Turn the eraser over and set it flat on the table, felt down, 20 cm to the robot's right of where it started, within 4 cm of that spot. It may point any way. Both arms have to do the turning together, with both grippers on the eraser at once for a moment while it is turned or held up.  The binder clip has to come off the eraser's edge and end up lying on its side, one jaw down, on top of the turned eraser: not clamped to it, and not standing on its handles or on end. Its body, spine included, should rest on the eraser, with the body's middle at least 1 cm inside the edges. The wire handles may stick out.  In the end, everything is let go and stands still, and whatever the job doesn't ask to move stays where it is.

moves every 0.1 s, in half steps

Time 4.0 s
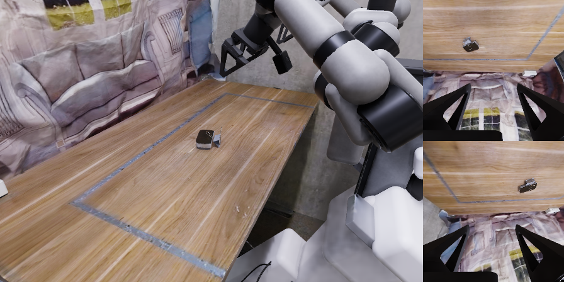C528 R566543525447583518458492410089e661542527 L512543419452582531451504413089e566541342

L500520522498496496500
R499496498 L498538546496492493500
R499496498 L503540550495494491500
L503538550496496493500
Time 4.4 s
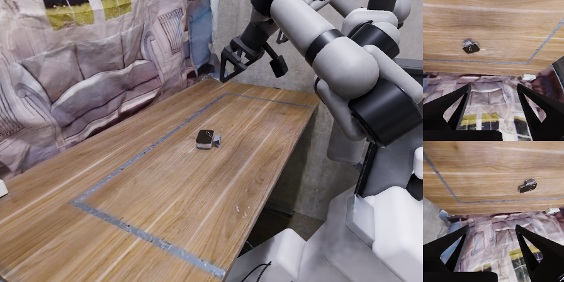C528 R566543525447583518458492410089e661542527 L511549426454585526457504410089e563539342

L501544555496494493500
L505552558495494489500
L505550558495494489500
L503550559495492489500
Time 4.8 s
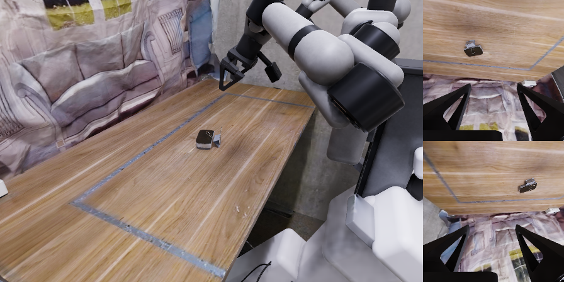C528 R566543525447583518458492410089e661542527 L511558436457588521464505407089e555534345

L505550558495494491500
L505550558495494491500
L505552558495494489500e438446538
L506552560493494490500e436442546
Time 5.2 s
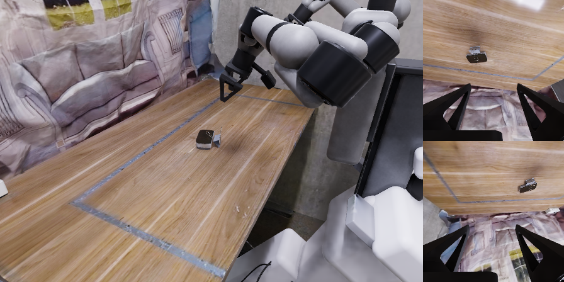C528 R566543525447583518458492410089e661542527 L512570447465592515471504404089e545526351

L501534560494496496500
L498534562496494496500
L499546559496492493500
L503552559495494491500
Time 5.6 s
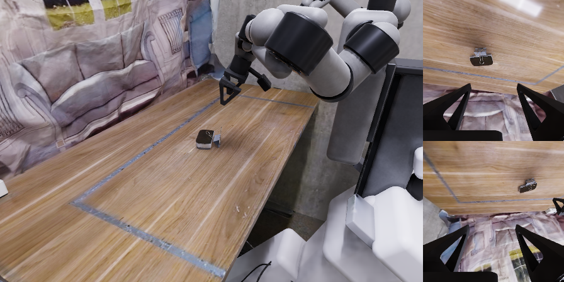C528 R566543525447583518458492410089e661542527 L512576457466593511476503403089e535519361

L503552559495494489500e451450585
L502550557495492489500e456446590
L498546555495494494500
L494544555498494496500
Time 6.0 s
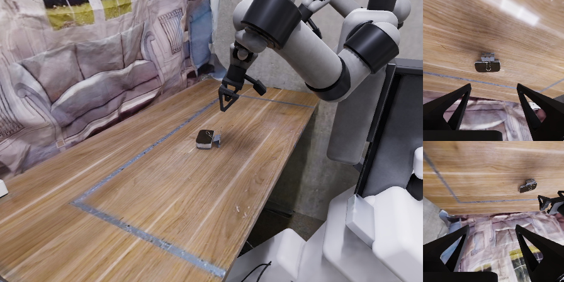C528 R566543525447583518458492410089e661542527 L511587470471596507482501402089e526511379

L498552546496494493500e476478582
L505542527496498493500e485470564
L496528518
L487518518501498502500
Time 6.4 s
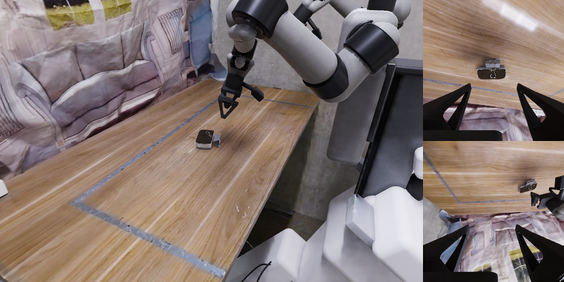C528 R566543525447583518458492410089e661542527 L511595474475597504484500401089e523509389

L488528513
L496530509e496490531
L497524508e497486530
L495514507
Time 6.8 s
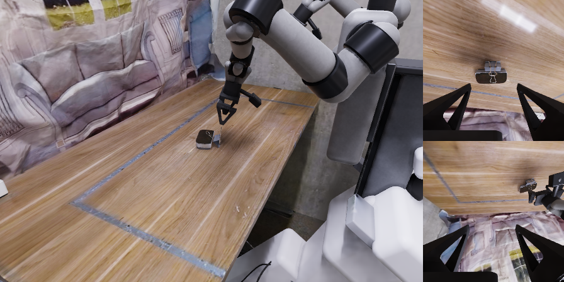C528 R566543525447583518458492410089e661542527 L511601475476597503485499401089e522508394

L492506511
L491506509
L493510508
L495512507500498500500
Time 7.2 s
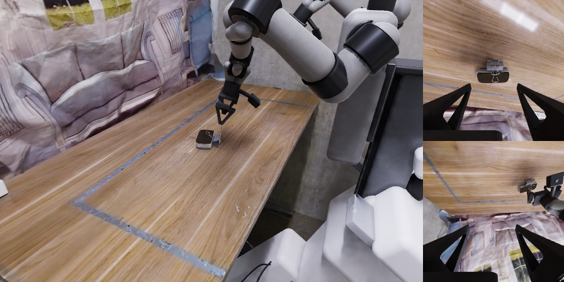C528 R566543525447583518458492410089e661542527 L510602476475597503485500401089e522508396

L496514504e498494519
L497508504e500492513
hold
L496494506
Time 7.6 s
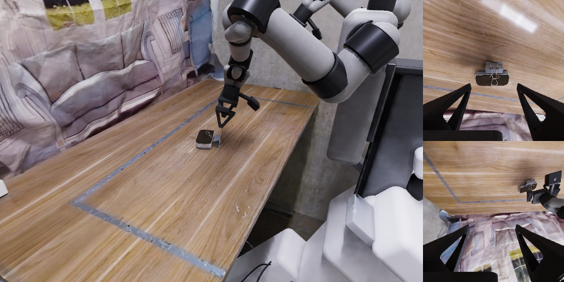C528 R566543525447583518458492410089e661542527 L510605476476597502486499401089e521508397

L496494506
L496494506
L496496504
L497498504
hold
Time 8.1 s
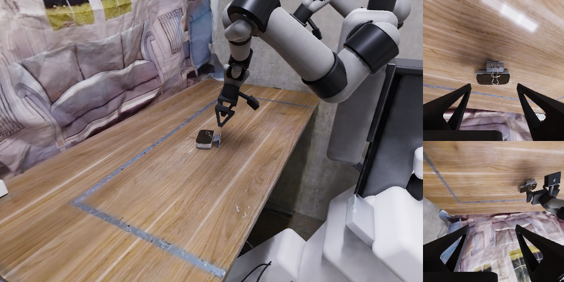C528 R566543525447583518458492410089e661542527 L509604476476597503486499401089e521508398

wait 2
L495526498502500499494
L490550494502498499494
L495548489499498498493
L504548491
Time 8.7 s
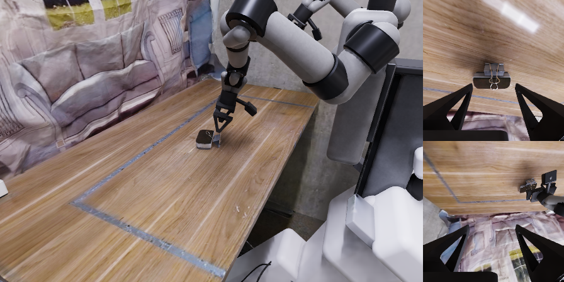C528 R566543525447583518458492410089e661542527 L507610476476597504487501401082e520511399

L497540499
L495542498
L500540496
L501532497
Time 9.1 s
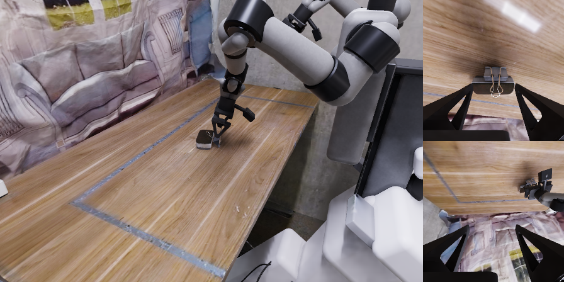C528 R566543525447583518458492410089e661542527 L506616477476597504486501401081e520514401

L498528496
L500524496
L500522496
L501520497e499506512
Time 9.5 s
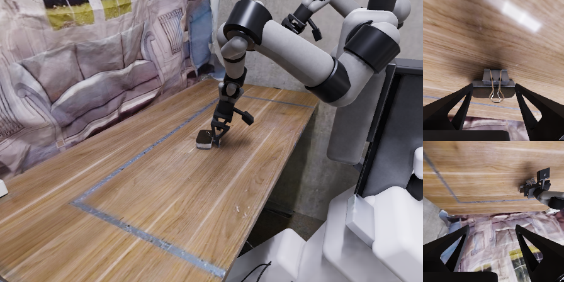C528 R566543525447583518458492410089e661542527 L505619477476597504487501401081e519516402

L501520497e499506512
L503520496
L499512498
L502512495497500499494
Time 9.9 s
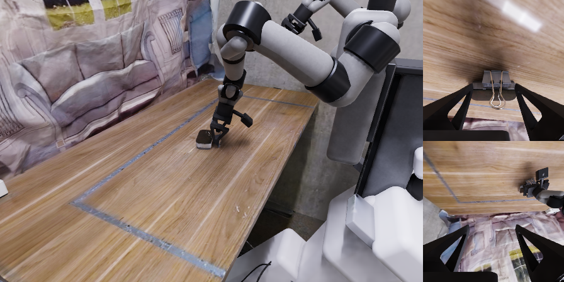C528 R566543525447583518458492410089e661542527 L505621477475597504486501401081e519517404

L504510496499500498494
L505510493499500498488
L504508494499500498488
L504508496497500499488
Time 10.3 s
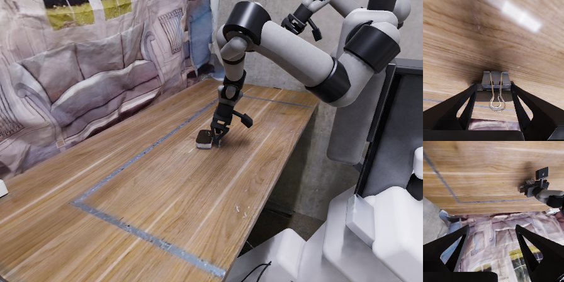C528 R566543525447583518458492410089e661542527 L505621477476597504486501401063e519517404

L504506496499500498488
L503504496499500498488
L501502497500500500488
L501500497498500501488
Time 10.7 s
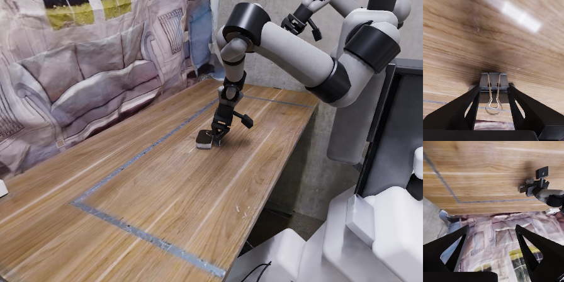C528 R566543525447583518458492410089e661542527 L505622477476597504486501401050e519517404

L501500497498500501488
L500500500500500500494
L500500500500500500494
L500500500500500500494
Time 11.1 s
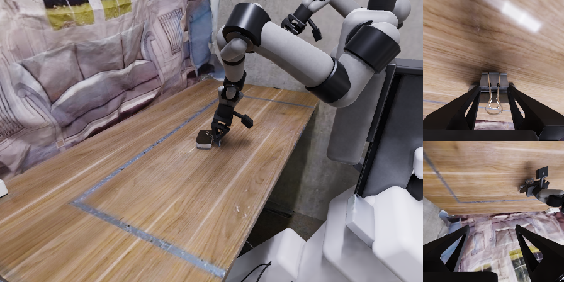C528 R566543525447583518458492410089e661542527 L505622477476597504486501401049e519517403

L500500500500500500504
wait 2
L513470498500494491500
L525440496502488481500
L536436500505484475500
L531446500507482474500
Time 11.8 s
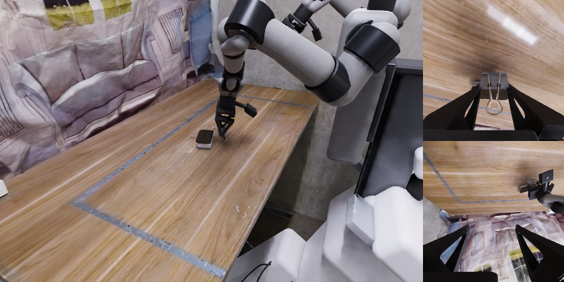C528 R566543525447583518458492410089e661542527 L511614476489599504496503400049e520515399

L544476494504480469500
L548494493504480469500e502490490
L549502495504480469500e501490497
L547502496504482469500
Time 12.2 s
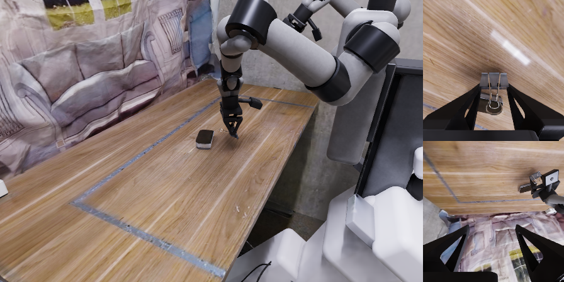C528 R566543525447583518458492410089e661542527 L519613473509599505510504401049e520514395

L546496502507482470500
L545498500509480469500e500500491
L548502498508480467500e500496496
L544500498505480470500
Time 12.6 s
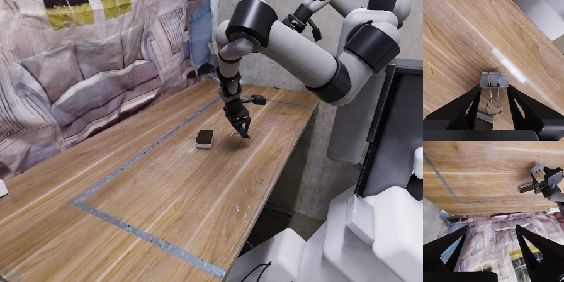C528 R566543525447583518458492410089e661542527 L529614472532594512526503404049e520516393

L545496504506482472500
L546502502507480470500
L538520499505486475500e496506511
L522532500504492485500e493498526
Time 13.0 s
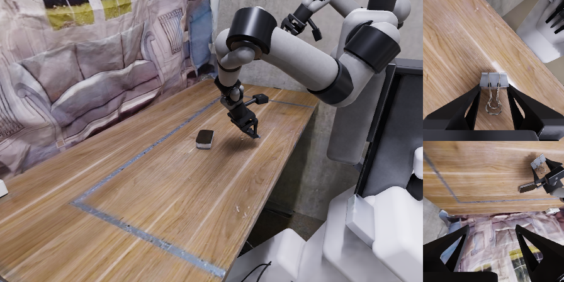C528 R566543525447583518458492410089e661542527 L538616471547586518537499407049e520519391

L512530501502496495500
L504516512504496496500
L503518505
L502518504e497498521
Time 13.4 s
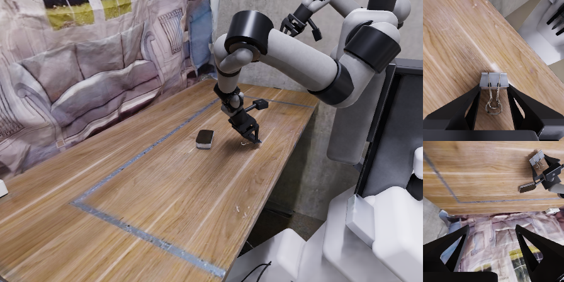C528 R566543525447583518458492410089e661542527 L539621472549585520539499408049e519520394

L503514505e497492524
L498510505
L490504512
L493508508
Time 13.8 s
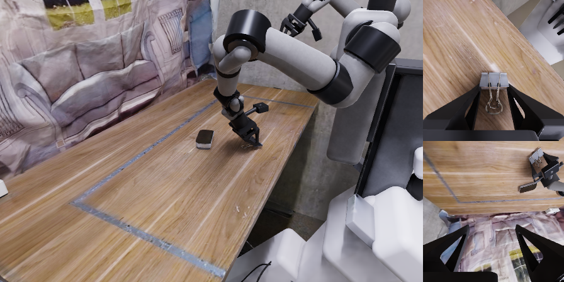C528 R566543525447583518458492410089e661542527 L539623472549585519539498408049e519521397

L496510506
L500506504
L498502505
L496500506
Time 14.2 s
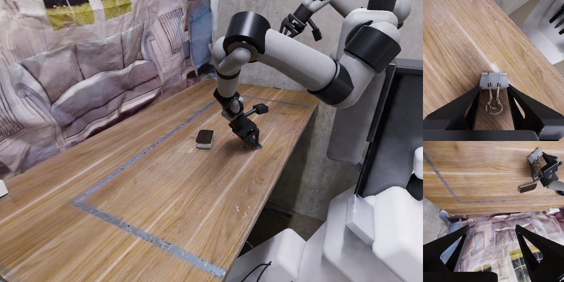C528 R566543525447583518458492410089e661542527 L539624472549585520539499408050e519521397

L498500505
L498498505
L498498505
hold
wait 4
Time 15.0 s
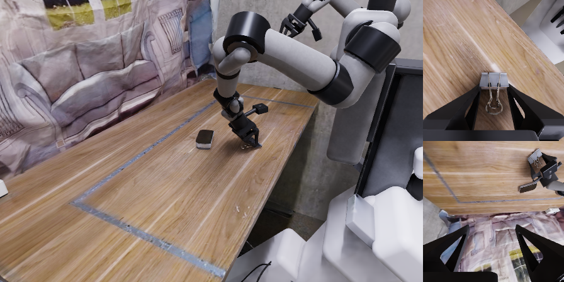C528 R566543525447583518458492410089e661542527 L539624473549585520539499408050e519521397

L500500500500500500521
L500500500500500500521
L500500500500500500515
hold
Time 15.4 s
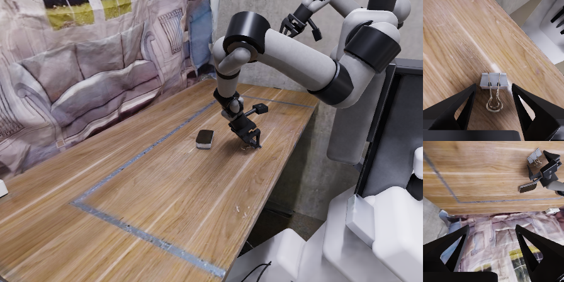C528 R566543525447583518458492410089e661542527 L539624473549585520539499408068e519521397

hold
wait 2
L483470493
L465440484
L437418478499490503500
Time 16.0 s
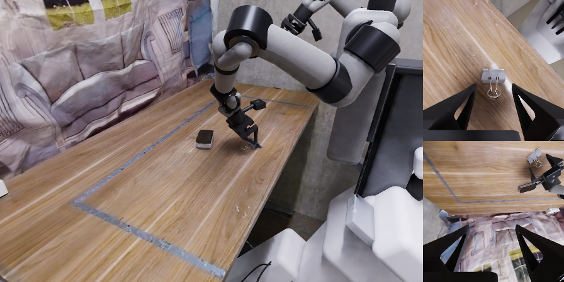C528 R566543525447583518458492410089e661542527 L536620471550584520539499408068e519518395

L425414480497480504500
L434444484494470505520
L442474491492464506520
L453492492493462504513
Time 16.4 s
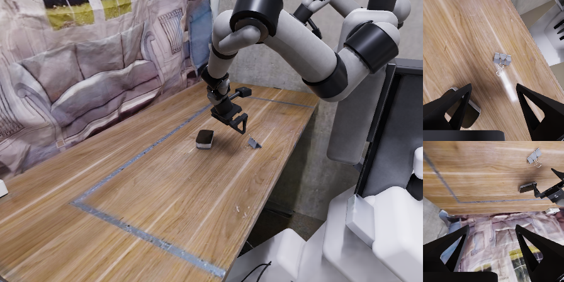C528 R566543525447583518458492410089e661542527 L521608469541587528559498419087e522510388

L456496493493462504500
L453494497494462505500e504484498
L452494498494462505500
L453496495491462505500
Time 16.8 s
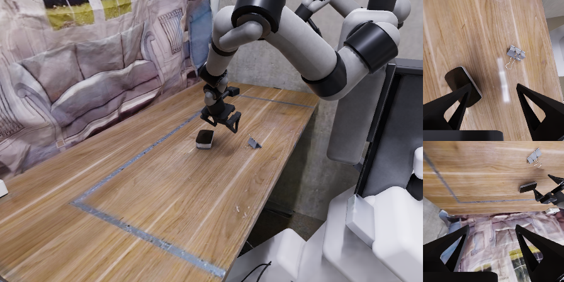C528 R566543525447583518458492410089e661542527 L512608468530589534579497438088e522508387

L453496495491462505500
L449494497494462505500
L447494498495462507500
L453494499494466505500
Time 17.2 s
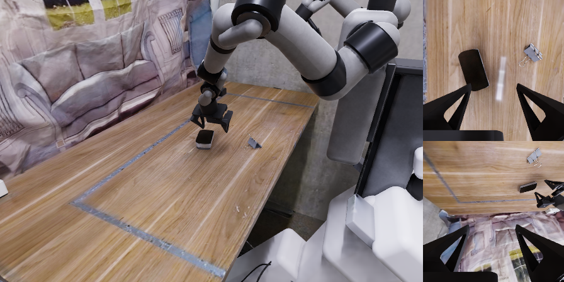C528 R566543525447583518458492410089e661542527 L502608467518592536592497462088e522507387

L462494499493472504500
L470496499495478503500
L486500498496488502500
L488500499498490501500
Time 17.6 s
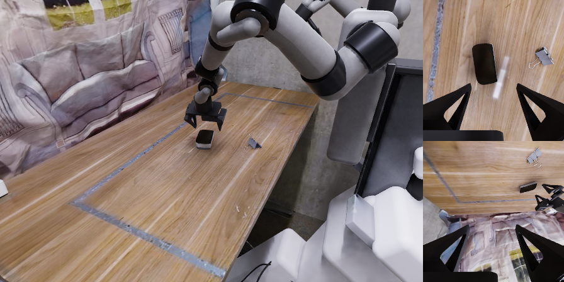C528 R566543525447583518458492410089e661542527 L497607467511593535597498474088e522507389

L486498498496488502500
L486498498496488502500
L490500498498490501500
L490500498498490501500
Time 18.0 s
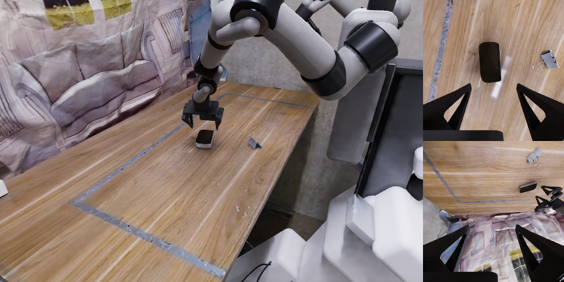C528 R566543525447583518458492410089e661542527 L494607467507593535598500482088e522507390

L487502497498488501500
L490502498497490499500
L496504497497494499500
hold
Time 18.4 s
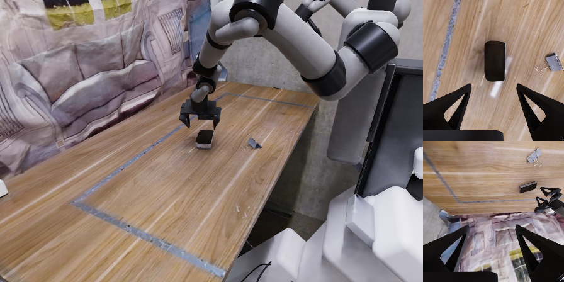C528 R566543525447583518458492410089e661542527 L492607467504594534599500487088e522507390

L504502498
L504502498
L504502498
L504502498
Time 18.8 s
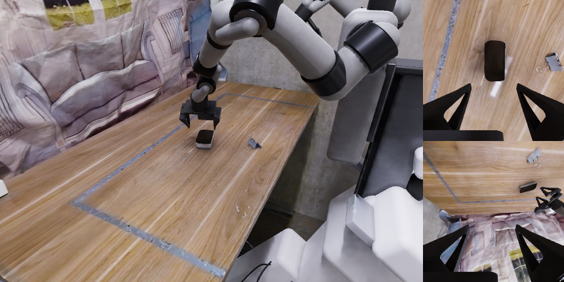C528 R566543525447583518458492410089e661542527 L492607467504594534599500488088e521508391

L504502498
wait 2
L502526508
L504550516
L504544512
L505538511
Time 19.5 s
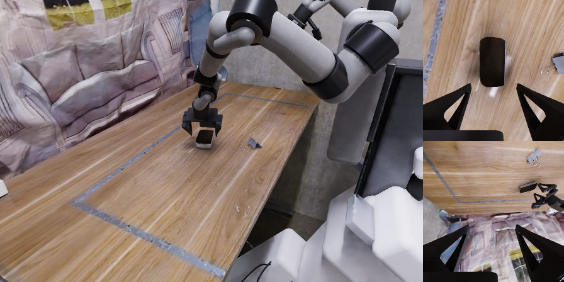C528 R566543525447583518458492410089e661542527 L493615469505594533599499488088e520512394

L498532514
L496532515
L505532509
L500524509
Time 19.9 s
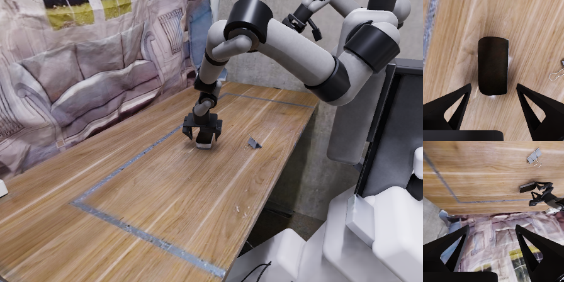C528 R566543525447583518458492410089e661542527 L493620471505594533599499488088e519516397

L497518508
L497514508
L496512506
L496510506
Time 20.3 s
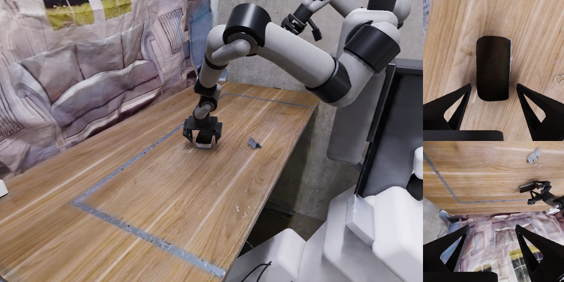C528 R566543525447583518458492410089e661542527 L493623472505594533599499488088e519518398

L496512506
L498512505
L497508504
L497502504501502502494
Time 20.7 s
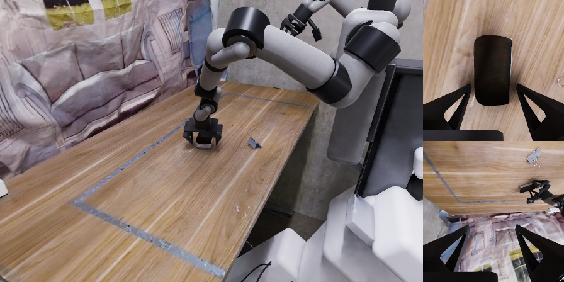C528 R566543525447583518458492410089e661542527 L494625472505594533599499488087e519519399

L495500503501502502494
L495498503501500502488
L496498500501500502488
L496498500501500502488
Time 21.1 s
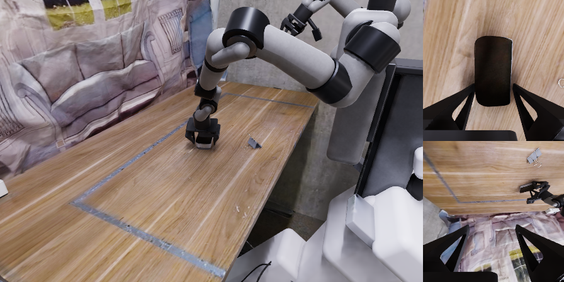C528 R566543525447583518458492410089e661542527 L494625472505594533599499488071e519520400

L496498502501500502488
L498498501500500500488
L497500499500500500488
L498498501500500500488
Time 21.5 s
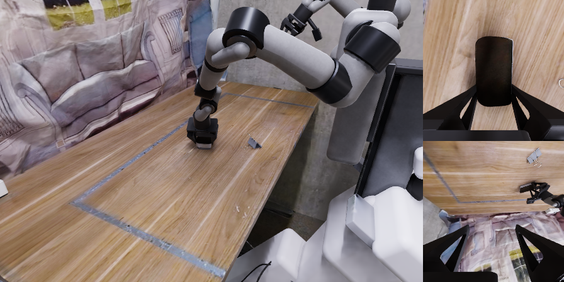C528 R566543525447583518458492410089e661542527 L493625473505594534599499488057e519520400

L498498501500500500488
L498500501500500500488
L500500500500500500488
L500500500500500500494
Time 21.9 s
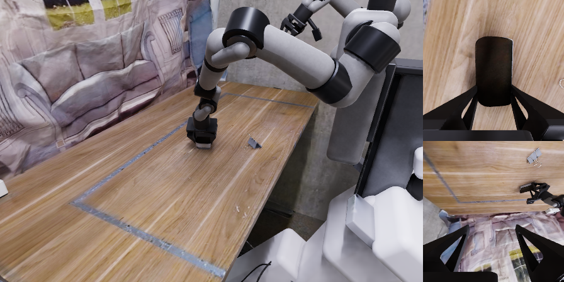C528 R566543525447583518458492410089e661542527 L493625473505594534599499488055e519520400

L502500499500502500494
L503500501500502500494
L503500501500500500504
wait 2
R492504493485500496500 L502470499502502499500
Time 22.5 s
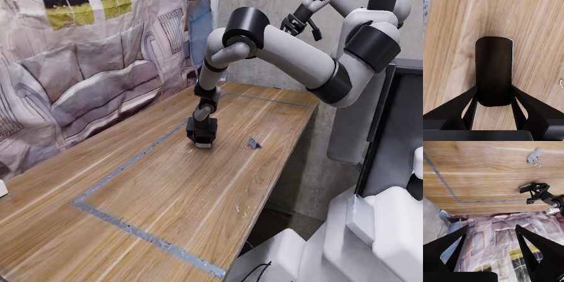C528 R566543524447583517458492409089e661541527 L493625473505594534599500487055e519519399

R485510488470500495500 L502442499503502501500
R481510485465502493500 L500420500509504504500
R482510482468500494500 L498412505514504506500
R486508485474500493500 L504428503513504503500
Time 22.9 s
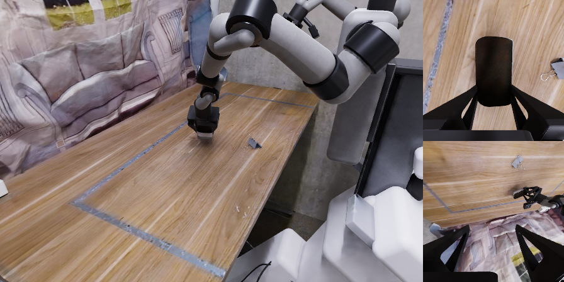C528 R563545522450587500457476413089e658540530 L495612472504592539599502485055e520512392

R483510484470500493500 L511436504519510506500
R482512482465500493500e483504515 L516438505527514509500
R479514481460502491500e483504515 L520448503531514509500
R478498480464502496500 L514454502530514511500e518490446
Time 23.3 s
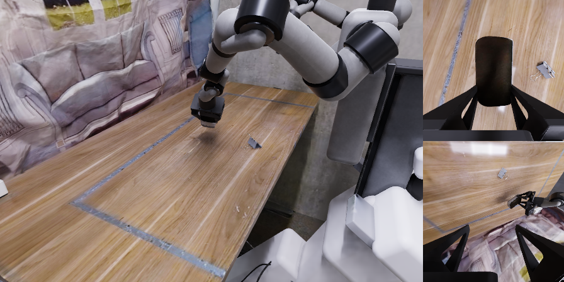C528 R560550519457588480454460421089e656540532 L498602474504585552597509477055e523510382

R477494480463500498500 L515460499530514510500e519492453
R478510482462500492500 L515454504530514511500
R479508481462502492500 L514450506532512511500
R479512481460502491500 L516458501530512510500
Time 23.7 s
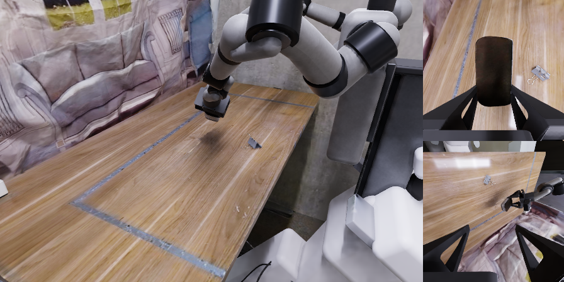C528 R555549515459580457453441435089e653538534 L503594474506572569592522469055e527512371

R479512481460500491500 L519460502530514510500
R478512482461500490500 L519458502531514509500e519518461
R478508480462502492500 L521462501531514509500e519518466
R479510481461502490500 L519460502530514510500
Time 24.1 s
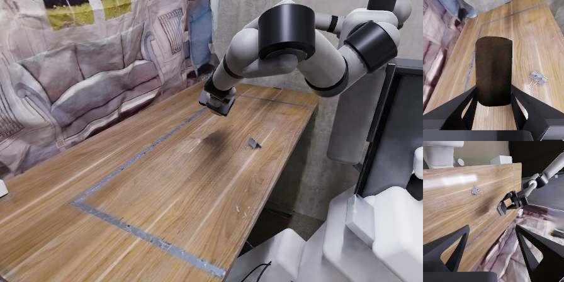C528 R552551511462570440450430450089e650537536 L507589473510559580588533465055e530516364

R478512484460502491500 L518454504532512511500
R478512484460502491500 L521460501531512509500
R479510481462500492500 L524468499530512507500e510520484
R481510480462498492500 L522466500529514508500e504510494
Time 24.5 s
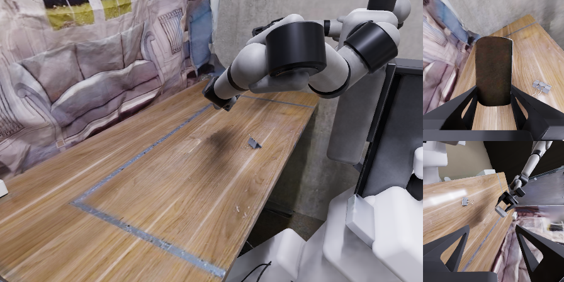C528 R547553508465551422444422473089e645535539 L512579474516539591580548465055e534522359

R479510481462500492500e469464523 L521464501530514510500
R480512483461500490500e464456523 L514460502530512510500
R478494480465498497500 L517468498529512508500
R474484480466500499500 L517468498529512508500e487496518
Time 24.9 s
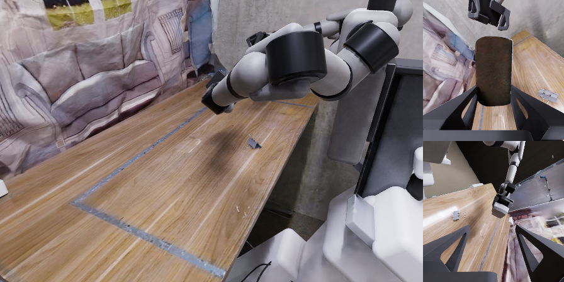C528 R543555504467530410440420495089e638529542 L516571474524520595573561469055e534524359

R478506482462500492500 L515470499529512508500e481486525
R482520482461500489500e436472510 L516474501524512508500
R479518477463500489500e429478507 L513470503522510507500
R476510470464500491500 L513482498518508504500e488496517
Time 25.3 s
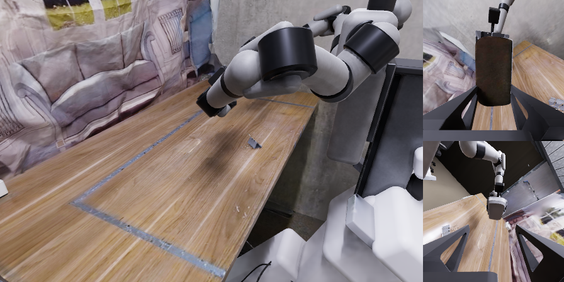C528 R538557500468508406435425516089e627524544 L519565474531506595567569474055e531523362

R477506464475500495500 L506492499510504502500e487486518
R486508463487498497500
R489500470495500498500e477490498 L496494502
R489504474e475484499 L496494500
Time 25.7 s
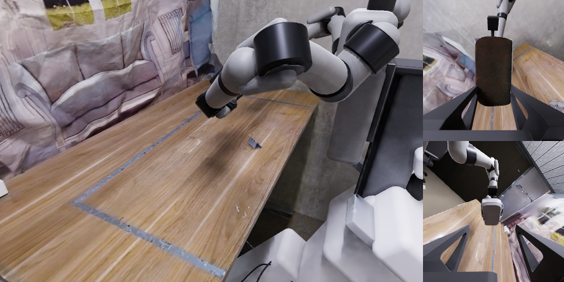C528 R536557494468498405434429524089e621525544 L520565474532504595567570475055e530522364

R493506477498500496500 L497496499
R492498484 L497496499
R495500485 Le495490507
R495502487498498501500e479486497 Le495490507
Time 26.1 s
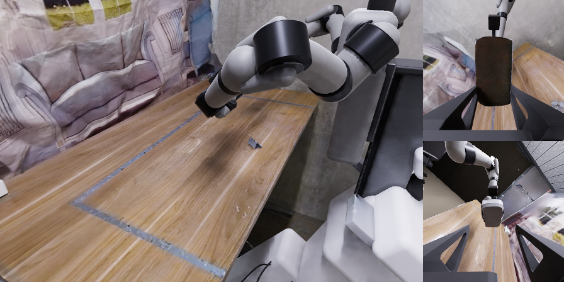C528 R534557491467498406434429525089e619524544 L519564474532503595567570475055e529522364

R495502485e474482497
R497504486
R495498491499500498500
R497498495
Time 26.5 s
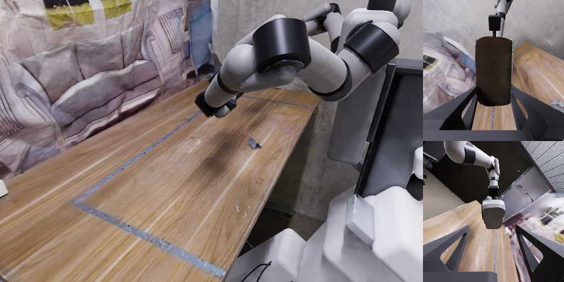C528 R534558489468497405433430525089e616522543 L519564474532503595567570475055e529521365

R498496496
hold
hold
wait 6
R492500479
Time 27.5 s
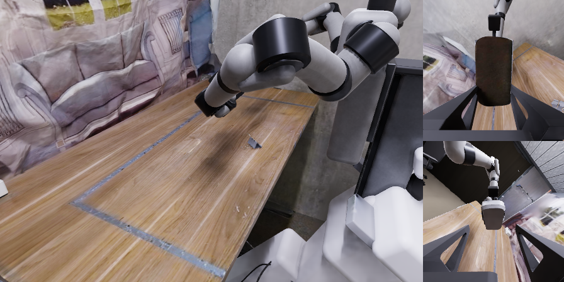C528 R533557489467497405433430525089e615522543 L519564474532503595566571475055e529521365

R486498460
R493496463
R496502471e478484496
R494504470e472478494
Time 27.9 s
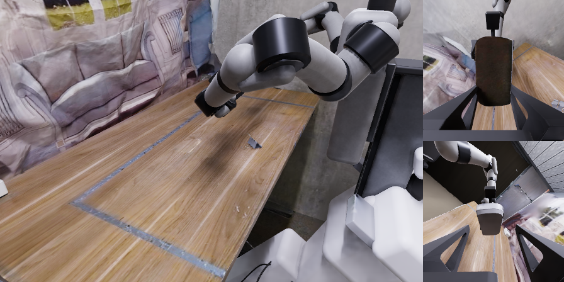C528 R530556482467496406434430527089e613521543 L519564474532503595566571475055e529521365

R495506464
R495498476
R496498479
R497500481e478480493
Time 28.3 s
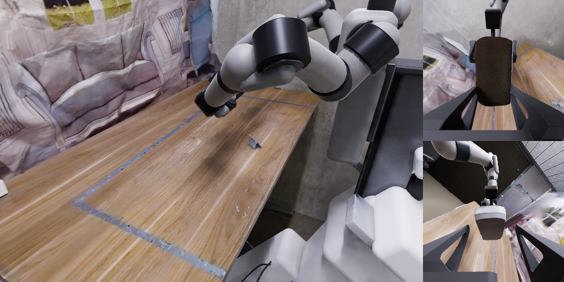C528 R529556478466496406433430527089e609519542 L519564474532503595566571475056e529521365

R498500483e478478493
R503500483504498503500
R502498486
R500498487e491494496
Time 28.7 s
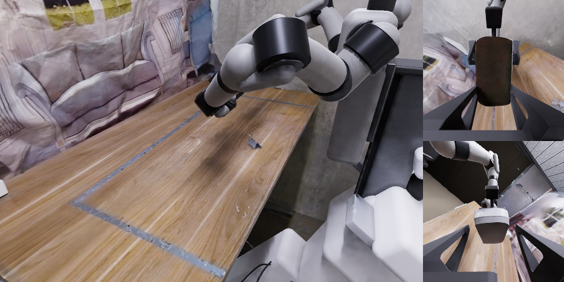C528 R528557476466497406434430526089e607517541 L519564474532503595566571475056e529521365

R498498487e488492495
R502500490503496501494
R504502496502498499494
R503500496500498500488
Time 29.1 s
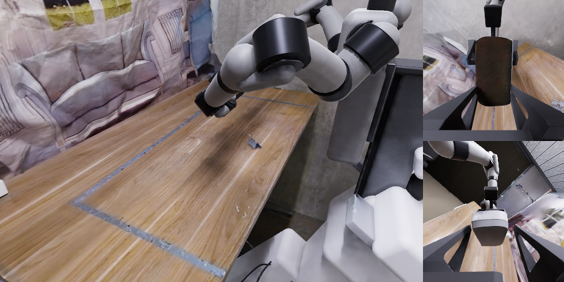C528 R528556475467497406434430526083e605515541 L519564474532503595566571475056e529521365

R504502498500498500488
R504502498501498502488
R502498499501498502488
R502500499500498500488
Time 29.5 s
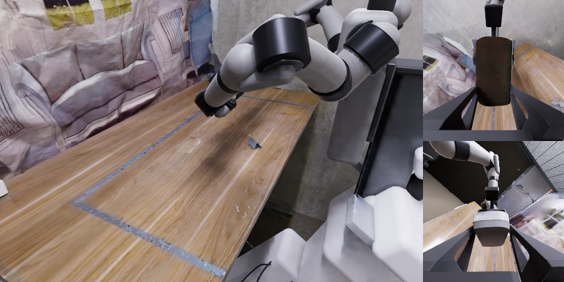C528 R528556474467497406434430525061e605515541 L519564474532503595566571475056e529521365

R500500500500500500488
R498500501500500500488
R500498500500500500488
R500500500500500500488
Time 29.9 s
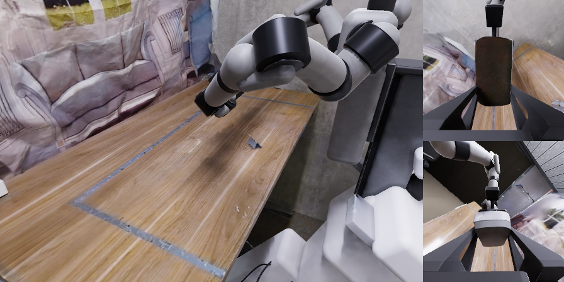C528 R528556474467497406434430525054e605515541 L519564474532503595566571476056e529521365

R500500500500500500488
R500500500500500500494
R500500500500500500494
R500500500500500500494
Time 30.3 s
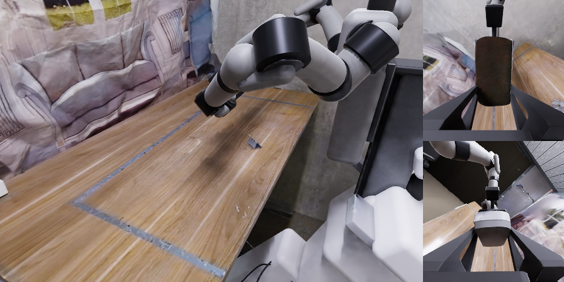C528 R528556474467497406434430525054e605515541 L519564474532503595566571476056e529521365

R500500500500500500504
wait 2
L500502500500500500524
L500502500500500500524
L500500500500500500517
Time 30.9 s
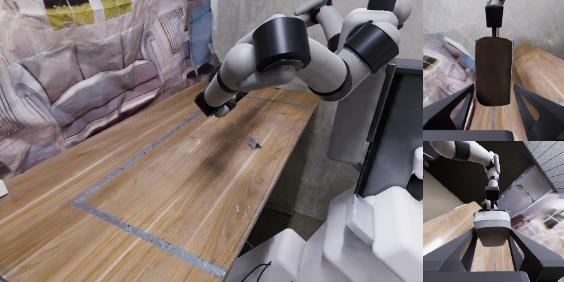C528 R528556474467497406434429525054e605515541 L519564474532503595566571476076e529521365

hold
hold
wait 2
L488500472498500501500
L478498444496500500500
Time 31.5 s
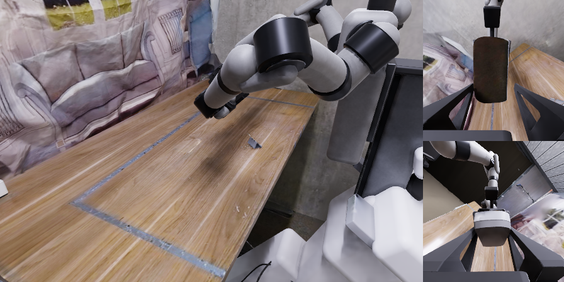C528 R528556474467497406434429525054e605515541 L519565471532505594567569474078e530520363

L474492444
R500506513508498503500 L468478451486500503510
R503512528516496505500 L463478449472500503510
R504522543529492508500 L454464458469498505506
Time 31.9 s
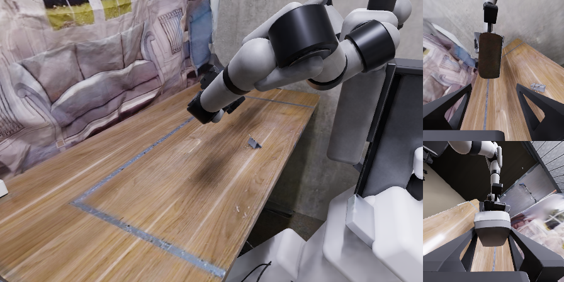C528 R528559477469504405435427518054e605515541 L513566459532518593569563464086e535514358

R505526549534490510500 L459458472468500507500
R498530546537490511500 L463470472465500506500
R499536538537490511500 L467480470463500503500
R499540534537490511500 L470484472469500500500
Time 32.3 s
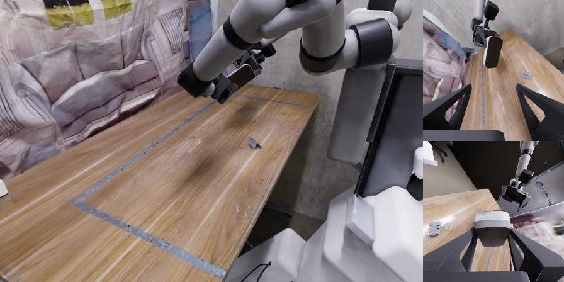C528 R528566486475526407439421495054e606513540 L507561453532539586567554450087e537496362

R496538531537490511500e488486495 L469484473472500503500
R493540530537490511500e486484494 L481492485486500503500
R491538531537490511500 L491494496
R490538534538492512500
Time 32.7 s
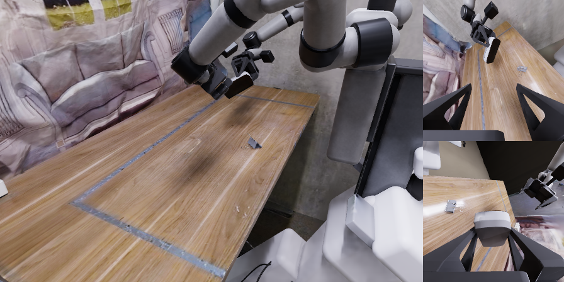C528 R528574492479547414447421470054e604511540 L504559450532548582566550445087e538489366

R489538532538490512500
R492540533537490511500e493488495
R490540534537492511500e493484495
R493538530537490511500
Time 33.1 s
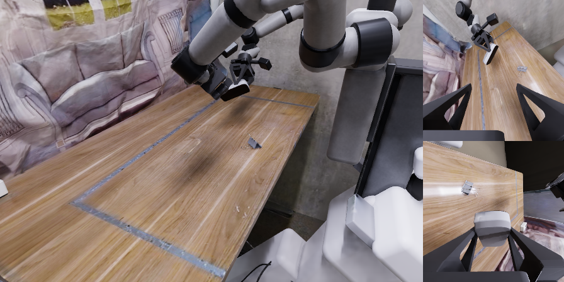C528 R526583500480567428455429446054e604510539 L504559450532548582566550445087e538489366

R493536530537490511500
R493536530538490512500
R493536530538490512500
R492536533537490511500e495482494
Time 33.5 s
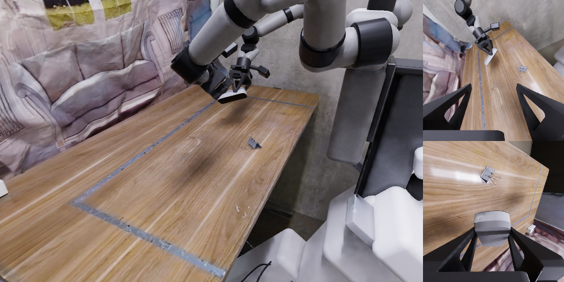C528 R526590505479580444463440429054e604510539 L504559450532548582567550445087e538489366

R492538533539490510500e492478493
R494536532539488510500
R496538531537490511500
R494540532537490511500
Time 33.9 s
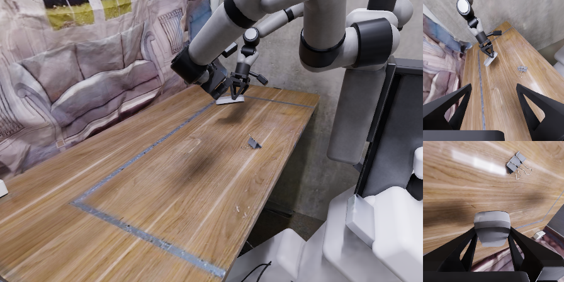C528 R524599513476592468474462411054e603508538 L504559450532547582567550445087e538489366

R493538530537490511500
R491536531538490512500e491492496
R493538530537490511500e488492495
R498552532538490508500
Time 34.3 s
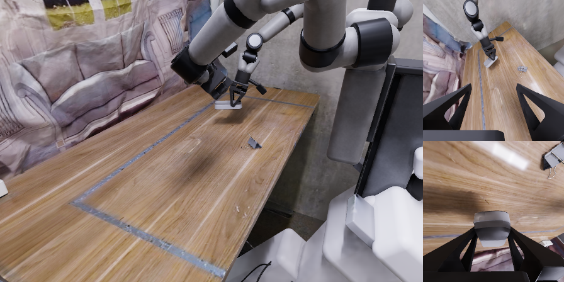C528 R522606519470595490483484403054e602507538 L504559450532547582567550445087e538489366

R494556532536490509500
R500542518521494505500
R510546502506498499500
R501544506505500502500
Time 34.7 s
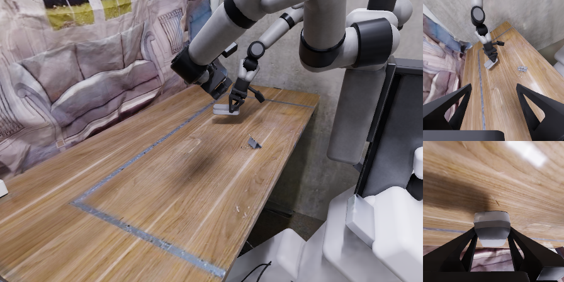C528 R521614522466594501487496401054e600510538 L504559450532547582567550445087e538489366

R500546509507500501500e477514494 Le499492507
R504540507e477510494 Le500492509
R500524504504498500500
R499518503
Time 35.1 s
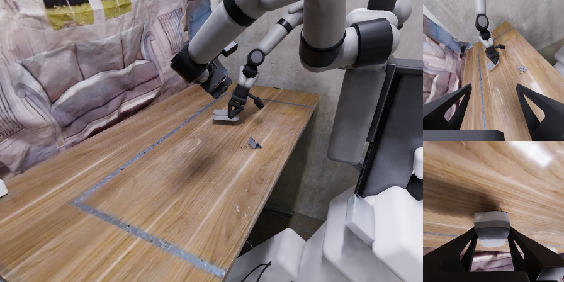C528 R521620523466594504488500401054e597512537 L504559450532547582566551445087e538489367

R501518502
R502520504
R500518504
R501516502
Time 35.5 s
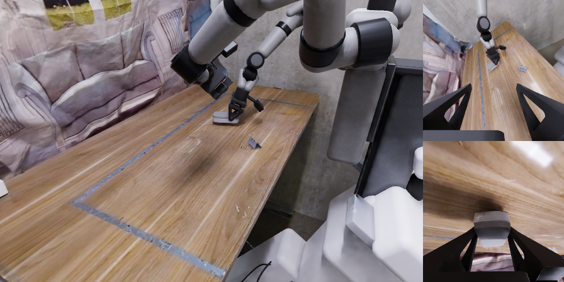C528 R521623523466594504488500401054e596514537 L504559450532547582567550445087e538489367

R500516500
R501516502
R501512502
R501506502e491496496
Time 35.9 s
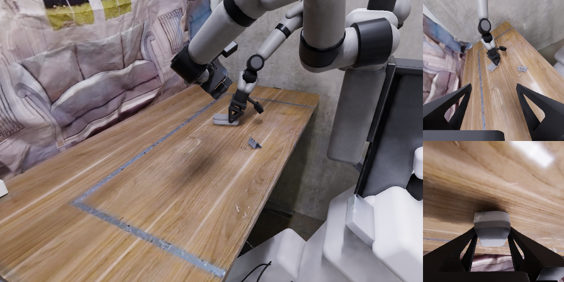C528 R522625523466594504488500401054e595515537 L504559450532547582567550445087e538489367

Re491494496
hold
hold
hold
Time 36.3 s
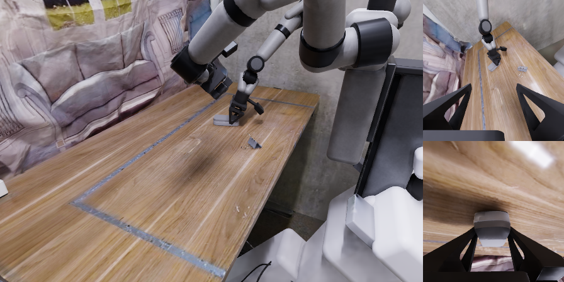C528 R522626523466594504488500401054e594515537 L504559450532547582567550445087e538489367

R499500498500500500525
R500500500500500500525
R500500500500500500517
hold
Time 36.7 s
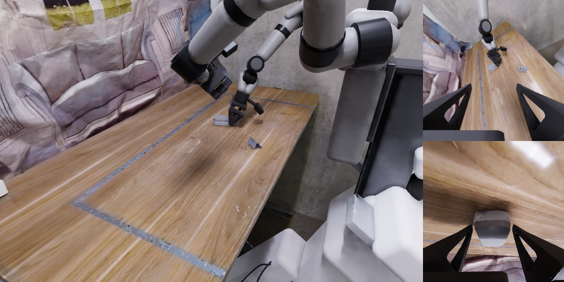C528 R522626523466594504488500401077e595515537 L504559450532547582567550445087e538489367

hold
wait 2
R513468498500500500505
R523434497500500500505
R531410482501496502500
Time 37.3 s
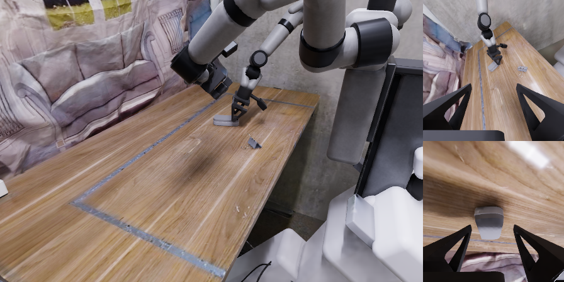C528 R525618521466594503489499401082e598510537 L504559450532547582567550445087e538489367

R538408469503490501500
R537442445501484497500
R527472442502482499500
R524486436504478498500e515506504
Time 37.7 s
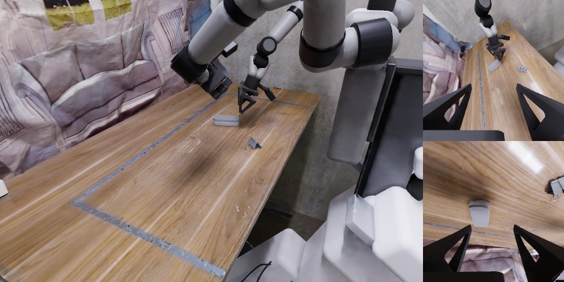C528 R531607511466594500500499400082e605502537 L504559450532547582567550445087e538489367

R526496428501476497500e510514506
R522502433502478499500
R527508430503476496500
R518504455504484498500
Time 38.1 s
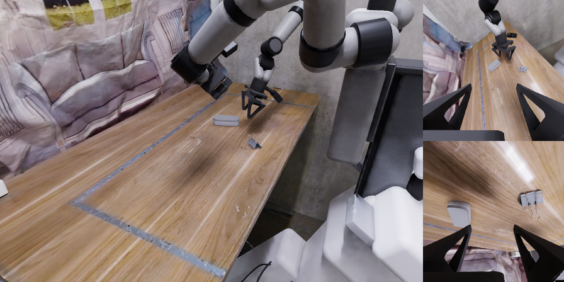C528 R535607497467594495515500401082e604503537 L504559450532547582567550445087e538489367

R515504459502486499500e496516502
R519504444502482499500e494520501
R526506431501478497500
R522508455503486496500
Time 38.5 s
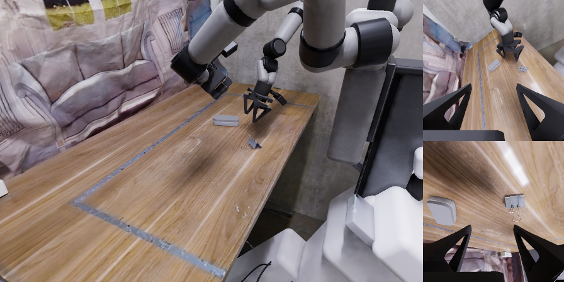C528 R538607487468594491526500403082e602504537 L504559450532547582567550445087e538489367

R516506465501488497500
R511502465502488499500e494516501
R515504463502488499500e494520501
R515506472501492497500
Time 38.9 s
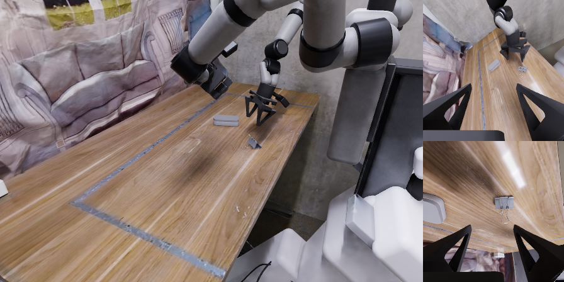C528 R539607481469594489532500405082e600506536 L504559450532547582567550445087e538489367

R513504478501492497500
R511502481502492499500
R510504484502494499500
R508502485502494499500
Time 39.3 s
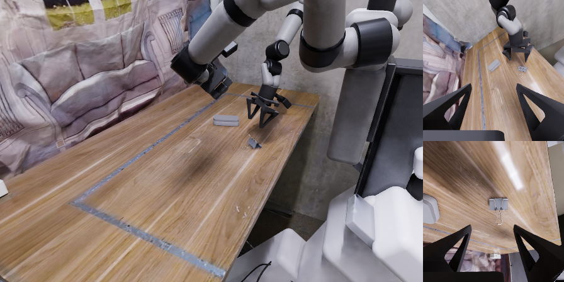C528 R541607477470595488536500407082e598506535 L504559450532547582567550445087e538489367

R507502487e499516503
R507502487502496499500e502518504
R507504487501496497500
R501500493
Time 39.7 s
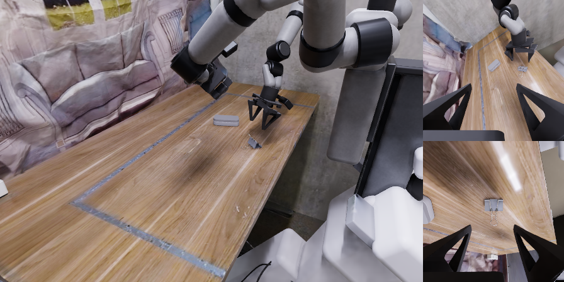C528 R542608475471595487538499408082e598508535 L504559450532547582567550445087e538489367

hold
hold
hold
hold
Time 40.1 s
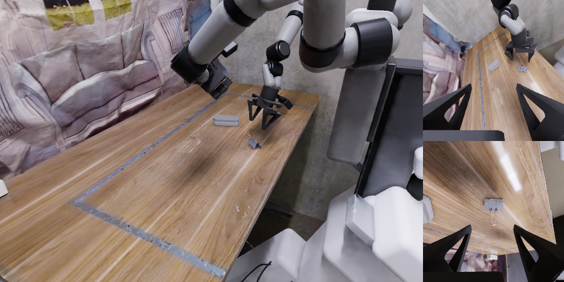C528 R542607474471595487539500408082e597508535 L504559450532547582567550445087e538488367

hold
hold
R502526499501502502500
R503550496501506502500
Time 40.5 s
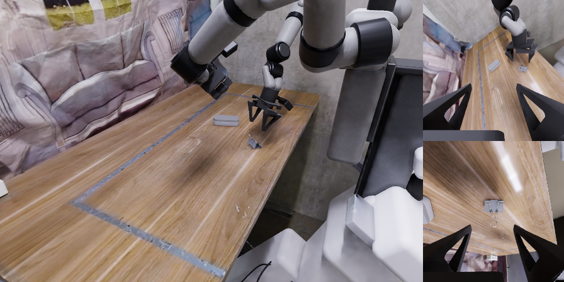C528 R542609474471595488539500408082e597509535 L504559450532547582567550445087e538488367

R504542496
R498536496
R488536499
R487538500
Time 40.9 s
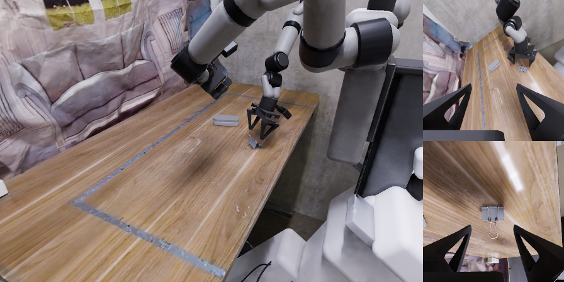C528 R542617473471595489537500407082e594515535 L504559450532547582567550445087e538488367

R498534496
R493524499
R491520500e482502491
R494518501e482498491
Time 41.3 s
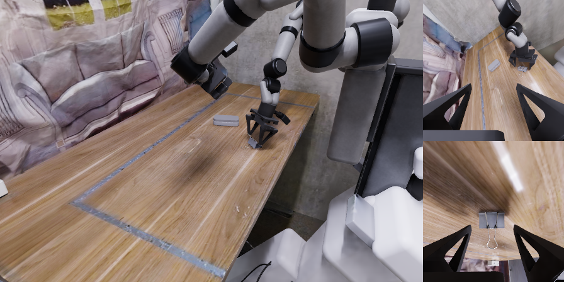C528 R541622473471595489537500407082e591518534 L504559450532547582567550445087e538488367

R496514500
R493510499
R493512499
R497514499
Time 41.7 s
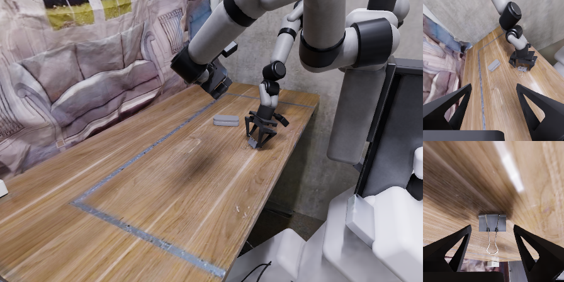C528 R540624473471595490537501407082e589518533 L504559450532547582567550445087e538488367

R497512499
R497506499498500501494
R498502501498500501494
R500502500498500501488
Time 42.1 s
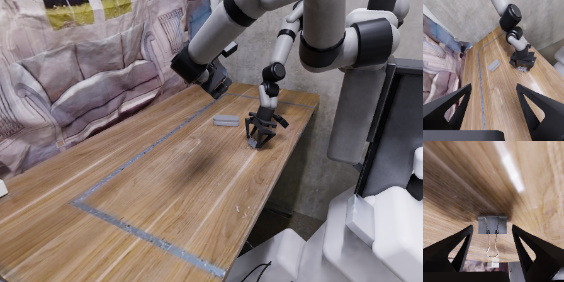C528 R540625473471595490537501407076e588519533 L504559450532547582567550445087e538488367

R500502500498500501488
R500502500498500501488
R500500500497500499488
R500500500500500500488
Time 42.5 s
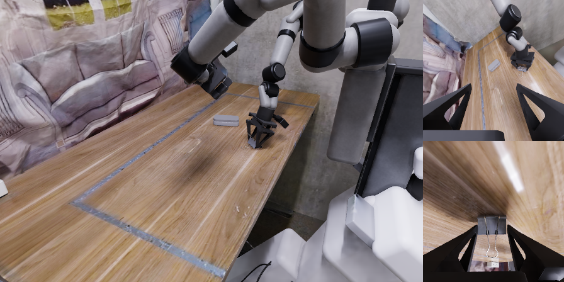C528 R540625472471595489537500407054e588519533 L504559450532547582567550445087e538488367

R500500500500500500488
R498500501500500500488
R498500501500500500488
R498500501500500500494
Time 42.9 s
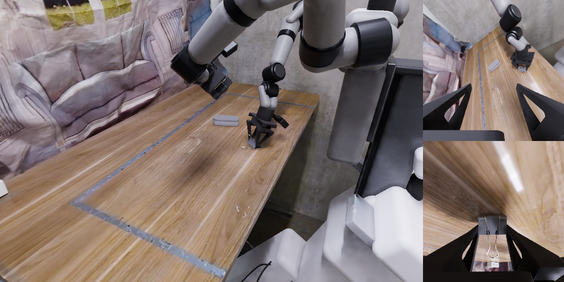C528 R540625472471595489537500407050e588519533 L504559450532547582567550445087e538488367

R498500501500502500494
R498500501500500500494
R500500500500500500504
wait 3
R496470511500504500500
R492440520
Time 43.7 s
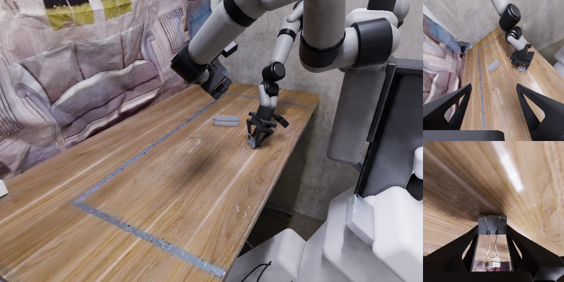C528 R540625473471595488535499406050e589519533 L504559450532547582567550445087e538488367

R477424543501512502500
R463420559501516502500
R465448567500518500500
R465472569500518500500
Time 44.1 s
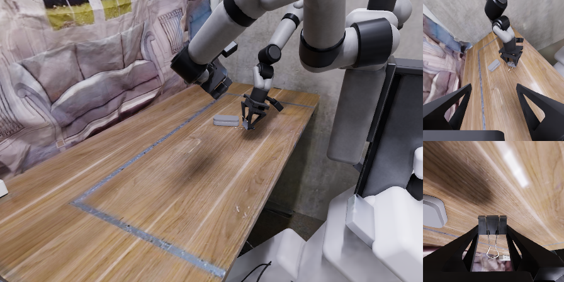C528 R533611485469595493525501403050e596509535 L504559450532547582567550445087e538488367

R471486562500516500500
R473492558499514498500
R469494563500516500500
R469494563500516500500
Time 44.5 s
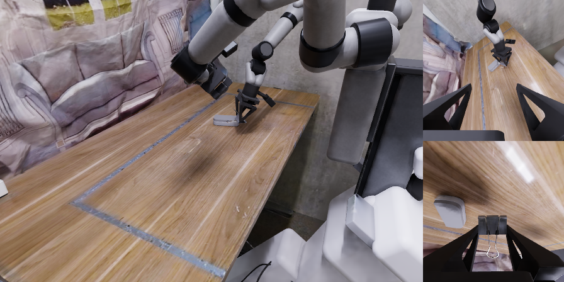C528 R528611496469595496514500401050e598509536 L504559450532547582567550445087e538488367

R473496561500516500500
R470496565500516500500
R473496561500516500500
R473498558499516498500
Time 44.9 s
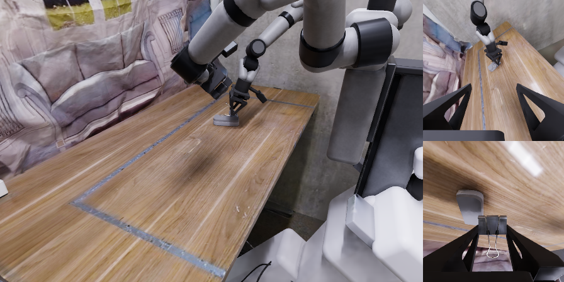C528 R521610511468595500500501400050e598510537 L504559450532547582567550445087e538488367

R475500557499516498500e483492493
R476500550499514498500e482492491
R482512536499510498500
R481516525498508501500
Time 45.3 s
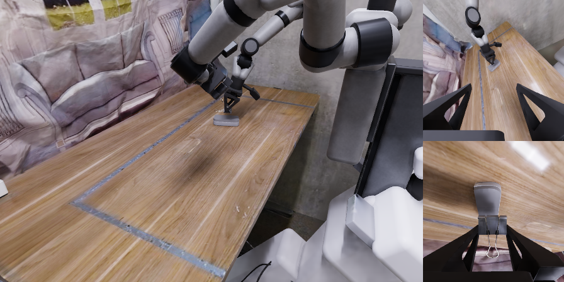C528 R515610522468595504491502400050e595509536 L504559450532547582567550445087e538488367

R489520519
R497524513496504497500
R498514505
R499512503
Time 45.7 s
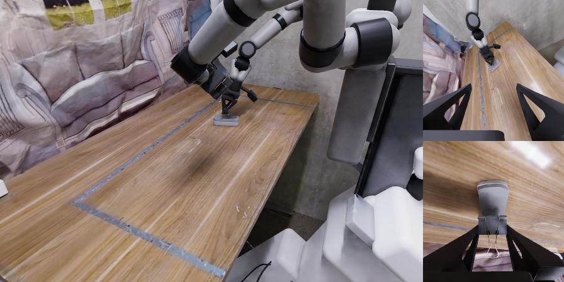C528 R515613524469595504488500401050e594512535 L504559450532547582567550445087e538488367

R501514497
R499516498
R499514498
R500514500
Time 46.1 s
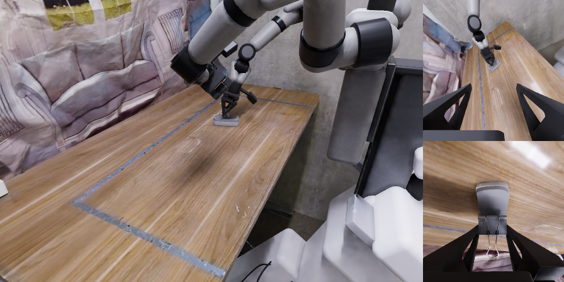C528 R515616524469595504488500401050e593513535 L504559450532547582567550445087e538488367

R500516500e489500496
R500514500e488498495
R498506496
R497498495
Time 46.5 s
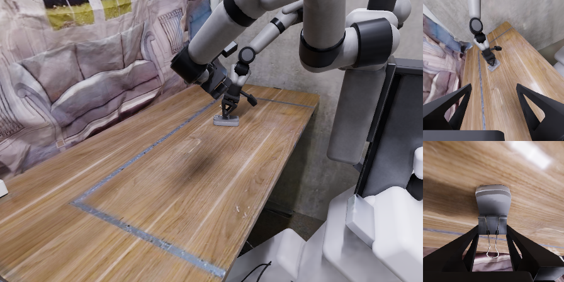C528 R515618524470595504489500401050e591513535 L504559450532547582567550445087e538488367

hold
hold
R499500498500502500525
R499500498500502500525
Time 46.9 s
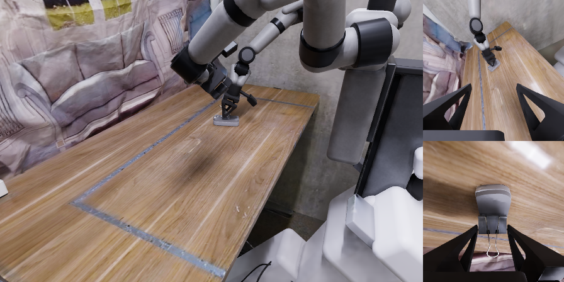C528 R515618524469595504488500401064e591513535 L504559450532547582567550445087e538488367

R499500498500500500517
hold
hold
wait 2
R508474498500500500507
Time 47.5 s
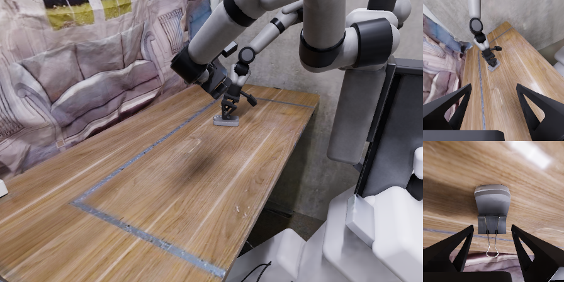C528 R515618524470595503488500401074e592512535 L504559450532547582567550445087e538488367

R517448498500500500507
R522418500
R525404505
R526410503
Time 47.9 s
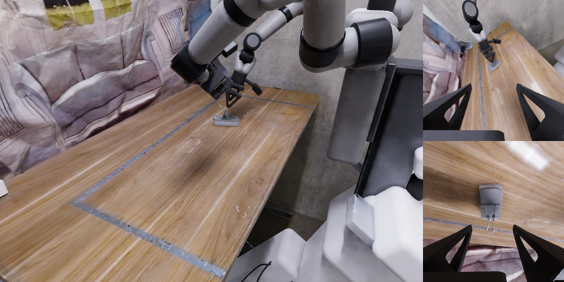C528 R519603523469595503489499401079e599504536 L504559450532547582567550445087e538488367

R524422503
R515456504
R506484504e516500505
R504502504e507508505
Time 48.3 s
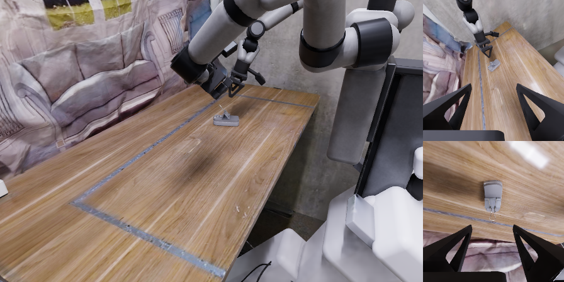C528 R521595523468595504488500401079e604500536 L504559450532547582567550445087e538488367

R505504502
hold
hold
hold
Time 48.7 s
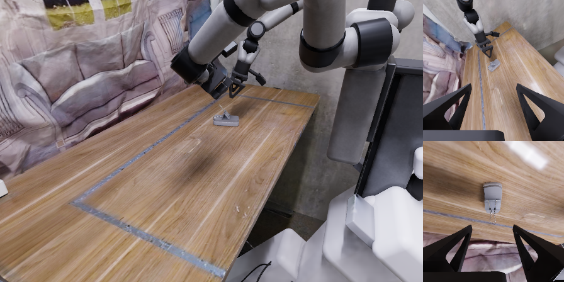C528 R522595523469595504488500401079e605500537 L504559450532547582567550445087e538488367

hold
hold
hold
hold
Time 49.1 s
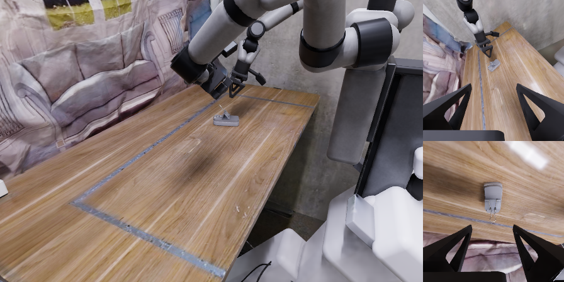C528 R522595523469595504488500401079e605500537 L504559450532547582567550445087e538488367

hold
hold
hold
hold
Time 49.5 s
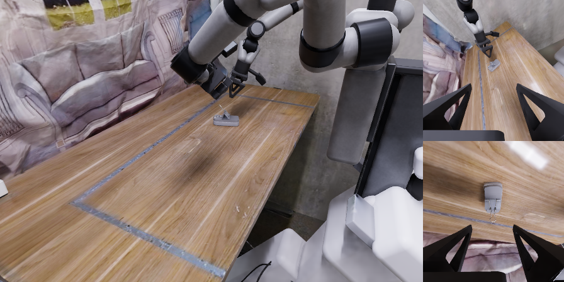C528 R522595523469595504488500401079e605500537 L504559450532547582567550445087e538488367

hold
hold
hold
hold
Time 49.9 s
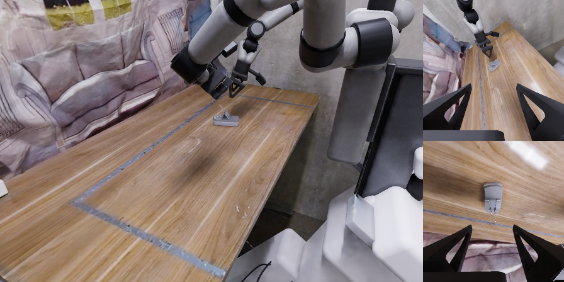C528 R522595523469595504488500401079e605500537 L504559450532547582567550445087e538488367

done
